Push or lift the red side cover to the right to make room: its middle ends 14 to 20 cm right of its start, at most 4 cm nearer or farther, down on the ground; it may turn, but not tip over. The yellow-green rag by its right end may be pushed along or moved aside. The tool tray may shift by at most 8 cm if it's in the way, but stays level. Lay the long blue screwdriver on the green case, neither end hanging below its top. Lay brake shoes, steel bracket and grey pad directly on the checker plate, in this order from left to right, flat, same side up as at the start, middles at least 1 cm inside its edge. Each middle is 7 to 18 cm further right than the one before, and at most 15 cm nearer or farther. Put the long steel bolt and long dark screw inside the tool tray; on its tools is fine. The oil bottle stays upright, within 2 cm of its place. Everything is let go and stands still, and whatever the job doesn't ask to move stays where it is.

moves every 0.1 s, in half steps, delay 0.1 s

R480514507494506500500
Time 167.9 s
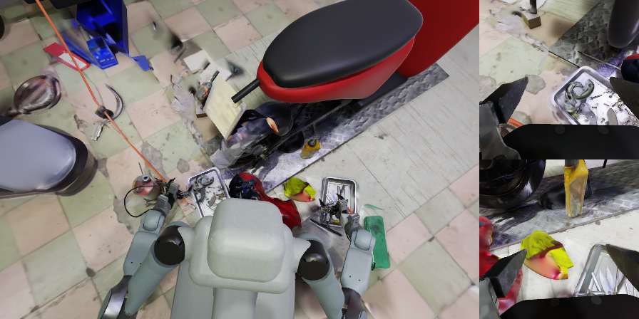C571 R631827314476557578596501529102e604752183 L437824332529557577593502463102e409742193

R460530513488510502500
R417550527480516505500
R397564535474522505500
R369568544472522507500
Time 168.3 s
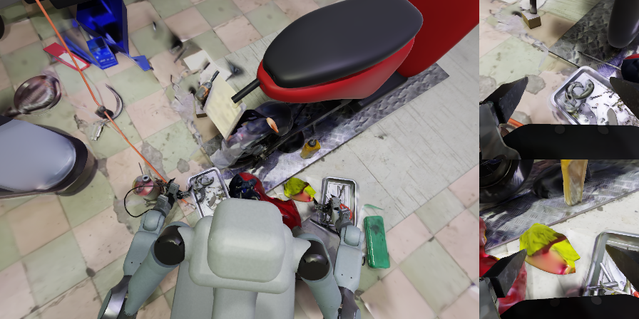C571 R623836316484567572598505517102e600755184 L437824332529557577593502463102e409742193

R373568548472524507500
R381560548476522507500
R395552543478520505500
R425536532484514505500e562508548
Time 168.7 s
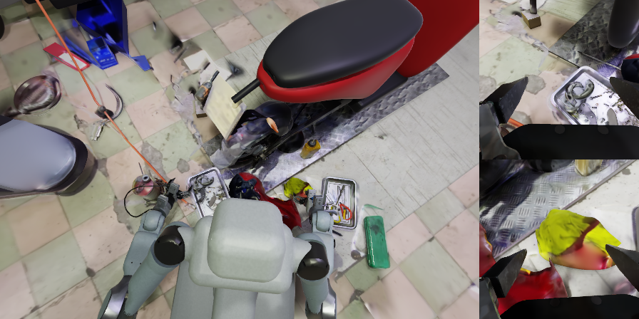C571 R598853324495582558599511494102e591768193 L437824332529557577593502463102e409742193

R447526520488504502500
R476516507494500500500
R486506502
hold
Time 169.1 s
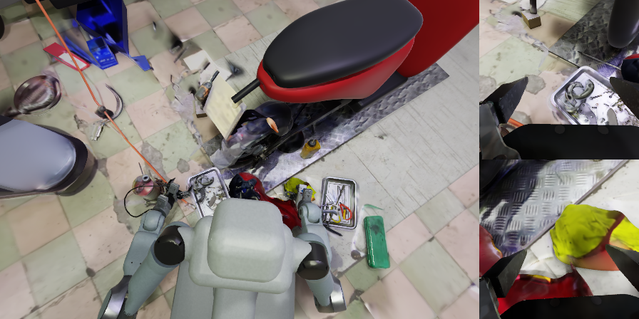C571 R592856326495584554599511491102e598769199 L437824332529557577593502463102e409742193

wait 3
R500528514
R501554528
R497578540
R496590548e520526573
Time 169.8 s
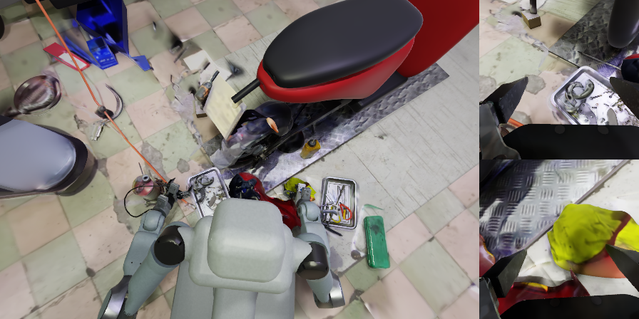C571 R592865331495584554599511492102e599772205 L437824332529557577593502463102e409742193

R495576540e526518567
R501558530
R499530516498498500460
R498510506500500500460
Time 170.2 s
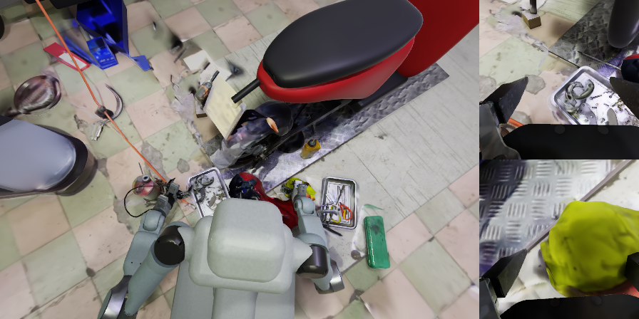C571 R591876338495584553599511492093e601775214 L437824332529557577593502463102e409742193

R498500500500500500460
R498500500500500500460
R498500498500500500460
R498500498500500500460
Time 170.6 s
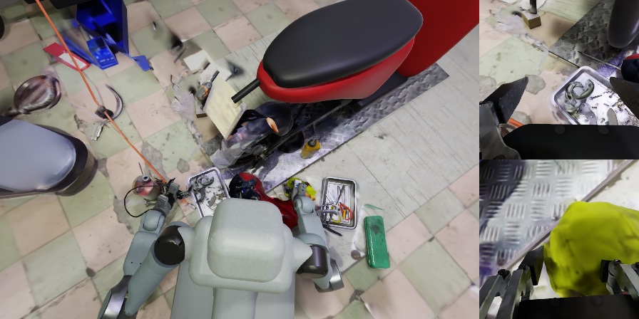C571 R591876338495584554599511492056e601775215 L437824332529557577593502463102e409742193

R498500498500500500460
R498500498500500500460
R500486498
R500470500
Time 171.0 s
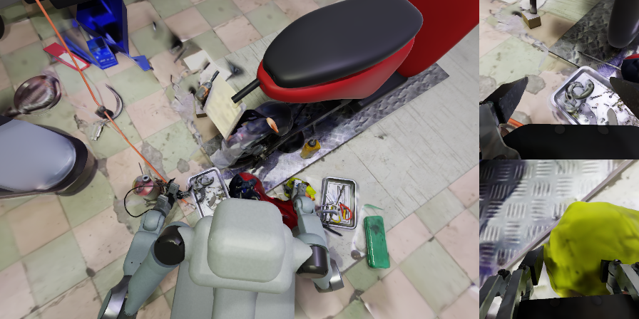C571 R591876337495584553599511492056e602775216 L437824332529557577593502463102e409742193

R501466526500496500490e531490517
R500470550502494500490e539492541
R484476577502490498490
R467486587500488500490
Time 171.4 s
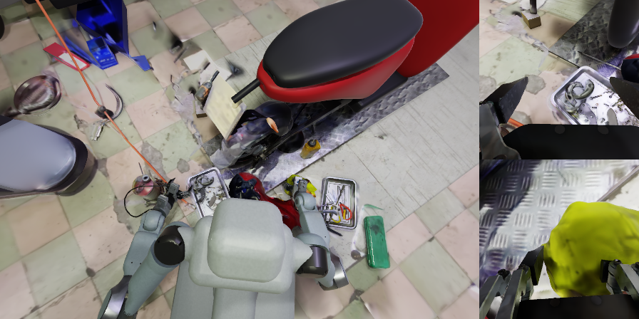C571 R589871345493585553599511495056e605775222 L437824332529557577593502463102e409742193

R449492606502486500490
R440496614502486500490e502512614
R443506598502488500490e501506608
R459514585502490498490
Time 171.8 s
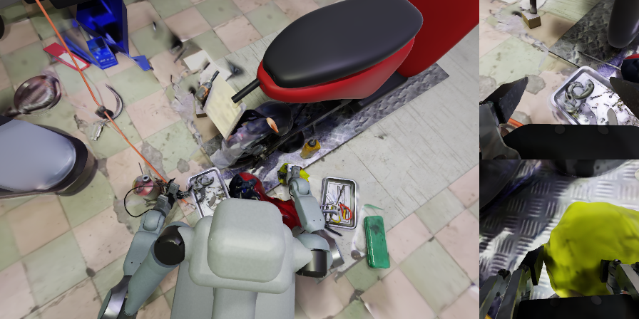C571 R578870365488584553599512505056e604778239 L437824332529557577593502463102e409742193

R476524555
R483522541
R497514520500502498525e503496530
R500502510500502500525e509494516
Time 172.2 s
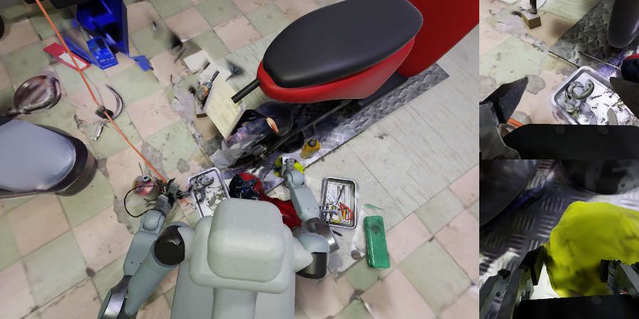C571 R574875373487584552599511506058e602779250 L437824332529557577593502463102e409742193

R502498504500498498521
R506498504500500500507
R506498504
R504498502
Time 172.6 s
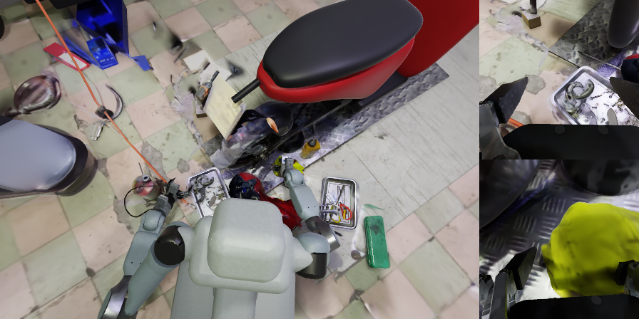C571 R574875373487584552599511506079e602778251 L437824332529557577593502463102e409742193

R504498504
R502498504
R504478488500494502500
R505458474498486506500
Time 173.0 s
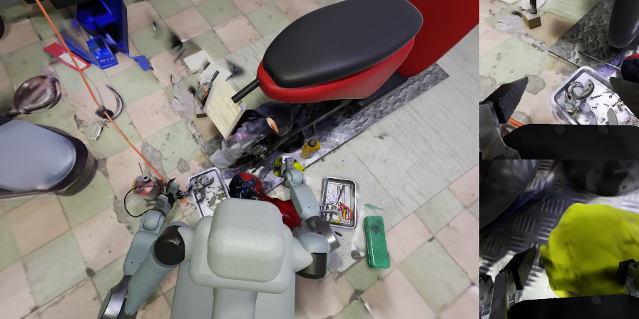C571 R574873372486584552599512508079e606776250 L437824332529557577593502463102e409742193

R509434454494480510500
R504420442494476514500e599434475
R490434428496484508506e585440461
R475458415496492500506
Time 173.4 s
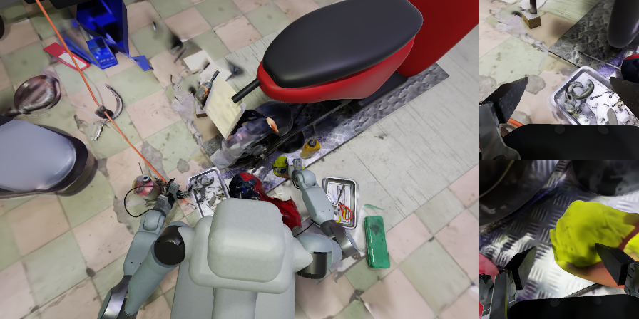C571 R578859362475585547596519519081e618768243 L437824332529557577593502463102e409742193

R440474382492496500510
R440478368492498498507
R436476364494498500510e526464423
R436476362494500500507e528458429
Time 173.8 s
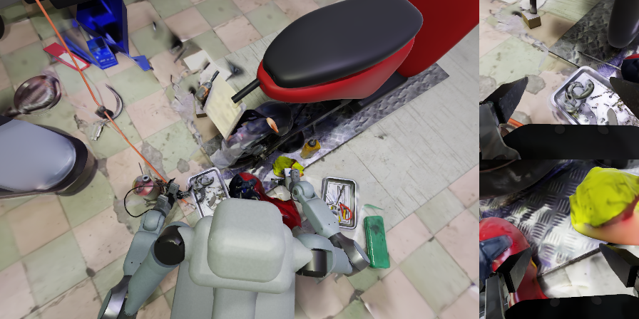C571 R568855342475587543596519519090e624763231 L437824332529557577593502463102e409742193

R430480368494500498500
R418480375494500498500
R403484407492506496500
R390488434488510494500e442552494
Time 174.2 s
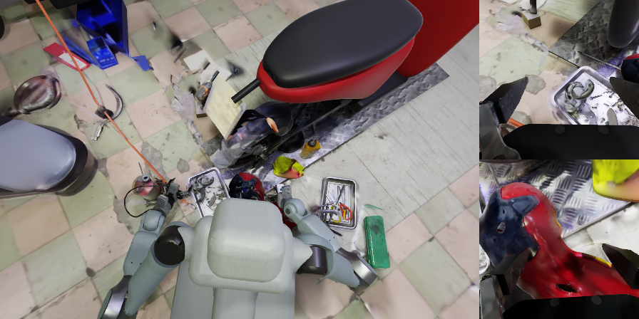C571 R555852316481590539598514514096e621762220 L437824332529557577593502463102e409742193

R365490472488514490500e401588531
R356494503490516486500
R345508527490516490500
R359526539488514488500e339576589
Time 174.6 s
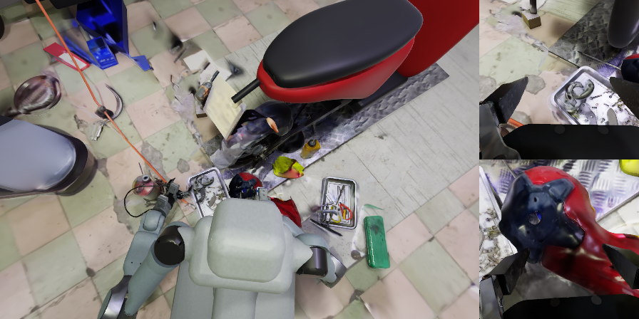C571 R531851314492594534600507503096e602776224 L437824332529557577593502463102e409742193

R386536550492510488500e373548598
R406540555494508490500
R443536540496506492500
R461526529496504496500e472502565
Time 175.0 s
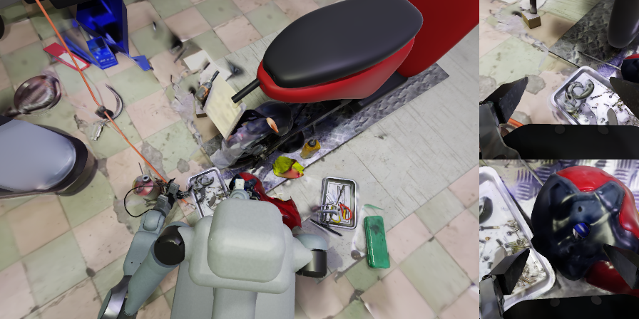C571 R508857324501596528600500494096e577787241 L437824332529557577593502463102e409742193

R484516513e499498546
R498502510
hold
hold
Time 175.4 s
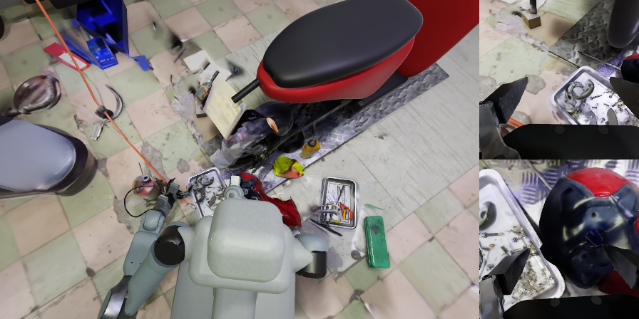C571 R506859326503596527600499493096e574787248 L437824332529557577593502463102e409742193

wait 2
R498522502
R496542506
R500556512e517494541
R501556516e522492553
R509548520
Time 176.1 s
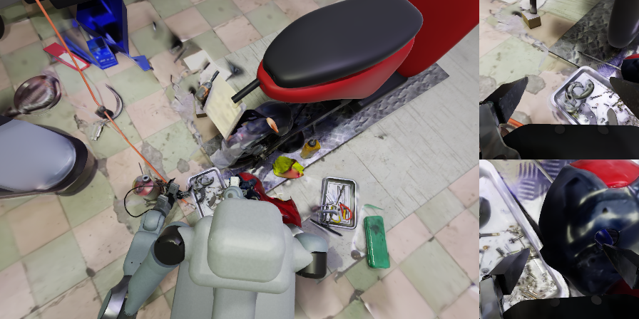C571 R505869328502596527600500493096e575786252 L437824332529557577593502463102e409742193

R506540514
R502522508500500498460e509494526
R498506504502500500460e509494522
R498500502502498500460
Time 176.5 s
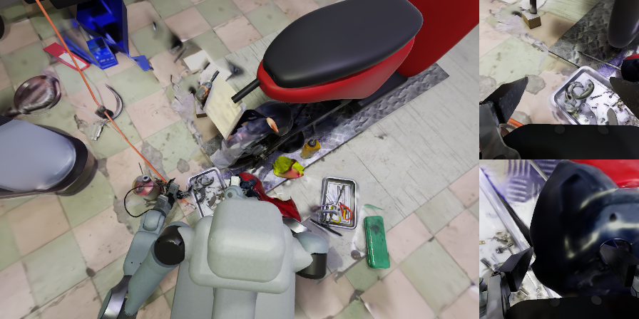C571 R506874330503596528600499493083e577785257 L437824332529557577593502463102e409742193

R500500498500498500460
R500500500500500500460
R500502500500500500460
R502480498502500506490
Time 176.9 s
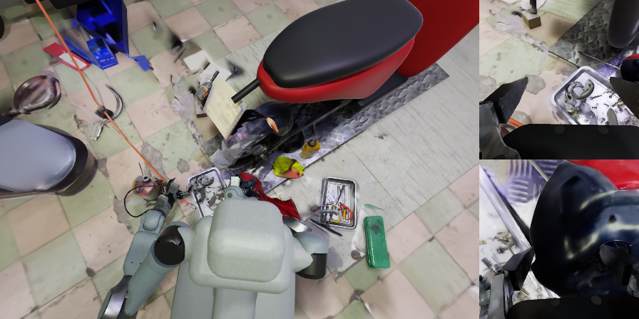C571 R506874329503596528600499493083e579785257 L437824332529557577593502463102e409742193

R506458496504500514490
R505454484506492514490
R501460472504484512490e574480504
R500474444502466508490e586470513
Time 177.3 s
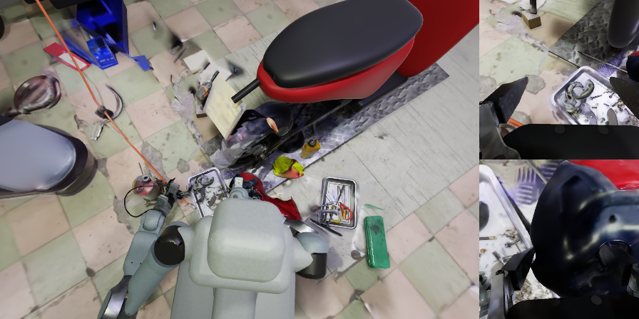C571 R507867325493595529600507498082e589782255 L437824332529557577593502463102e409742193

R502480432504454506490
R511488420502450502490
R513488418500450500490
R524492423502452500490e579448533
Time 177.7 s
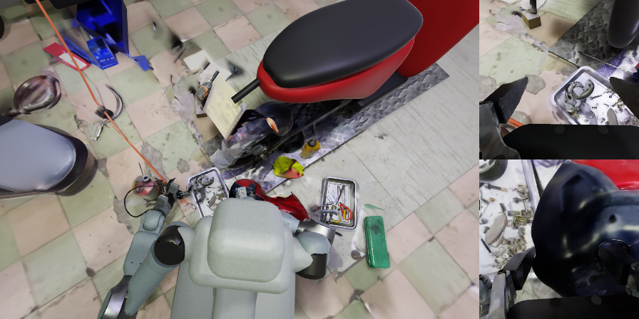C571 R510866309482595525594509532081e606775257 L437824332529557577593502463102e409742193

R528494427502454500490e577442544
R542500433504454498490
R546504434504456496490
R552506434502460496490
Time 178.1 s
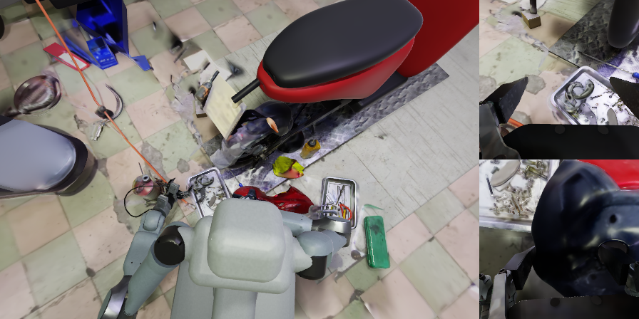C571 R518867294476595520579508561080e620764262 L437824332529557577593502463102e409742193

R552506436502460496490e547440538
R562506448502464496490e547436540
R571506458504468496490
R577506461504470496490
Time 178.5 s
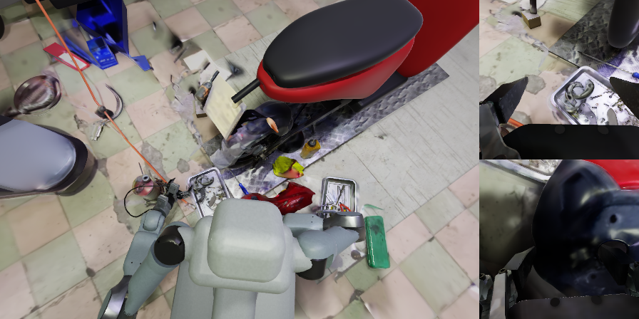C571 R530869282474595514561505579080e629753265 L437824332529557577593502463102e409742193

R573504458502470498490
R577502467502478500490
R585502477502486498490e538438497
R582504485502490498490e532444495
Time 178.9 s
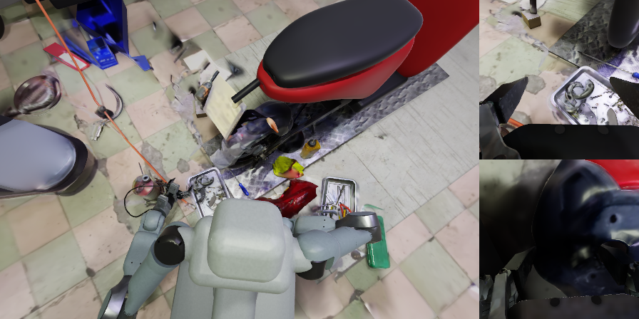C571 R544870274472595510548505588079e637743264 L437824332529557577593502463102e409742193

R572504490502490498490
R556510498504494496490
R542516501504500494490
R516508503504500498518
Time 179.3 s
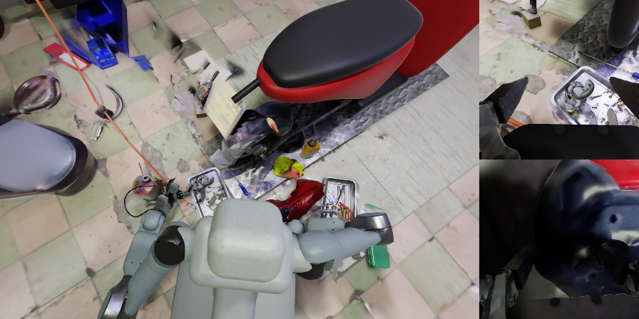C571 R557872272474596510543502590079e642735262 L437824332529557577593502463102e409742193

R506504504502500500518
R506502504502500498516
R504502500500500498505
hold
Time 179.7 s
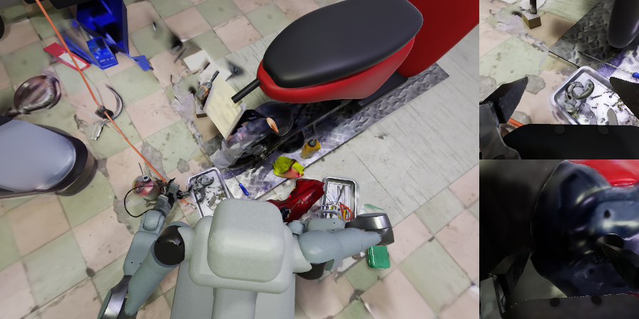C571 R558872272474596511543501590095e642735262 L437824332529557577593502463102e409742193

hold
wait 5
R508476496
R514452494
R506436506502502502495
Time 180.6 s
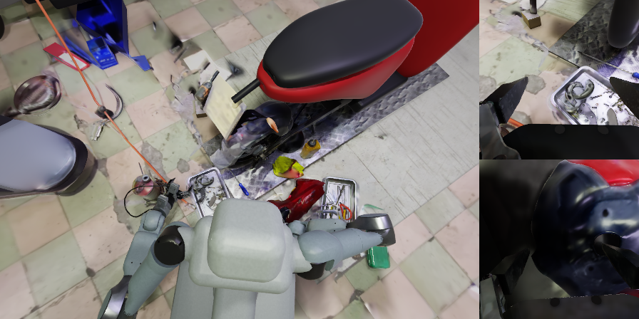C571 R560870271475596510543501590095e643733261 L437824332529557577593502463102e409742193

R493430516502502504495
R469444543506510508479 L504514502498508502488
R450460570510518510482 L510526504496518504488
R427472600512522512465 L516550507492532508469
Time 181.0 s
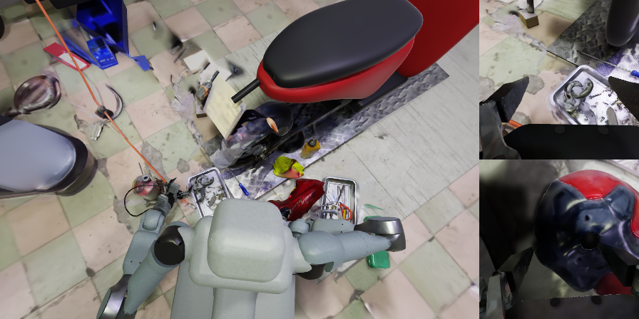C571 R558859278474595515550500586077e645729259 L438826333533558574590503457093e405742198

R410476613513526516474 L520566509490542510475
R406488625515528516472 L520578513488546512460
R412502625514530514484 L520582513488548514468
R412520623514530512491 L522582513488550514472
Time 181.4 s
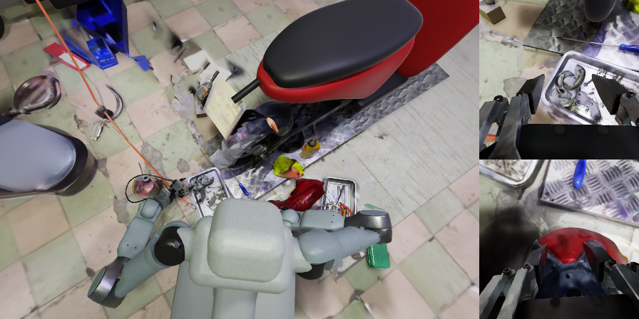C571 R541857300470591528567500574043e638739266 L444840334550567555571505430048e395745215

R416534621512528512500 L522584513486550512486
R427538604510524512500 L521582515488550512494
R441536596510524510500e438570510 L521580517488548514500
R458528567508518506500e452554500 L519570517490542512500
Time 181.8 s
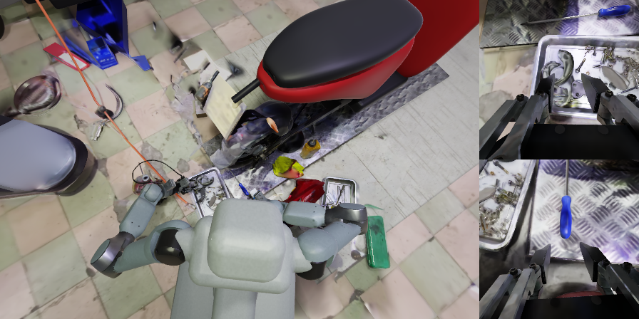C571 R527863319469587539578500563041e627752272 L448855335558575532544504410035e390751235

R469518545504512504500 L517558517492536508500
R487508524502506502500 L510544512492524506500
R494498514 L506530510496516504500
R498496506 L502514506498508502500
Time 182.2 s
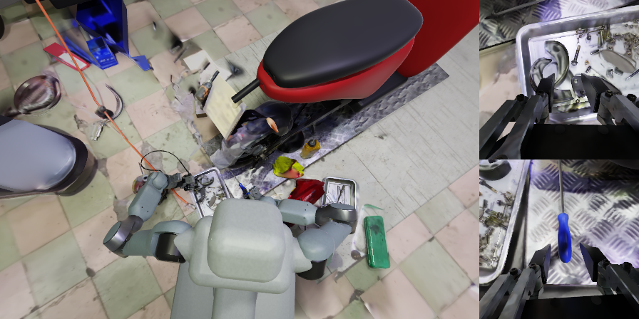C571 R522868326470586542582500557041e621759273 L451866337559580513521501402035e394758251

R496494504 L500506502
R496494504
R496494504
R496496502
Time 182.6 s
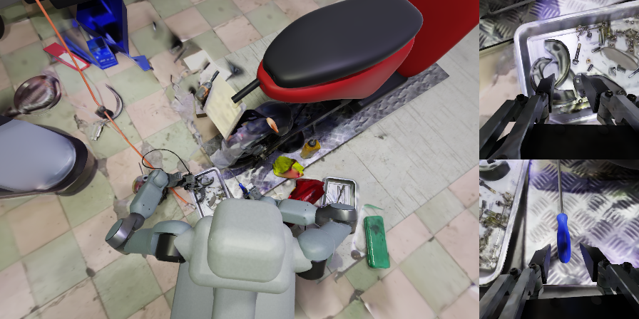C571 R522867327470585543582500557041e621759273 L451866338559580512520500402035e395759253

R498498502
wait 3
R492518510 L512518504
R485538521 L522536505
R483552527 L530544507
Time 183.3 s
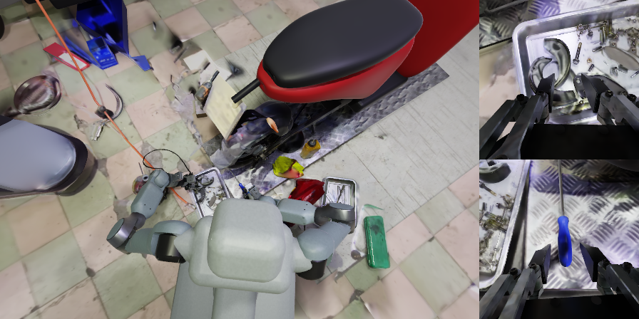C571 R520870329469585543582501557041e618761274 L454870338559580512520500402035e397761254

R487558526500502500500 L528546509
R491552522 L526540509
R495546516 L522532507
R498526510500502498460e482516495 L510518506500498500464
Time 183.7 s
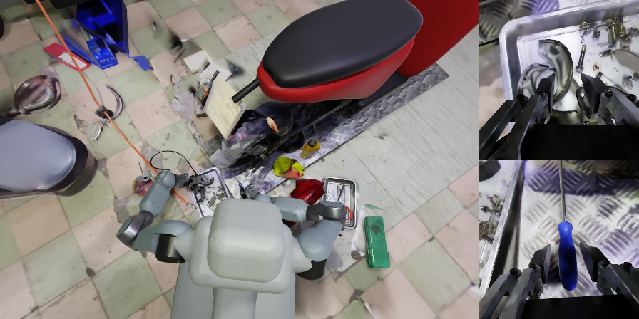C571 R517879334469585544583501556041e612765276 L459878339559580511520499402035e403766257

R502510502500500498460e494510490 L502506504502498500464
R502504496498500498471 L498500500502498500475
R502504496498500500478 L498500500500500500479
R502504496500500500478 L498500498500500500479
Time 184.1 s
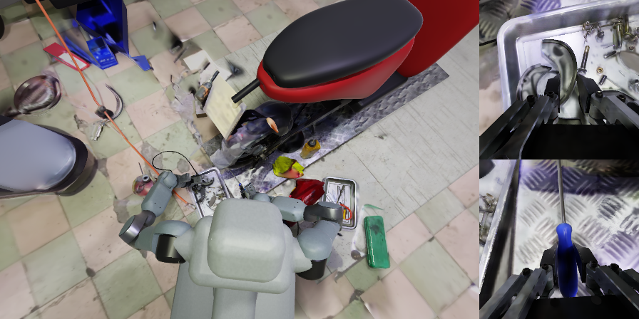C571 R517880335470585544583500556023e610766275 L460879340559580512521500402021e404767257

R502504496500500500478 L498500500500500500479
R508488490494500496490 L498472498
R511472484490500492490 L498444494
R510462488490500494490 L502432498
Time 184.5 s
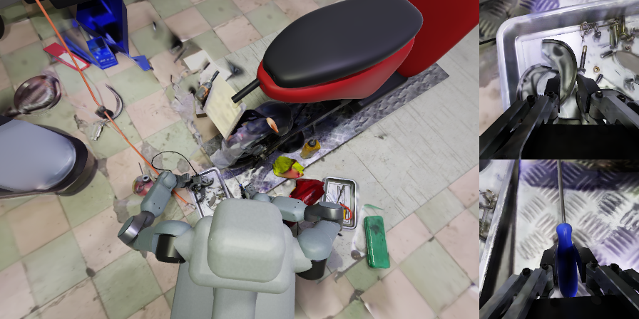C571 R519879331473588540583500556023e611765275 L458875338558581512521499402021e402765256

R500460498494500496490 L508438500
R498474504 L506464498
R494486506 L504486500
R500494506 L502496500
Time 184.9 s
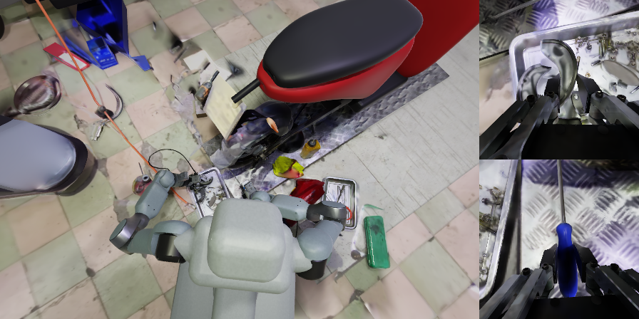C571 R519875330475589537583500556023e613764276 L459867338558580512521500402021e398762253

R500494508 L502496502
R498494506 L502496502
R498496504 L502496502
L502496502
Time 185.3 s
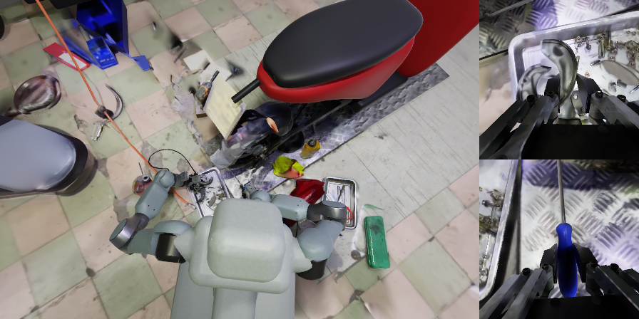C571 R519874331475589537583500556023e613764276 L459867338559580512521500402021e398762253

L502496502
hold
hold
hold
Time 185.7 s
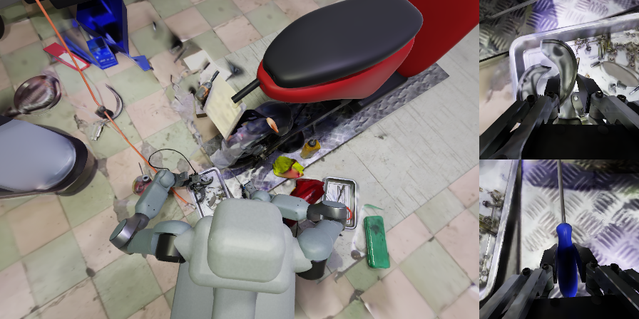C571 R519874331475589537583500556023e615763276 L459867338559580512521500402021e398762251

hold
R511488480496500498490 L512500500500490500490
R525478461494500496490 L522500497500480500490
R546450438486496490490 L546502489500466500490
R559428420477492485490 L560502486500456500490
R564406426475486483490e559430516 L573500482500452498490
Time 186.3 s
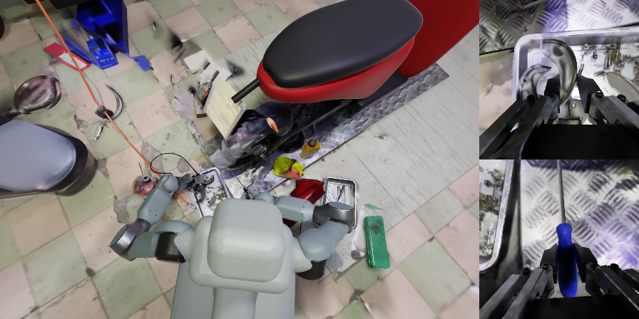C571 R529866319482595526582500558023e621756275 L465868338553581526543501410021e402765243

R564396432473484481490e550400558 L574498486500448498490
R568398432481490485490 L574496488500446496490
R568404424490496490490 L574496492500446496490
R569416402492502494490 L582500499500448498490
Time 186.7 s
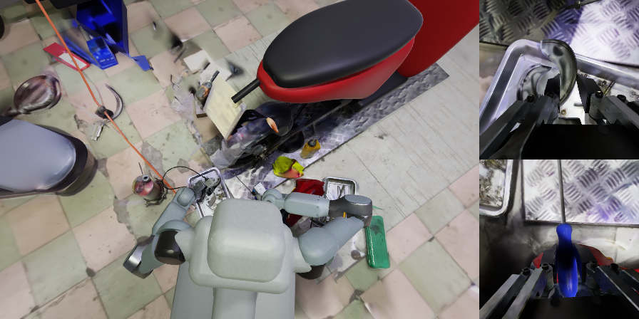C571 R544847304491599511579500561023e633740276 L479868337539581544575500434021e419772227

R565418402494504496490 L592500505502448498490
R577434413498512500490e566408424 L613502518502448498490
R590450429502516502490e565392400 L625506526498448498490
R618470446506520504490 L615508530498458496490e633526522
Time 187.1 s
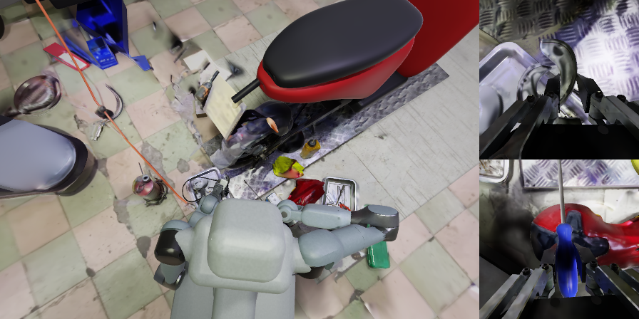C571 R561833289493599512583499555023e645722259 L498869340519580556595501467021e445780220

R631484456508526506490 L593510529500466498490e558522552
R643492457508530504490 L553526520500480502490
R641496455506528504490 L544536513
R647502451506528504490 L518542507e489510538
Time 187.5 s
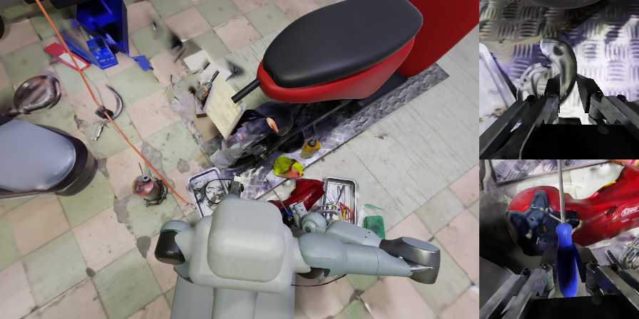C571 R583830283491598520591500541023e651700233 L511872345510580559599499484021e459784225

R648506451508530502490 L506540504e477510539
R648512443508526498490e474418449 L502522502500500502514
R646516439506520494490e479434477 L504508502500500502512
R646520431504516492490 L508500502502500500510e473504523
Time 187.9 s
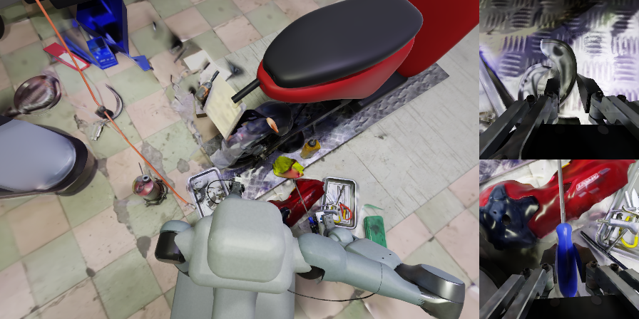C571 R614831274494595530597499523023e646682215 L511878346509580559599500485029e456785231

R646522429506516492490 L506502498e461504529
R642526423504516492490 L499482482
R641528419504516490490e505496520 L499460468
R640528421504516490490e511506530 L475452457498500500495e437486476
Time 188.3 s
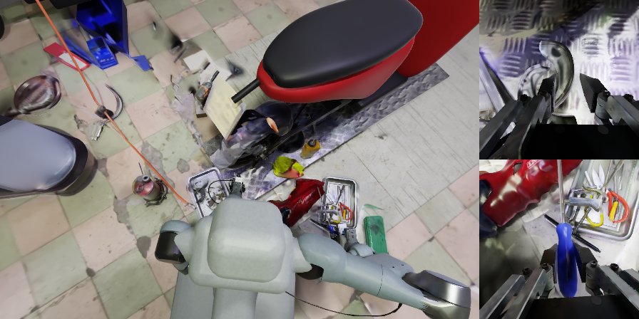C571 R642834263502593537599493511023e645678215 L512874343510580559599499485031e449784231

R637532416502514492490 L454454453498500502495e415482481
R639530419504514492490 L420466455498502502490
R641528419504514490490 L402478449496500500492
R640530421506512490490 L368492452494496502495
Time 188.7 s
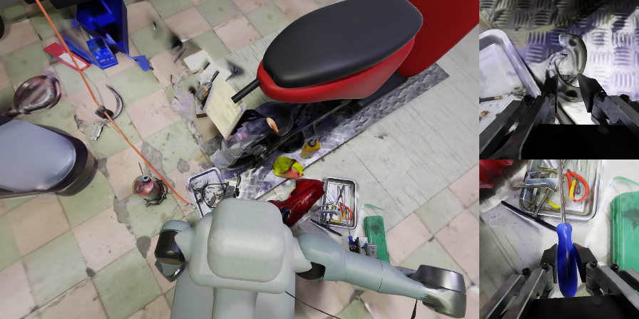C571 R668840250510591541599489500023e648684221 L496868335509581558599500485022e434779225

R638532424506512490490 L362494454494496500500e385440474
R634544422504514490490 L355504463494496502500e385436486
R630554422506516488490 L355514469494498502500
R608562426504512490490 L371522474494498502500
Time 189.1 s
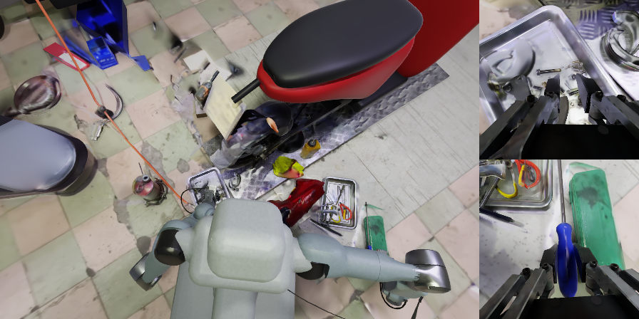C571 R693848239520587545598484486023e651701230 L469868328508583555599499487021e415768219

R594564427506512490490e481620457 L379526478494496504500
R582554435510514490490e476606441 L413524483496496502500
R578544433508516490490e474594437 L436520486
R554518440502510492490e483552457 L470512489
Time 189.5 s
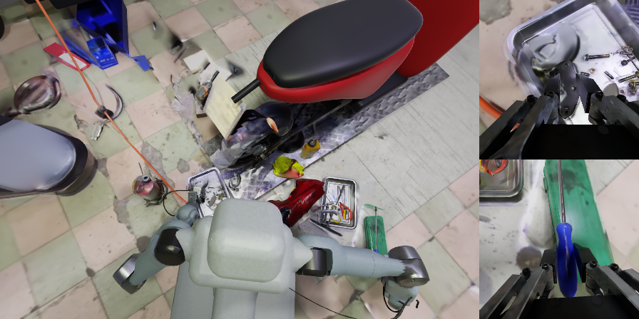C571 R704859232526584548596482479023e649717230 L451871326507584554599499488021e406761218

R529496471498502494490 L486508490
R514494498 L498504494
R506498498 L500504494
R504498498 L498504494
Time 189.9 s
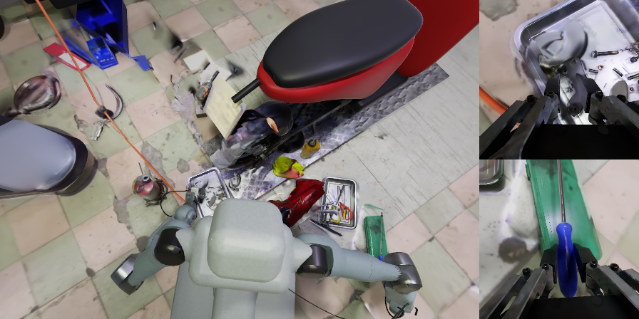C571 R707859228528584547596480478023e648722226 L449872325506584553599500489021e405760218

R504498498 L500504496
R504498498
hold
hold
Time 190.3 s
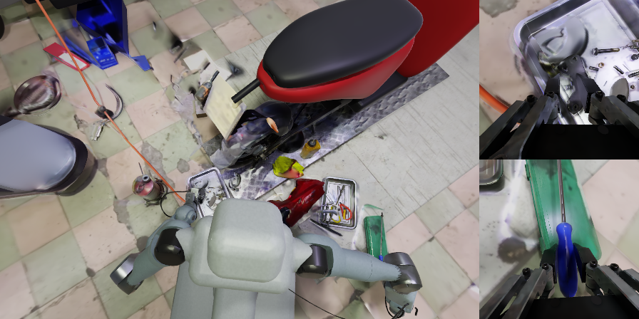C571 R707859228528584547595480478023e648722226 L449872324506585553599500489021e405760219

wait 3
R502504498 L500504504
R502510498 L500508508498498500500
R500512496 L500510508
R498514496 L502510508
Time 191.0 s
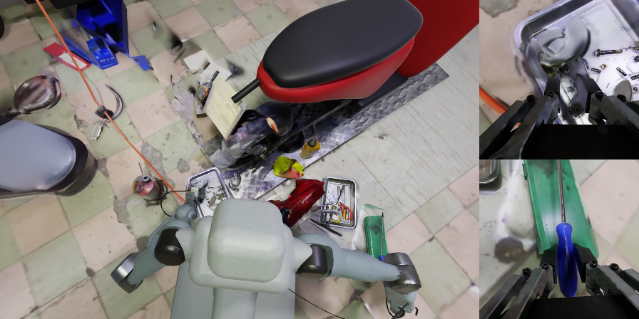C571 R708860228529584547595479478023e647723226 L449873326505585552599500490021e405761220

R502512498 L502512506500498500500
R502512500 L504510506
R500512498 L504510508500498500500
R500514498e491512480 L502510510
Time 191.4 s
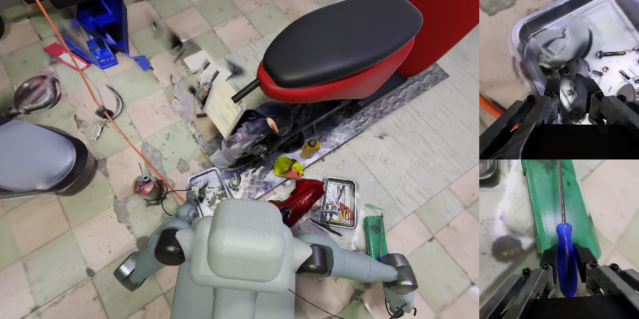C571 R709862228529584547595479478023e646726224 L449875327505585552600500491021e407763221

R500512498e493510480 L502510508500498500500
R506508498 L500512504
R504510498 L502514504
R500512498 L502514504
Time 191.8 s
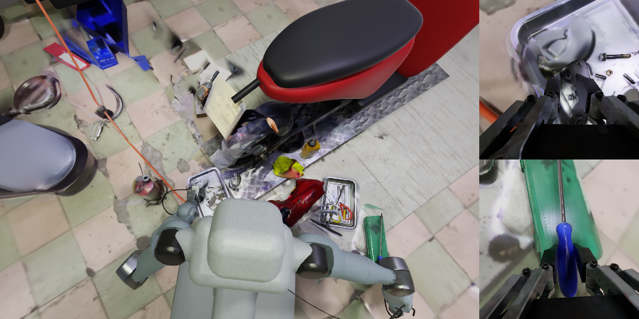C571 R709864227529584547595479478023e645728222 L449878329504585552600500492021e408765222

R498508500 L504510502
L504508500
L504508498e496500508
L504508500e496500508
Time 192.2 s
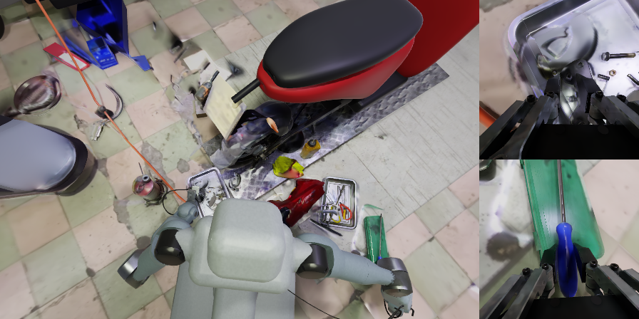C571 R709865227529584546595479478023e645729221 L449879329504585553600500492021e409765223

Re498498486 L500508500
Re498498486 L500508498
R500500500500500500490 L500500500
R500500500500500500490 L500500500
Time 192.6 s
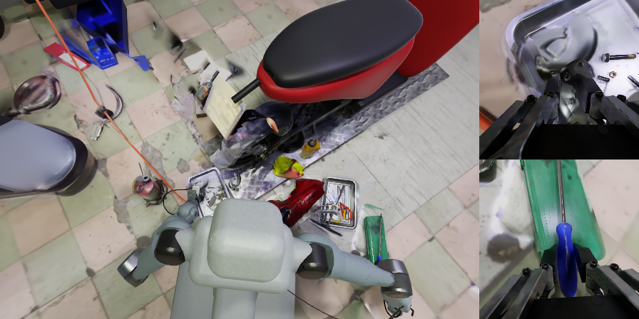C571 R709865227529584547595480478023e644729220 L449880330504585553600500492021e408766224

L500498500
L500496498
hold
hold
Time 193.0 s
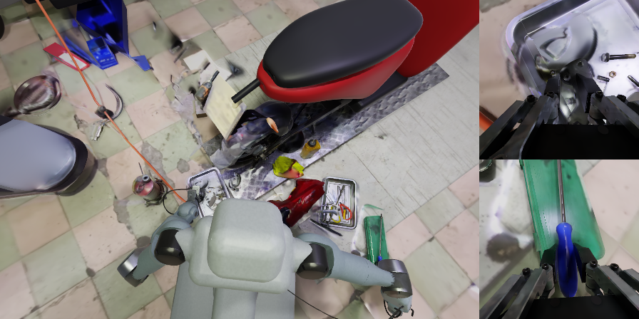C571 R709865227529583547595480478023e644729220 L449879329504585553600500492021e408766224

hold
hold
R500500498500500500515 L500500498502500500478
R500500500500500500515 L500500498502500500478
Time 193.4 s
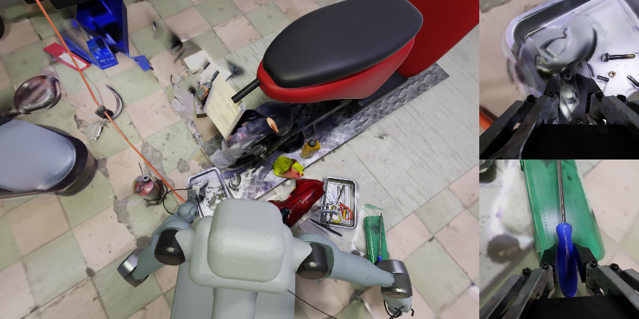C571 R709865227529583547595480478023e644729220 L449879329504585553600500492013e408765224

R500500500500500500513 L500502498500500500487
R498502500500500500505 L502502498500500500492
L502500500500500500492
L500500500500500500492
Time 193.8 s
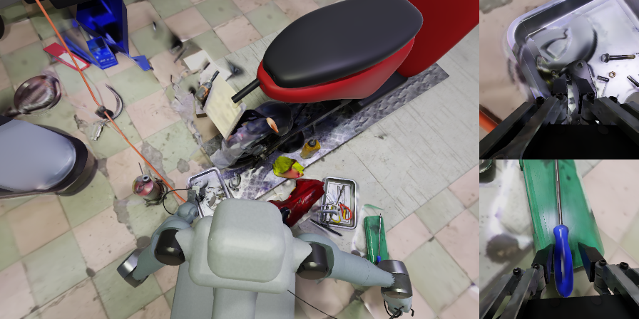C571 R710865227529583547595479478037e645728220 L449879329504585553600500492009e408765224

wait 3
R498482496
R494462492
R493442484 L506474500
R487434478 L512446498
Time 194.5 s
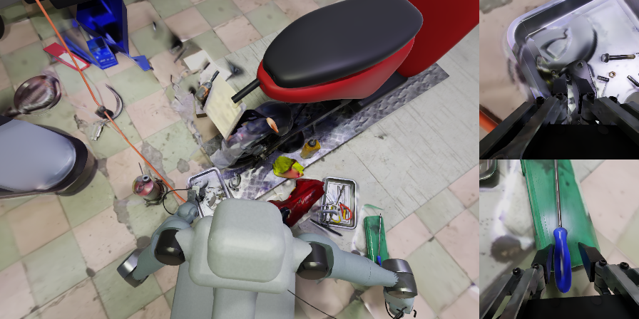C571 R709858227529583548595479478037e647722221 L449878328504585552600501492009e408765223

R485448478 L516432505
R487464482 L514436510
R494484494 L508462508
R500492498 L502484506
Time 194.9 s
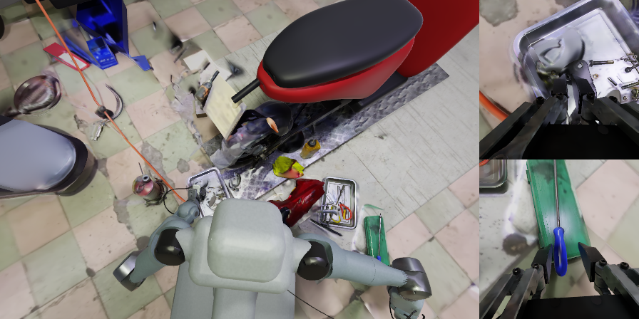C571 R707850224529583547595480478037e649713222 L452868329504585553600500492009e406762221

L496496502
L496496504
L498496504
L500498504
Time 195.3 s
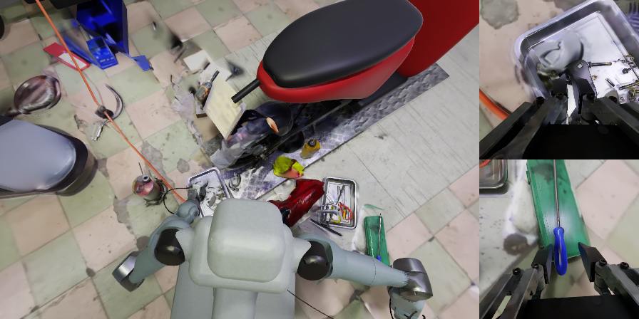C571 R707850224529583547595480478037e649712222 L452868329504585553600500492009e405762220

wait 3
R484488513500496502495 L522490489500506500492
R467476525500492502495 L541482477500512500492
R440460548502486504491 L585472457500524498492
R414448561502482508493 L612466444498530500492
R389442580502478508490e465386397 L636468448498536498492
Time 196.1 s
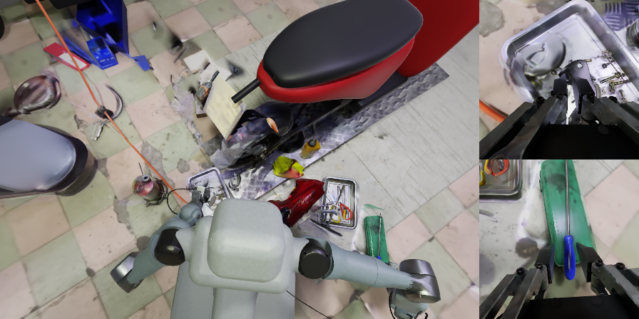C571 R700845229525584549597481484028e648703218 L465862323510585552598502478009e404761221

R363436602500470510493e431386332 L647474457500540496492e497516540
R354420627504464508500e418392325 L651486473500542498492e508532560
R373396656508456500500e419402349 L649494481500542500492
R383398670510452496500e432426390 L652506503500540498492
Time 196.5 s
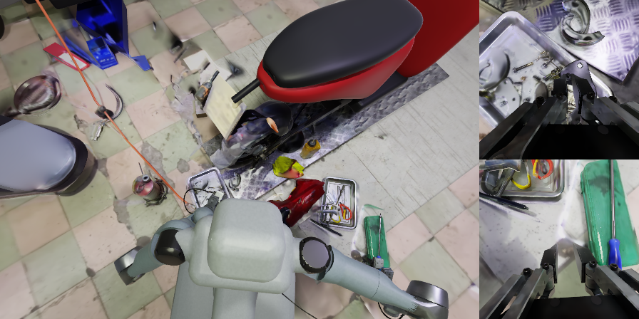C571 R674843239508586550600492497022e643694204 L494859317525585547588501452009e407766230

R387422660510458498500e456460433 L647518515500540498492
R388462628510472506500 L628532548500534500492e556554616
R383492592504476510500 L614544568500530500492e562546630
R383498586502474508500e496528488 L588548575502524502492
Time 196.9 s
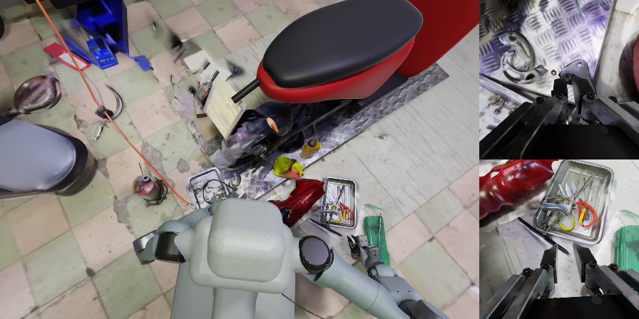C571 R652834265494584554597493522022e637689193 L521864324537584539573499432009e417776248

R383498588502474508500e493540482 L570548566500520502492
R385494594504476510500 L545552541500512502492
R383496592504474510500 L525550529500506502492
R396500577502476508500e513544516 L510552506e517500539
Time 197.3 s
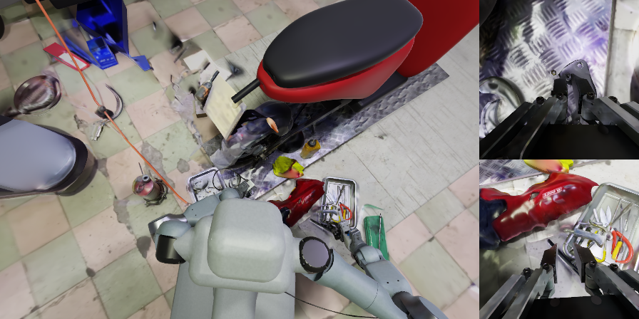C571 R632834280481583553593497537022e638694194 L531872334540584536567500425009e426780262

R410500563502480508500e508548510 L504546504e511498536
R438496552504488506500 L500528502502502502514
R455498535502490504500 L498514496500500502511
R478502513 L502504496500500502509
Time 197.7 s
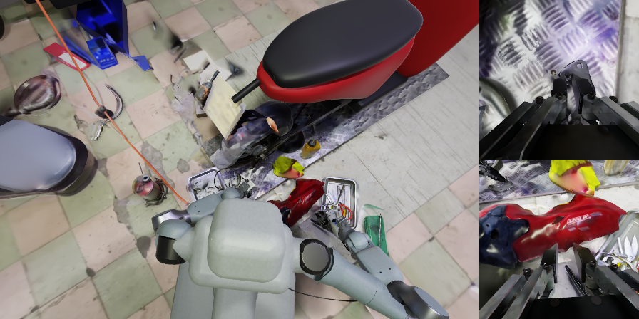C571 R615834292471581551587500550022e641700199 L532879335540584536566500425017e428780267

R492502502e498508496 L504502496e498498510
Re496508490 L492482486e478490505
L479460479
L457450469500496500507
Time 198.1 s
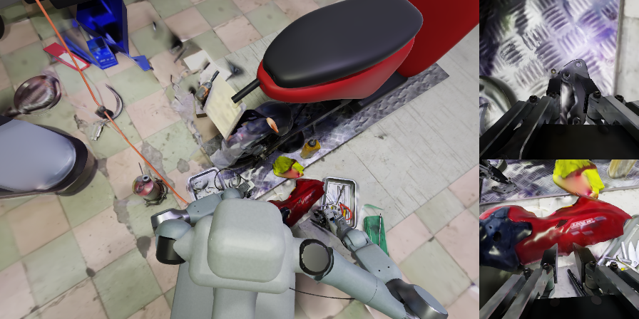C571 R614834292470581551587501550022e641701200 L529875334539585536566501425018e424778266

L447450460498490498507
L412466455496480500511
L394478453496472498508e422458442
L376492448496468500512e420448441
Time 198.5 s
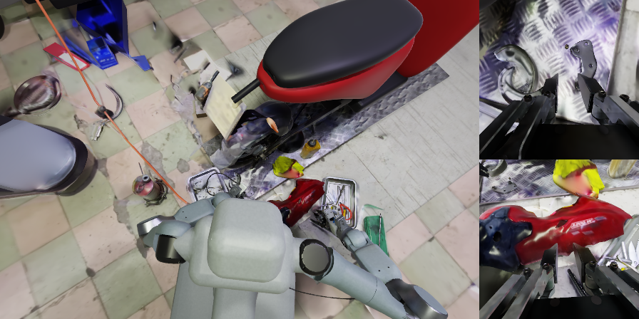C571 R614834292470581551587501550022e641701199 L512868326534585540576500435029e411772256

L370498448498468502508
L372510444496466500505
L368520444496466500500
L382524450496470502500
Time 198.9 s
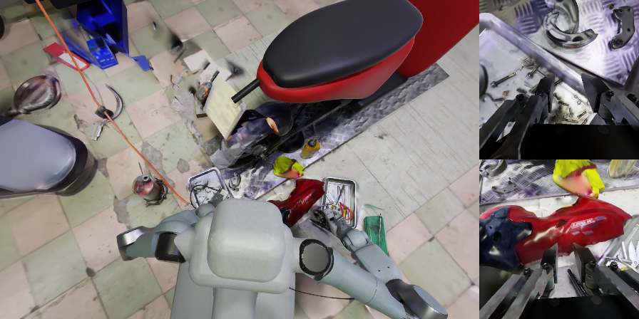C571 R614834292470581551587501550022e641701199 L486869318524585546589499455036e399762245

L397526455496474502500
Re496506492 L429520468496482502500
Re496506492 L443518476496488504500
L474508487498492500500
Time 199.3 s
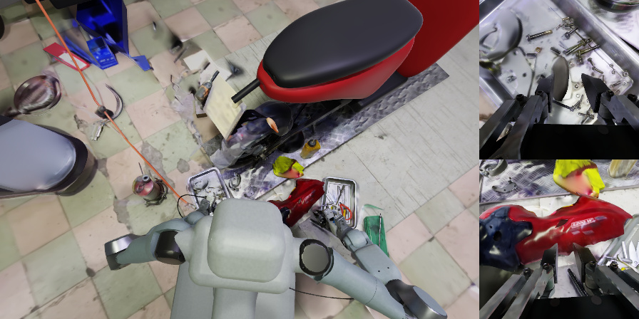C571 R614834292470581551587501550022e641702199 L471872312517586548595500467036e393756239

L488506490
L496504494
L496504496
L496504494
L498504496
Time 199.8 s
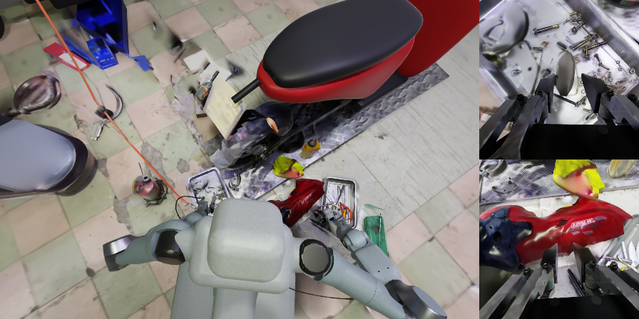C571 R614834292470581551587501550022e641702198 L469873311516586548595499469036e393755238

L498502498
hold
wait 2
L502504504500506500500
L504508508500510500500
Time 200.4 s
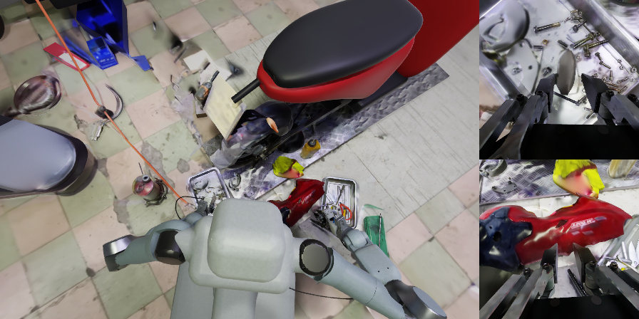C571 R614834292470581551587501550022e641702198 L469873311516587547595499469036e393755238

L500508510500508502500
L502508510500508502500
L506508510500512500500
L502506510502510500500
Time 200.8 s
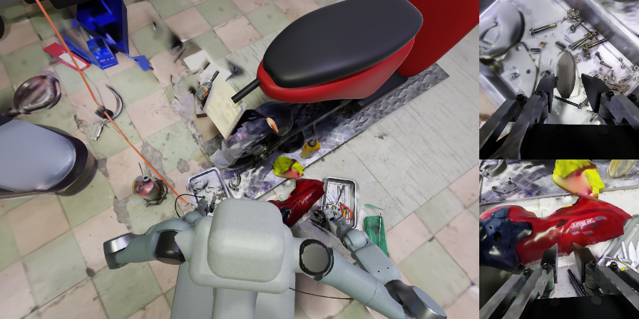C571 R614834292470581551587501550022e641702198 L470875312519587546593500463036e393755240

L500508512502508500500
L504510510500510500500
L502506510500508500500
L502506510500508500500
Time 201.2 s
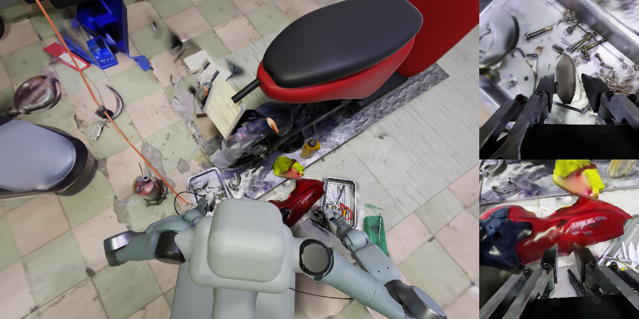C571 R614834292470581551587501550022e641702198 L470877314522587545590500457036e392755243

L504510510500512500500
L500508512500510500500
L498510508
L500512504
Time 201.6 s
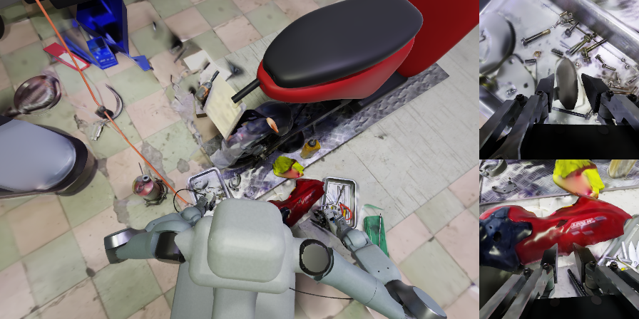C571 R614834292470581551587501550022e641702198 L470878316525587543588499452036e392756245

L504514502
L504510504
L504508504
L504506502
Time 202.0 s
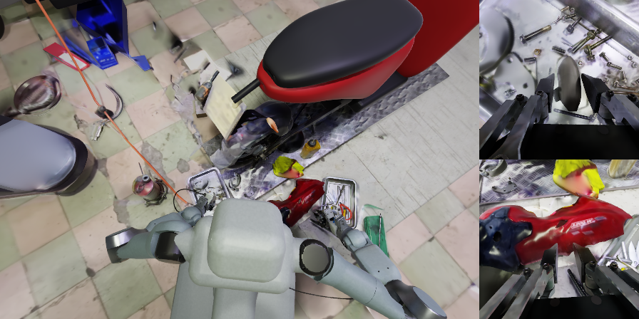C571 R614834292470581551587501550022e641702198 L470881316524587543588500452036e393757245

L504506500
L504504502
L504504502
L504504502
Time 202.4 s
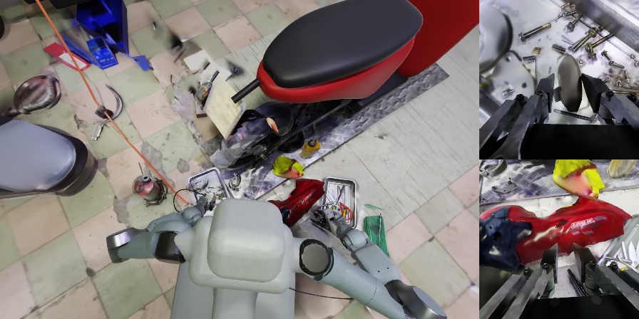C571 R614834292470581551587501550022e641702198 L470882316524587543588499452036e394757245

L504506502
L500500500
L500500500
hold
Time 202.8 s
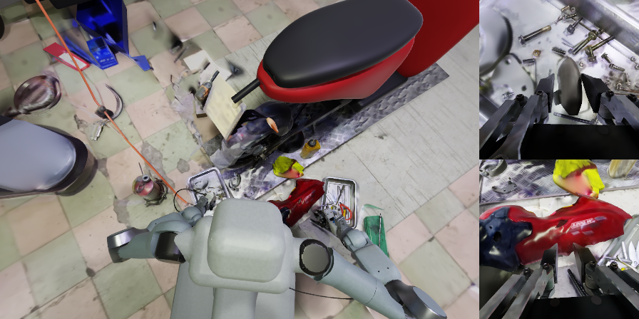C571 R614834292470581551587501550022e641702198 L470882317525586544588500452036e394758245

hold
hold
L502500500500500500463
L502500500500500500463
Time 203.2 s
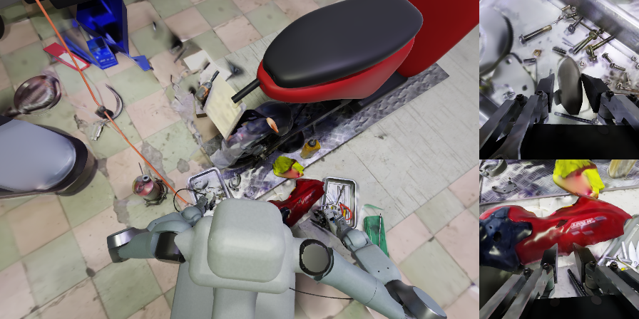C571 R614834292470581551587501550022e641702198 L470882317525587544587499452034e394758246

L500500500500500500469
L500500500500500500469
L500500500500500500469
L506472500
L512444498
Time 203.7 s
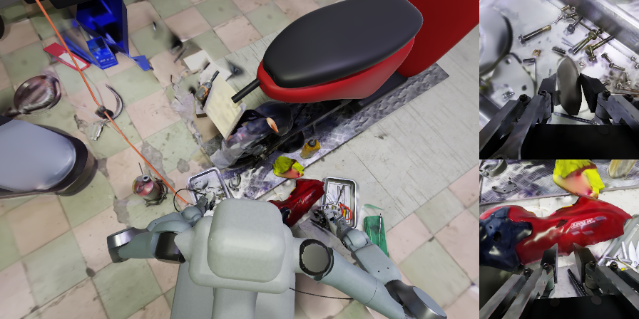C571 R614834292470581551587501550022e641702198 L470881317524587543587500452032e393757246

L520434501
L520440501
L512464502
L506486502
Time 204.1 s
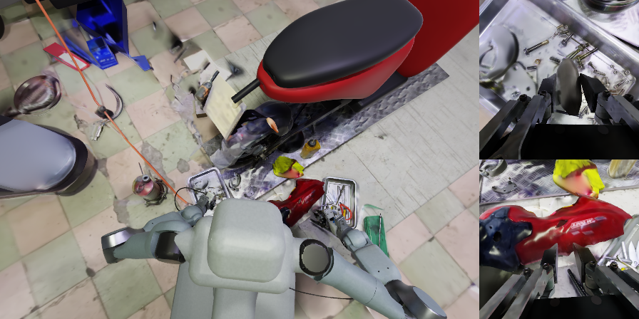C571 R614834292470581551587501550022e641702198 L473870316525587543587499451032e391754245

hold
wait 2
L522496509
L547494517
L593488529502502498490
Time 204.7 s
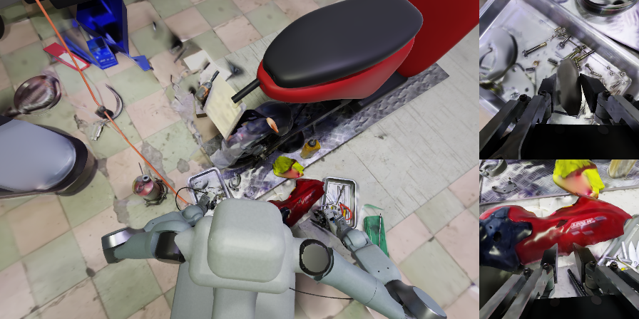C571 R614834292470581551587501550022e641702198 L477870317524587543588500452032e394757246

L619488532
L641488529502504498490
L641492521502506498490
L645496513
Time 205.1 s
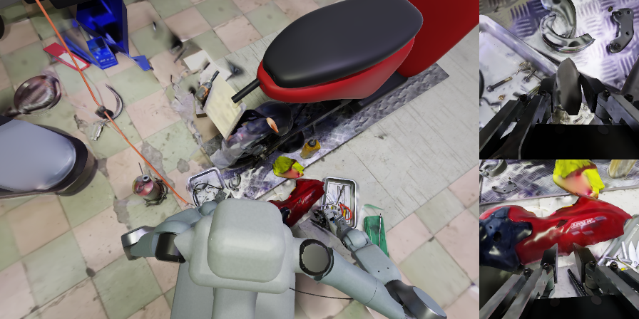C571 R614834292470581551587501550022e641702198 L503868322526587543586499449032e409770249

L642500505500504500490
L643504515e606552549
L635508532500504500490e606542565
L622514564502506500490
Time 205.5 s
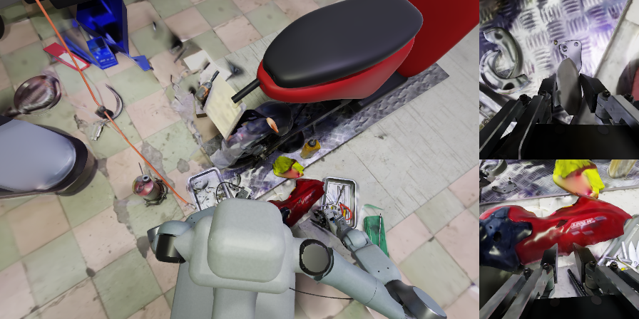C571 R614834292470581551587501550022e641702198 L531868325527587542585499448031e430781256

L611520578
L585524579
L568524568502502502490e571492586
L540536547e543486579
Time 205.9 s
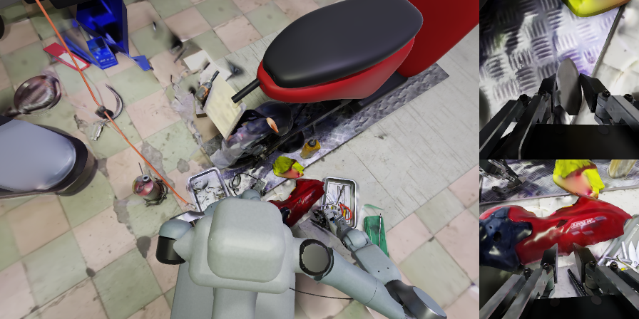C571 R614834292470581551587501550022e641702198 L551872338529587541584497446031e448785269

L519540537
L509546516
L504542506
L498524504500500502514e507492526
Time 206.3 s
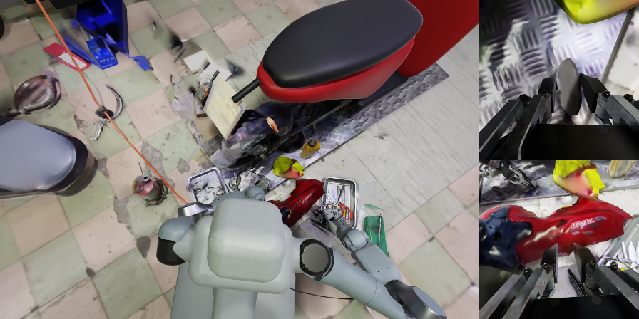C571 R614834292470581551587501550022e641702198 L554880343528586542584499446031e454783278

L498508504500500502511e501492524
L500500506502502502510
L498502504
hold
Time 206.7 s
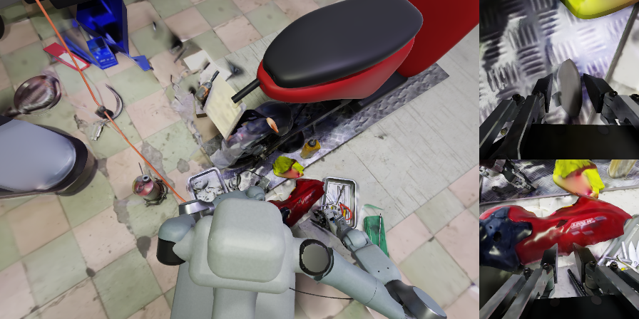C571 R614834292470581551587501550022e641702198 L554881343528587542584499446041e455782280

hold
hold
R476506509500496500500 L492478488
R452514516500492500500 L483458477
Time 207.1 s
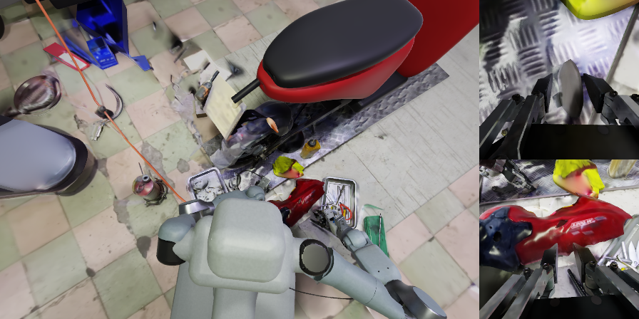C571 R613835292470581550586501550022e642703202 L553880343527587543584501446041e452782279

R407522527502484502500 L463440457
R379530532502480504500 L442432446500498496500e403488483
R371526530502478506500 L414434437502496496500e381478476
R414518517500484502500e507544534 L453456456
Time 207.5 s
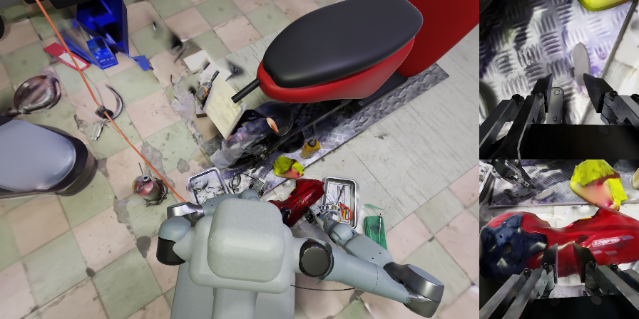C571 R596839298464580549581501559022e647706214 L541871336526586543585501447041e439781276

R405520523500482502500e475598455 L446462448500500496500
R371520538504480506500 L412450445502496496500
R352514551506478508500 L378448438502494496500
R351512545506476506500 L380444454502494494500e375432466
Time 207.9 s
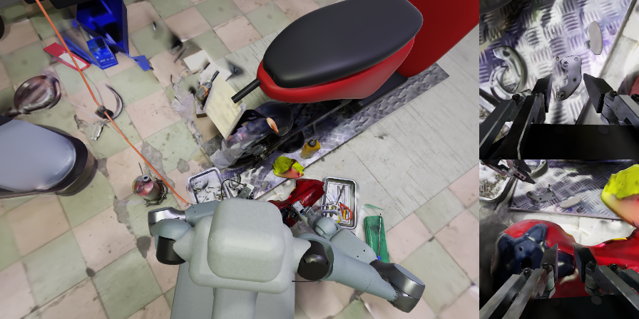C571 R570845302455579541570502571022e642728213 L521861325526585546586501450041e417773269

R353510541506476506500 L377446468502494496500e381418472
R353510535504476506500 L371452486504494498500
R355512533502476506500 L372458492504494496500
R355514533502476506500e432606548 L366460506504494496500
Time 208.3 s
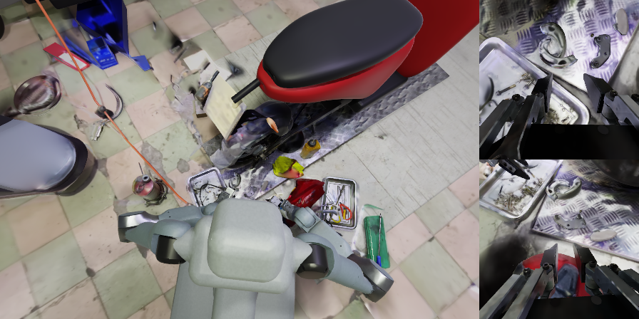C571 R541848308446577534556502583022e630751218 L493853321525583549589500454041e394755263

R357518535504476504500e426598556 L364462508502494498500
R361526539504476504500 L362460508504494498500e429378470
R365534540502476504500 L364460504504494498500e441374472
R373546546502478502500 L362464496502492500500
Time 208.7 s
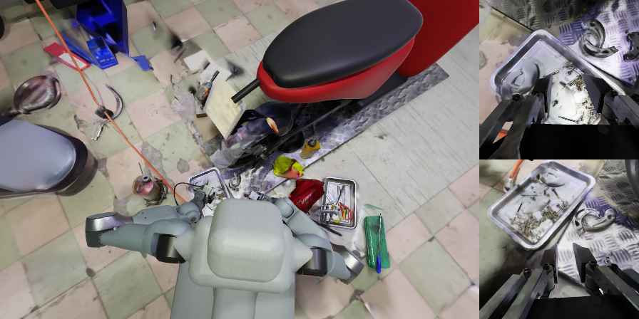C571 R512853315438574526540502592022e615770231 L465845323524582552591500458041e379730259

R376554550502480502500 L364462496504492500500
R384564556502480502500 L366460490504494498500
R390570560500480502500 L361462484502494500500
R410572557500484500500e399526591 L371468482500494502500
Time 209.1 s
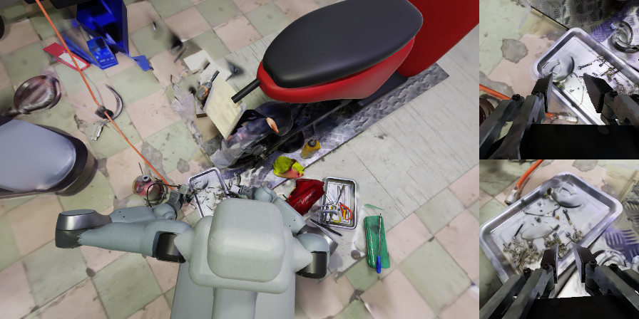C571 R486864326433572517526501597022e596780249 L437836323523579557593499463041e373704260

R424568552502486498500e405514583 L387474478500496502500
R451554536500490498500 L421482483
R469538525500492498500 L443490484500498500500
R490522512 L476494491
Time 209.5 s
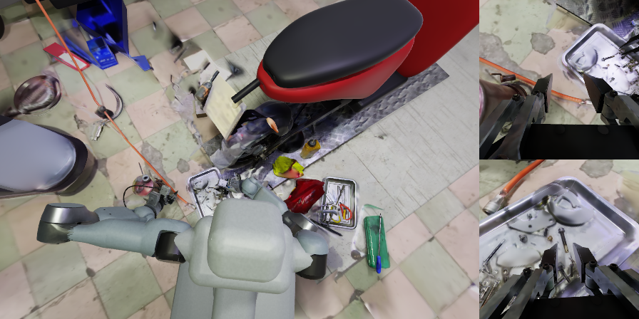C571 R473873333431572513518500598022e582783262 L421832321521579558594500465041e373689262

R498508504 L490502492
L502502496
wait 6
R496504498
R492508498
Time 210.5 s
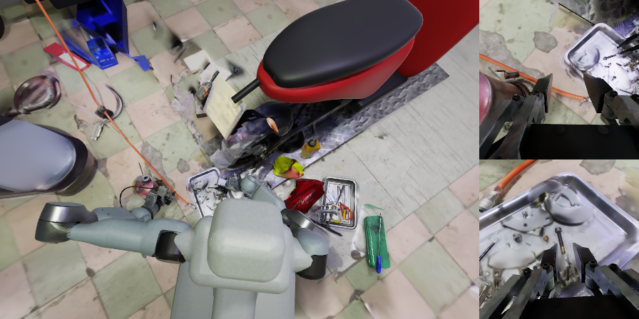C571 R473875334432572512517500598022e580783265 L419832320521579558594500465041e374688263

R490508498
R490508500
R490508500500498500500e497494520
R490508500e499492524
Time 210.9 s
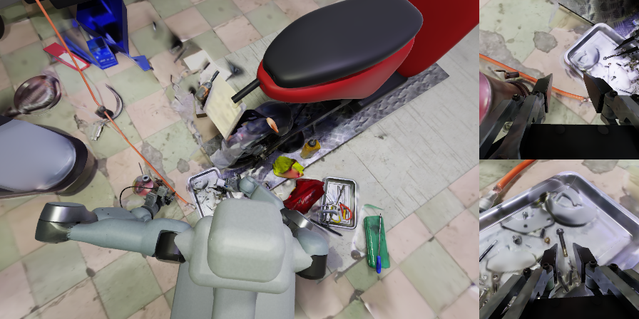C571 R470876334431572511517501599022e578783266 L419832320521579558594500466041e374688263

R492510500
R492510498
R488508498500498500500
R492510500
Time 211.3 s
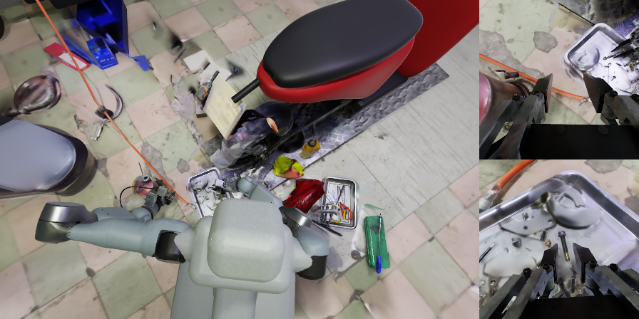C571 R468878334431572511516500599022e577782269 L419832320521579558594500466041e374688263

R498514502
R500516500e499494518
R500512500e501492520
R502510500
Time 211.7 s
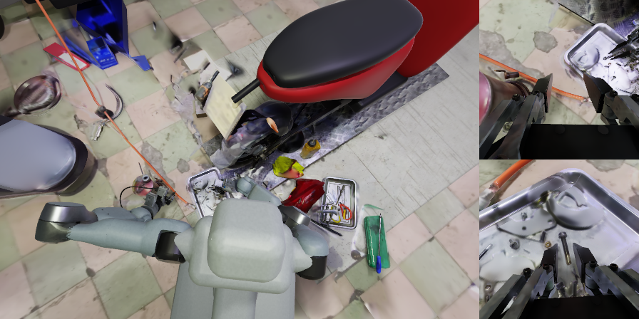C571 R467880334431572511516501599022e575782270 L419832320521579558594500466041e374688263

R504510502
R502508502
R498504502
R500506500
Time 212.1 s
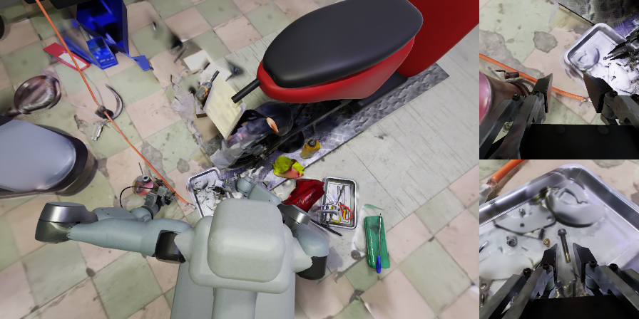C571 R467881334431572510515500599022e575781272 L419832320521579558594500466041e374688263

R502508500e502494512
R500500500
R500500500500500500500
hold
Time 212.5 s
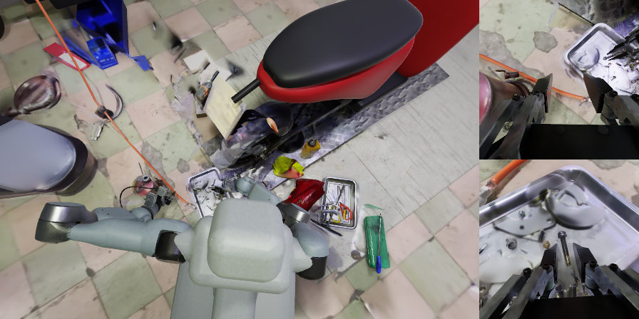C571 R467881334431572510515500599022e575781273 L419832320521579558594500466041e374688263

hold
hold
hold
R500500500500500500479
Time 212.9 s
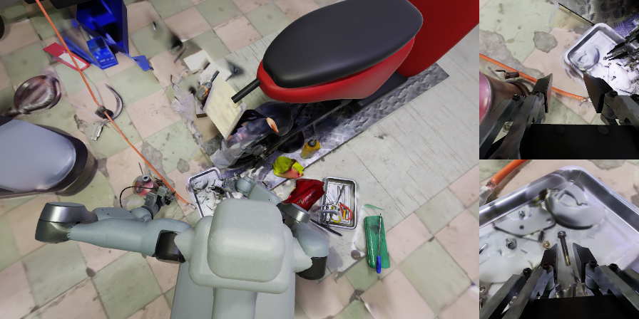C571 R467881334431572511515500599022e575781273 L419832320521579558594500466041e374688263

R500500500500500500479
R500500500500500500488
R500500500500500500494
R500500500500500500494
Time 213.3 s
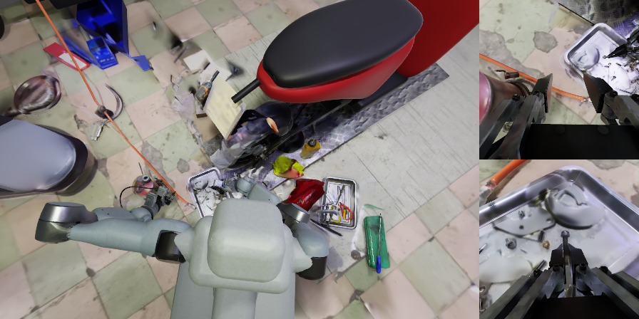C571 R467881334431572511515500599007e576781273 L419832320521579558594500466041e374688263

R500500500500500500494
R506472500
R512446500
R508434500
R502436498
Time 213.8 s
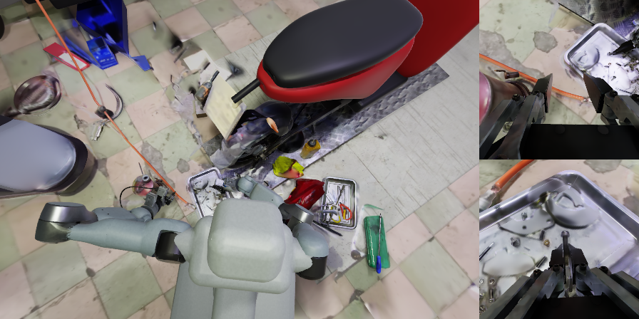C571 R470874334432572511516500599007e581780272 L419832320521579558594500466041e374688263

R498462496
R496484498
R498498496
hold
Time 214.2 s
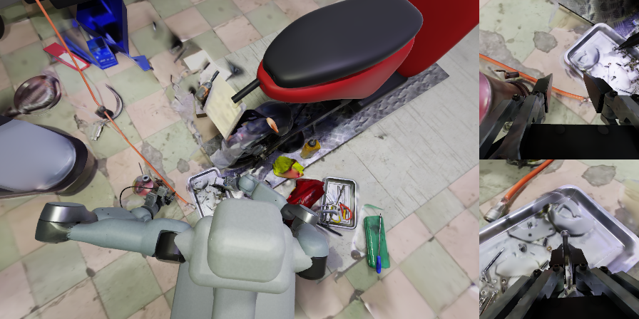C571 R469870334431572511516500599007e584780272 L419832320521579558594500466041e374688263

hold
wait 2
R522488493500506500494
R546478485498512500494
R579460471498520500494
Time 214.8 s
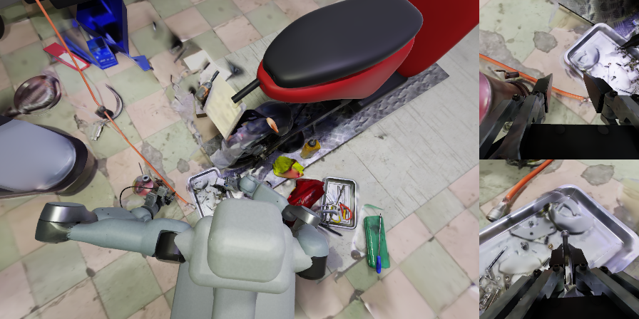C571 R474868332432572513520501598007e591779266 L419832320521579558594500466041e374688263

R599442463500526500494
R613434456500528500494
R611430456500530502494
R619436466500532502494
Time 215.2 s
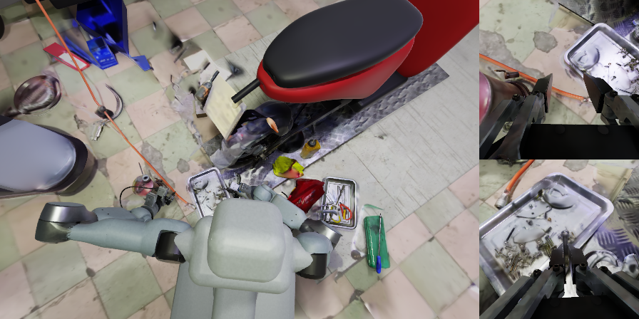C571 R498857325437573526540501592007e609774249 L419832320521579558594500466041e374688263

R627444470498532500494
R634456484498532500494
R636462494500534500494
R640476503500534498494e543440421
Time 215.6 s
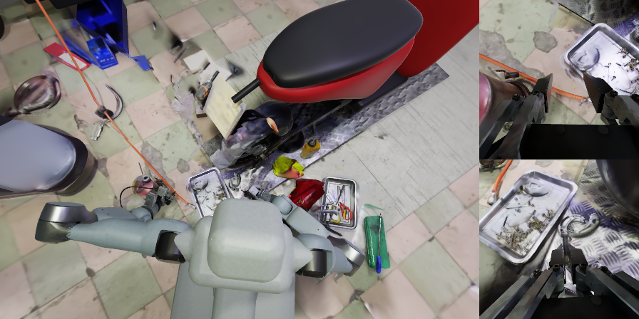C571 R525848322445574540561503579007e624763230 L419832320521579558594500466041e374688263

R640484509498534498494e534444431
R645492521498536498494
R649498527498536498494
R647500527498534498494
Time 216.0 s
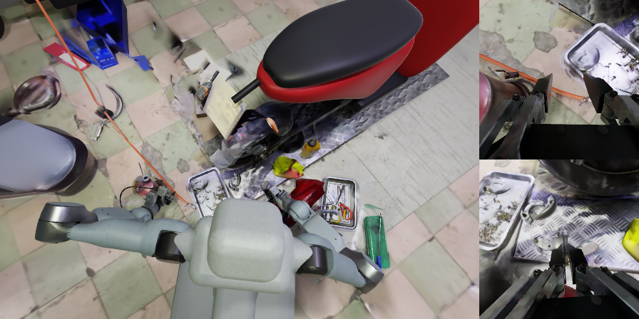C571 R554846325456575550579504562006e632751219 L419832320521579558594500466041e374688263

R651504525498534496494
R651504525500534496494
R651504525498534496494
R653508523498536496494e499486476
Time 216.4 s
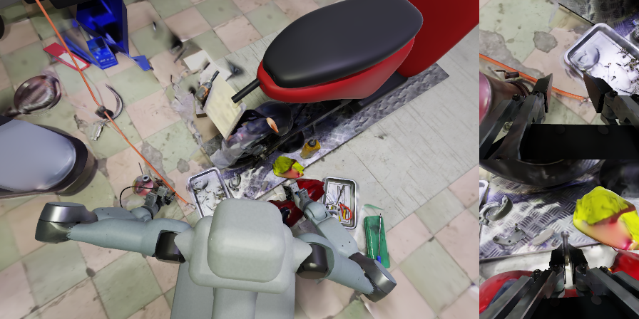C571 R583846330470576558591504541006e635744214 L419832320521579558594500466041e374688263

R655508525498536496494e491498476
R653520517498536496494
R653526517498536496494
R648538511498536498494
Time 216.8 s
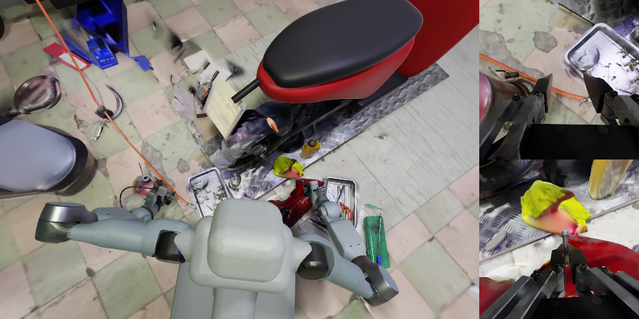C571 R613849334487577562598503517006e634744212 L419832320521579558594500466041e374688263

R648542509498534498494
R646550507498534496494
R646554505498534496494e473548519
R632554504500532498494e471550523
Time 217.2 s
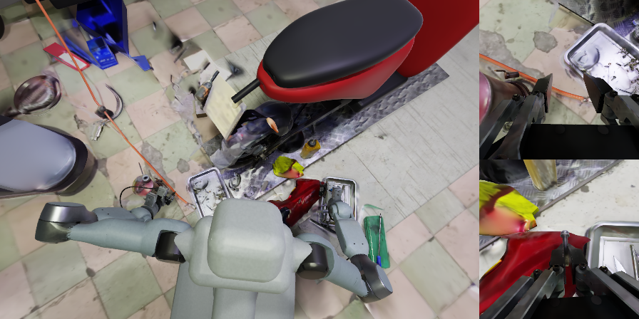C571 R641859335503579562600502494006e631750214 L419832320521579558594500466041e374688263

R622550502500530498494
R588548503500522498494
R558546504500514500494
R526552503498508500494
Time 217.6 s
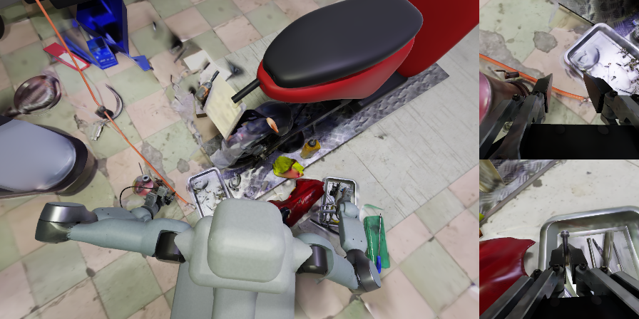C571 R659869336513579561598501478006e626758219 L419832320521579558594500466041e374688263

R514554504
R502550506
R502546504
R502526504500500500514
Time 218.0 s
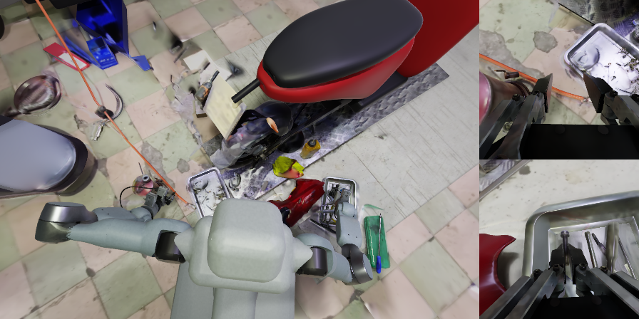C571 R661878336514579560597500477006e624762224 L419832320521579558594500466041e374688263

R502510502500500500510
R502500504502500500508
hold
hold
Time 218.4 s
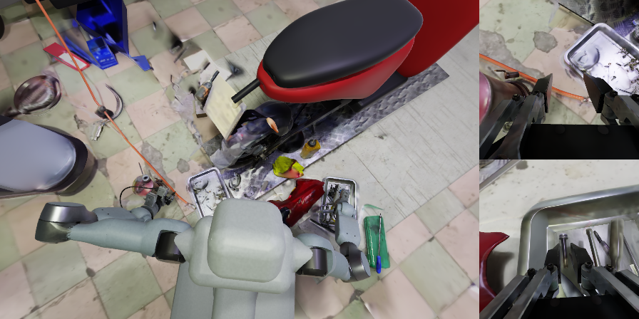C571 R661880336514579560597501477015e623763225 L419832320521579558594500466041e374688263

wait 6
R498478492
R495454484
R487432476
R473424475500496500500
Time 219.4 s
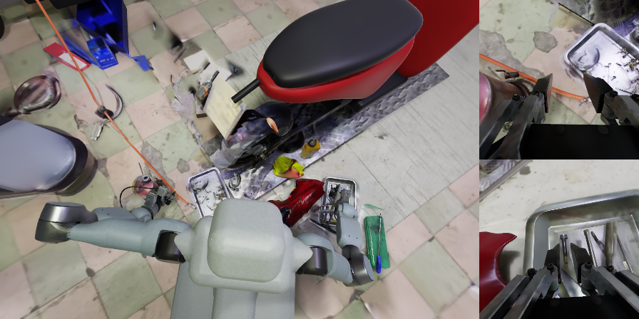C571 R660872334514579560597501476015e625759220 L419832320521579558594500466041e374688263

R437436476498488500500
R413448479496484498500
R381452480496480500500
R367450478498478500500
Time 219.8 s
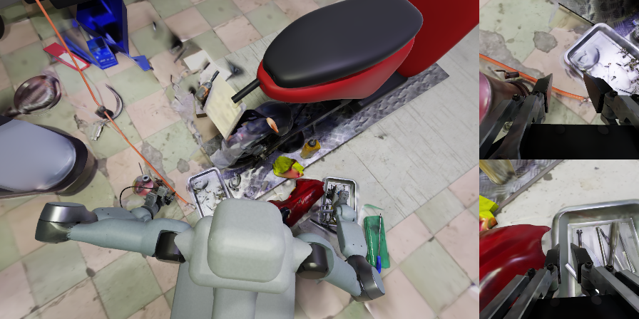C571 R645861329509580559599499485015e628751210 L419832320521579558594500466041e374688263

R361452478498478500500e497476458
R359456475496478500500e497480466
R357460479496478500500
R353468477496478500500
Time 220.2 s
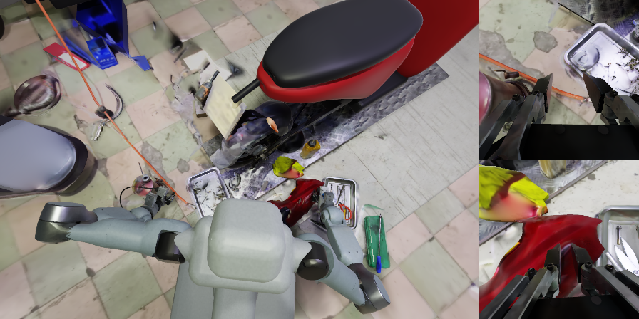C571 R621854325503581558600498498015e628747204 L419832320521579558594500466041e374688263

R351478475496476500500
R349484473496476500500
R351490473494478500500e500512514
R349492477496478502500e499520524
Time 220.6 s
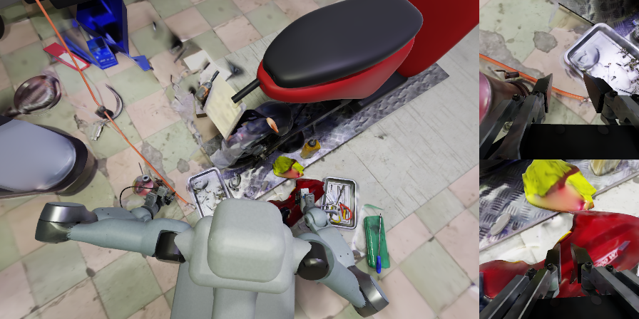C571 R593850320495583555599497514015e626748202 L419832320521579558594500466041e374688263

R351494479496476502500
R351498475496476502500
R351496479496476500500
R353496477496478500500e473550539
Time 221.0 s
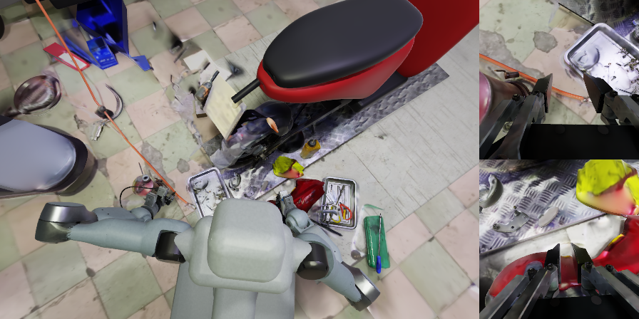C571 R561850314486586550595497532015e623756209 L419832320521579558594500466041e374688263

R351496479496478502500e482548559
R353500477496476500500
R353506477496476500500
R357514477496474500500
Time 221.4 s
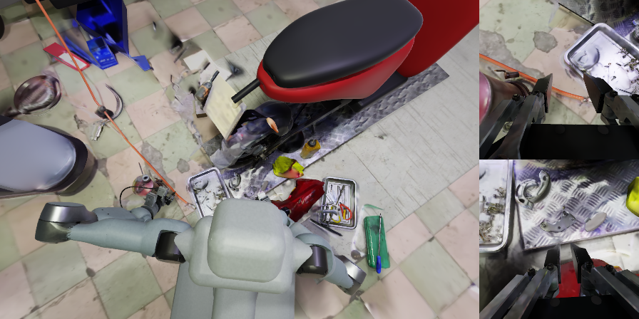C571 R535850311480587546590498544015e618765220 L419832320521579558594500466041e374688263

R361526476496474498500
R365534476498476498500e446546614
R367544476498478498500
R373552476496478496500
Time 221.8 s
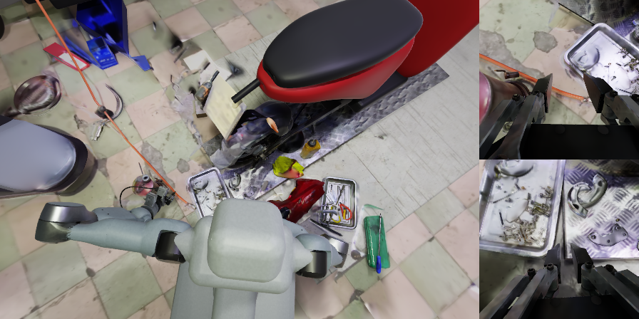C571 R503856305472588539580499559015e608775244 L419832320521579558594500466041e374688263

R377560476494480496500e408536575
R381564480496480496500
R399560483498482496500
R411556483498484496500
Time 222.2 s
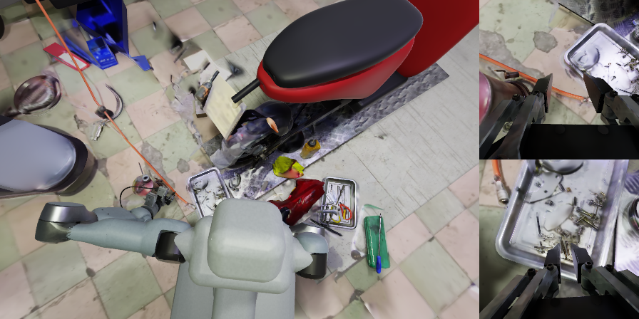C571 R478867301468589532571501570015e590782257 L419832320521579558594500466041e374688263

R442542490498488498500e446502554
R460530493498492498500e464494555
R488516502
R496506500
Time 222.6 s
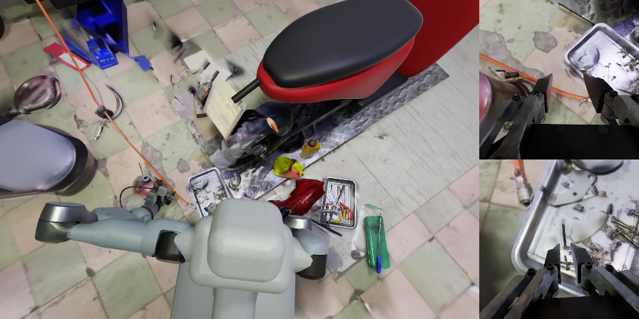C571 R468873299467590529567500574015e581783264 L419832320521579558594500466041e374688263

hold
hold
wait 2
R500506502
R498510504
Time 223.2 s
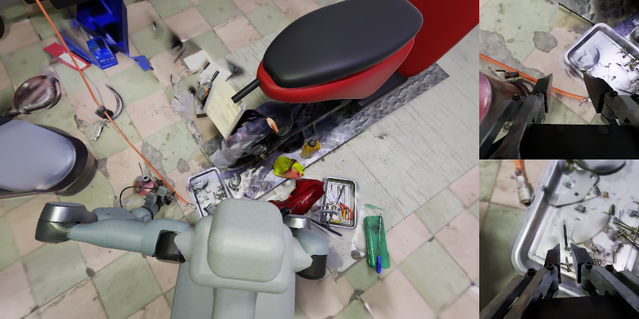C571 R468874299467590529567500574015e580782266 L419832320521579558594500466041e374688263

R496510506e497490536
R496510506500496500500e496486548
R498510514504494500500
R498512508
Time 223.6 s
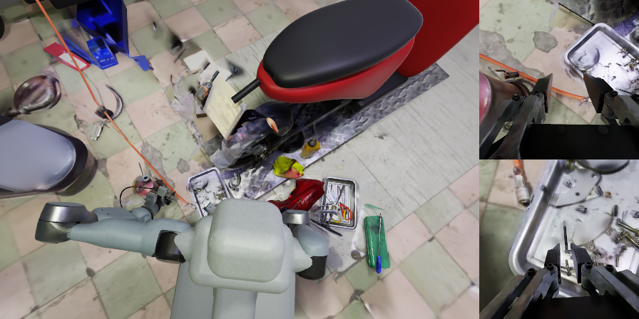C571 R468876301467590529566500575015e579781271 L419832320521579558594500466041e374688263

R496512502
R494512504500498500500e489488536
R496510506e489484542
R500510512
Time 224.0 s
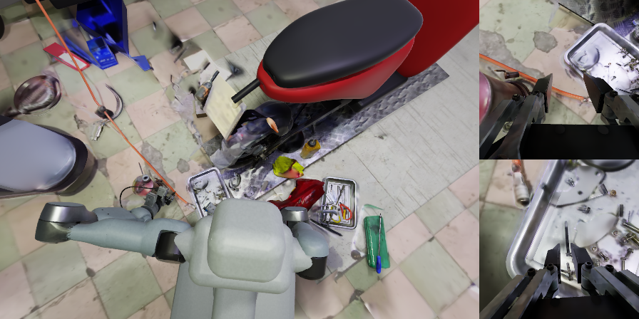C571 R467878301466590528565501576015e578780274 L419832320521579558594500466041e374688263

R500514504
R498516500
R498512500e491494516
R498508498e493492518
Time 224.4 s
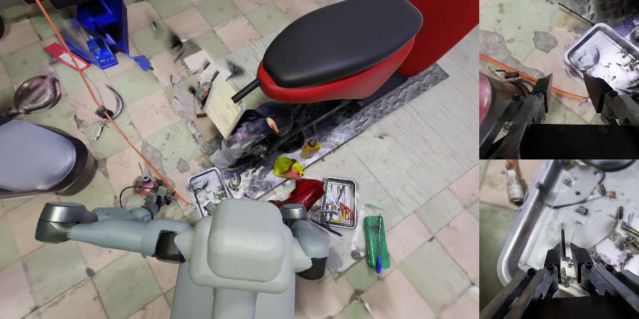C571 R467881301466590528565501576015e576779277 L419832320521579558594500466041e374688263

R500506502
R500506502
R500506500
R500500500
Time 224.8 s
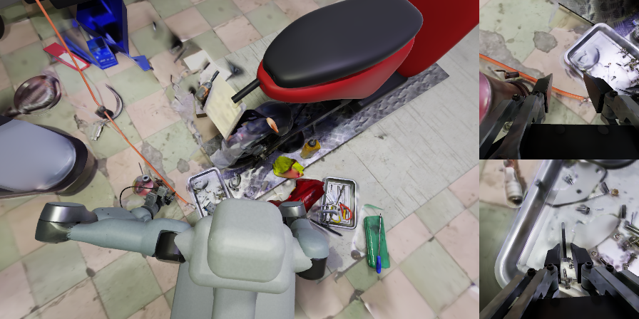C571 R466881302466590529565501576015e575778279 L419832320521579558594500466041e374688263

R500500500
hold
hold
R500500500500500500485
R500500500500500500485
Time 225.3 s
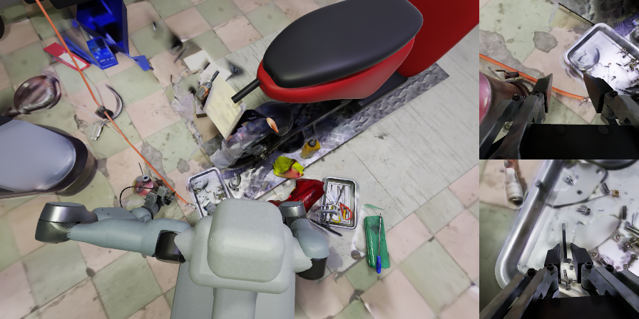C571 R466881302466590529565500576009e575778279 L419832320521579558594500466041e374688263

R500500500500500500492
hold
hold
hold
R506472500
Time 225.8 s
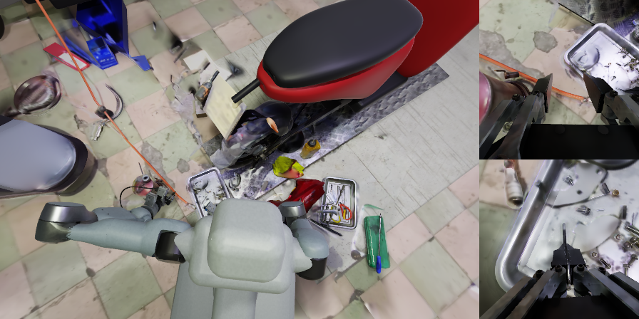C571 R466881302466590529565500576003e576778279 L419832320521579558594500466041e374688263

R512444500
R508434502
R506440502
R502466500
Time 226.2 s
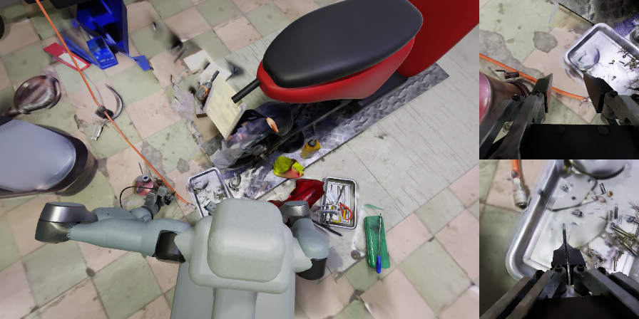C571 R469873302467590528565500576003e580777280 L419832320521579558594500466041e374688263

R498486500e503492516
Re498492514
R498498502
R496496500
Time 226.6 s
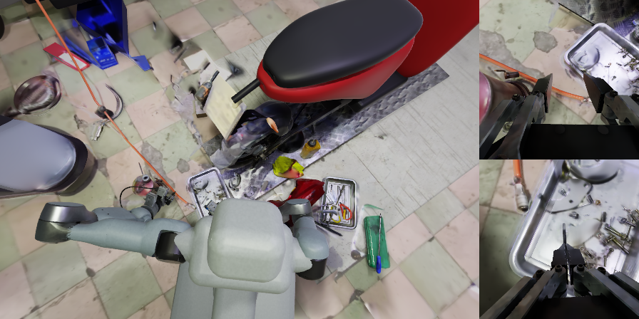C571 R469870302466590529565500576003e581776281 L419832320521579558594500466041e374688263

hold
hold
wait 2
R522490503500504500498
R544480507500508500498
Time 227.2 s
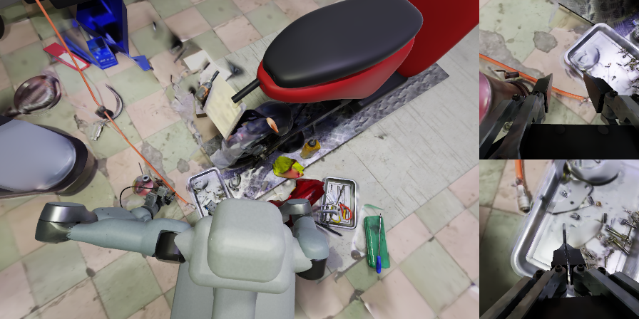C571 R469869302466590529565500576003e583775281 L419832320521579558594500466041e374688263

R581464515502512500498
R601448519502516502498e596464503
R617440522502520502498e608452501
R617436522502518502498
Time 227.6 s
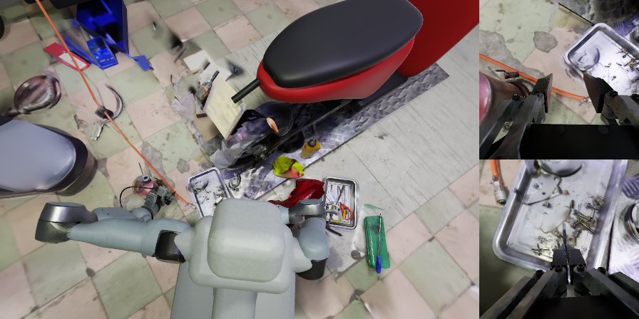C571 R490861306470589534574499567003e600769279 L419832320521579558594500466041e374688263

R623444518502518502498
R625448522502520502498
R629456522502520502498
R629462524502520502498
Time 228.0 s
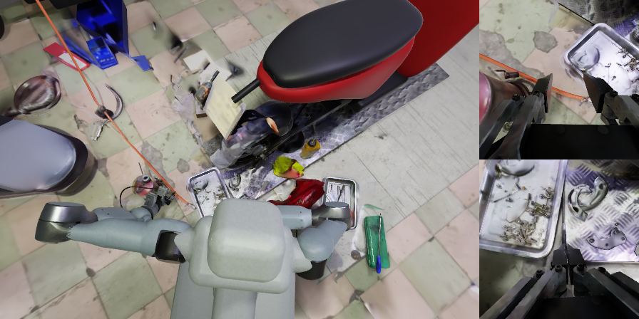C571 R516851310475589538583500556003e621757273 L419832320521579558594500466041e374688263

R633472524502522502498
R633478524504522502498
R637488524504522500498
R639494524502522500498e558432426
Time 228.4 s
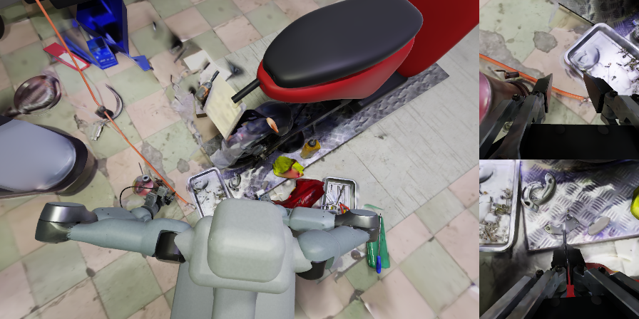C571 R544847314480588543591500542003e638742262 L419832320521579558594500466041e374688263

R641496527502522500498e548434424
R643500523502522498498
R643502523502522498498
R645504521502522500498
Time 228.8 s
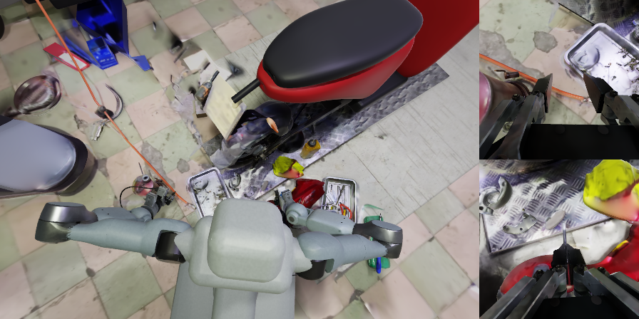C571 R571846319486587547596500528003e647728250 L419832320521579558594500466041e374688263

R647504523502524498498
R649504523500524498498
R645508525502522498498e509464464
R651512529504522498498e505474468
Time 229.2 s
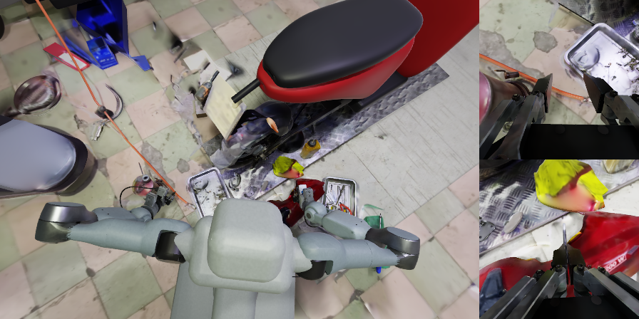C571 R599847324493586550599500513003e650718243 L419832320521579558594500466041e374688263

R647526519502522498498
R651532519500522498498
R647538519500522498498
R649542521502522496498
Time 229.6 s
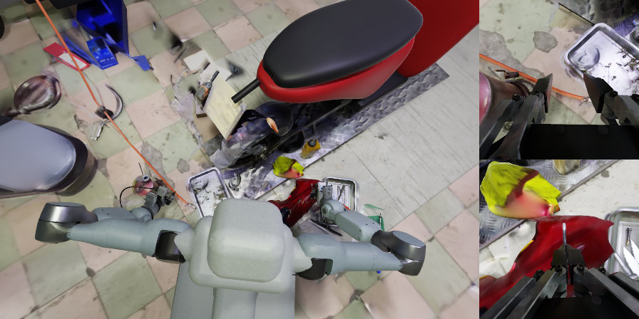C571 R627852329501586551600501497003e650717241 L419832320521579558594500466041e374688263

R641550521502522498498
R641554517502522498498
R629550516500520498498
R616544512500518498498e486550506
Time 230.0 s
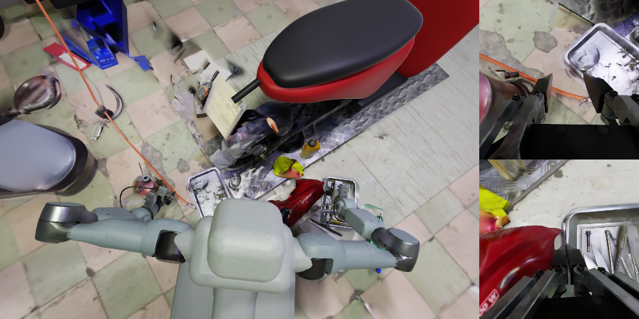C571 R652862333508585552599501483003e649723243 L419832320521579558594500466041e374688263

R582542509500512498498e484552505
R556546502500508498498
R526552499
R514554500
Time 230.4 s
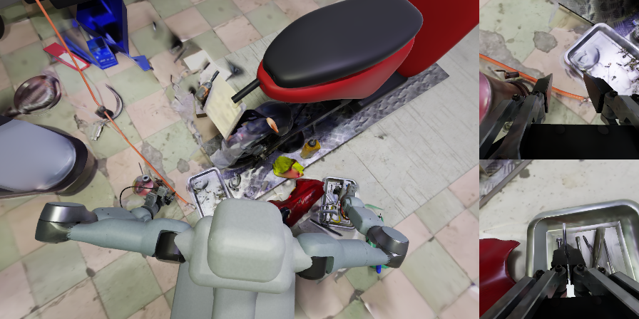C571 R663871335511585552597501478003e646732246 L419832320521579558594500466041e374688263

R510550498
R508544494
R508526494498502498514
R506510494498500498511
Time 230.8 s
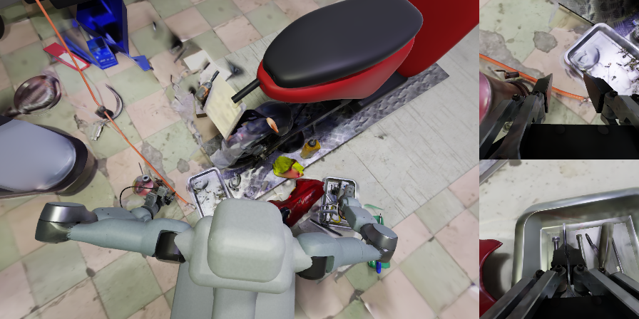C571 R664878336511585552597501477004e643739248 L419832320521579558594500466041e374688263

R504504494500500500508
R502504494
R502504494
R500504494
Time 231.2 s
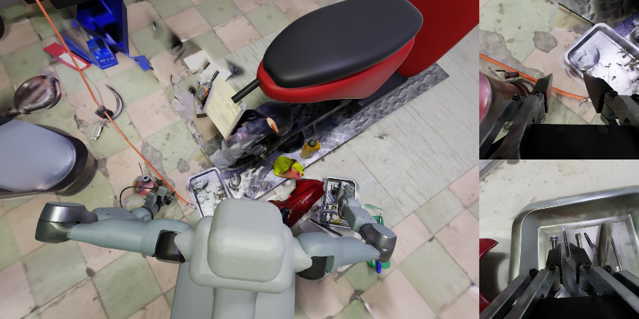C571 R664879336511585552597501477012e642739248 L419832320521579558594500466041e374688263

R502502496
R500482492
R498462488
R495428480500500500511
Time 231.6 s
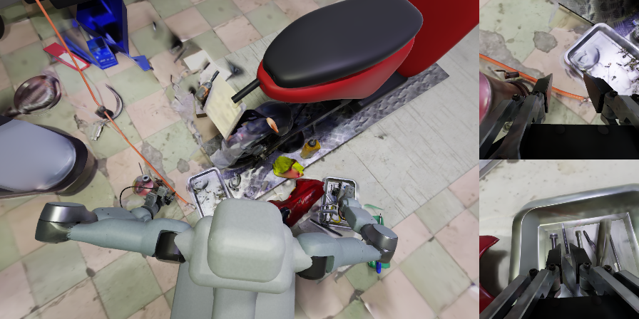C571 R665875334512585552597500477012e644735246 L419832320521579558594500466041e374688263

R487406476500500500511
R483406477500498502525
R477418481500498504519
R481440485500498502512
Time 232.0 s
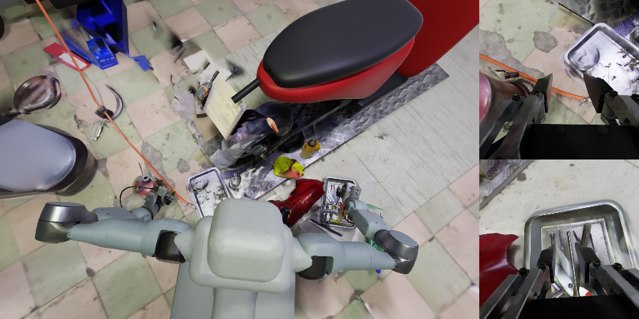C571 R664858329512585551597500476037e649721240 L419832320521579558594500466041e374688263

R488456490
R490480496
R496492500
hold
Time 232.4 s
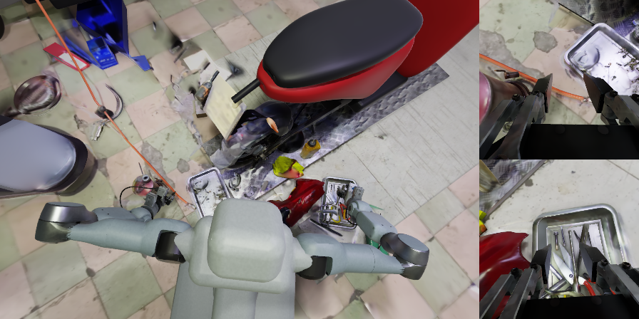C571 R663853327512585551597500477039e651714237 L419832320521579558594500466041e374688263

hold
hold
hold
hold
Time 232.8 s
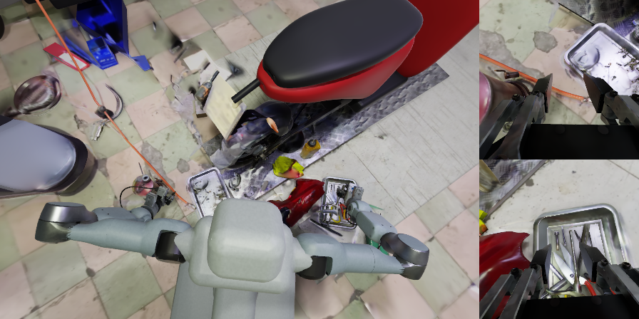C571 R662853327511585551597501477039e651714237 L419832320521579558594500466041e374688263

hold
hold
hold
hold
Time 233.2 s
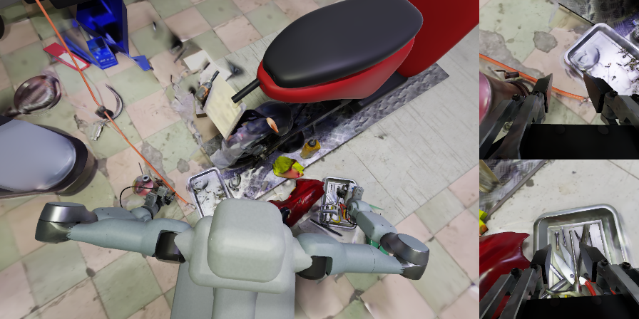C571 R662852327511585551597501477039e651714237 L419832320521579558594500466041e374688263

hold
hold
hold
hold
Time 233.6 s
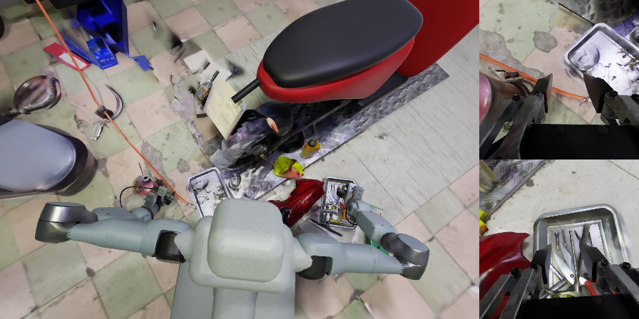C571 R662852327511585551597501477039e651714237 L419832320521579558594500466041e374688263

done
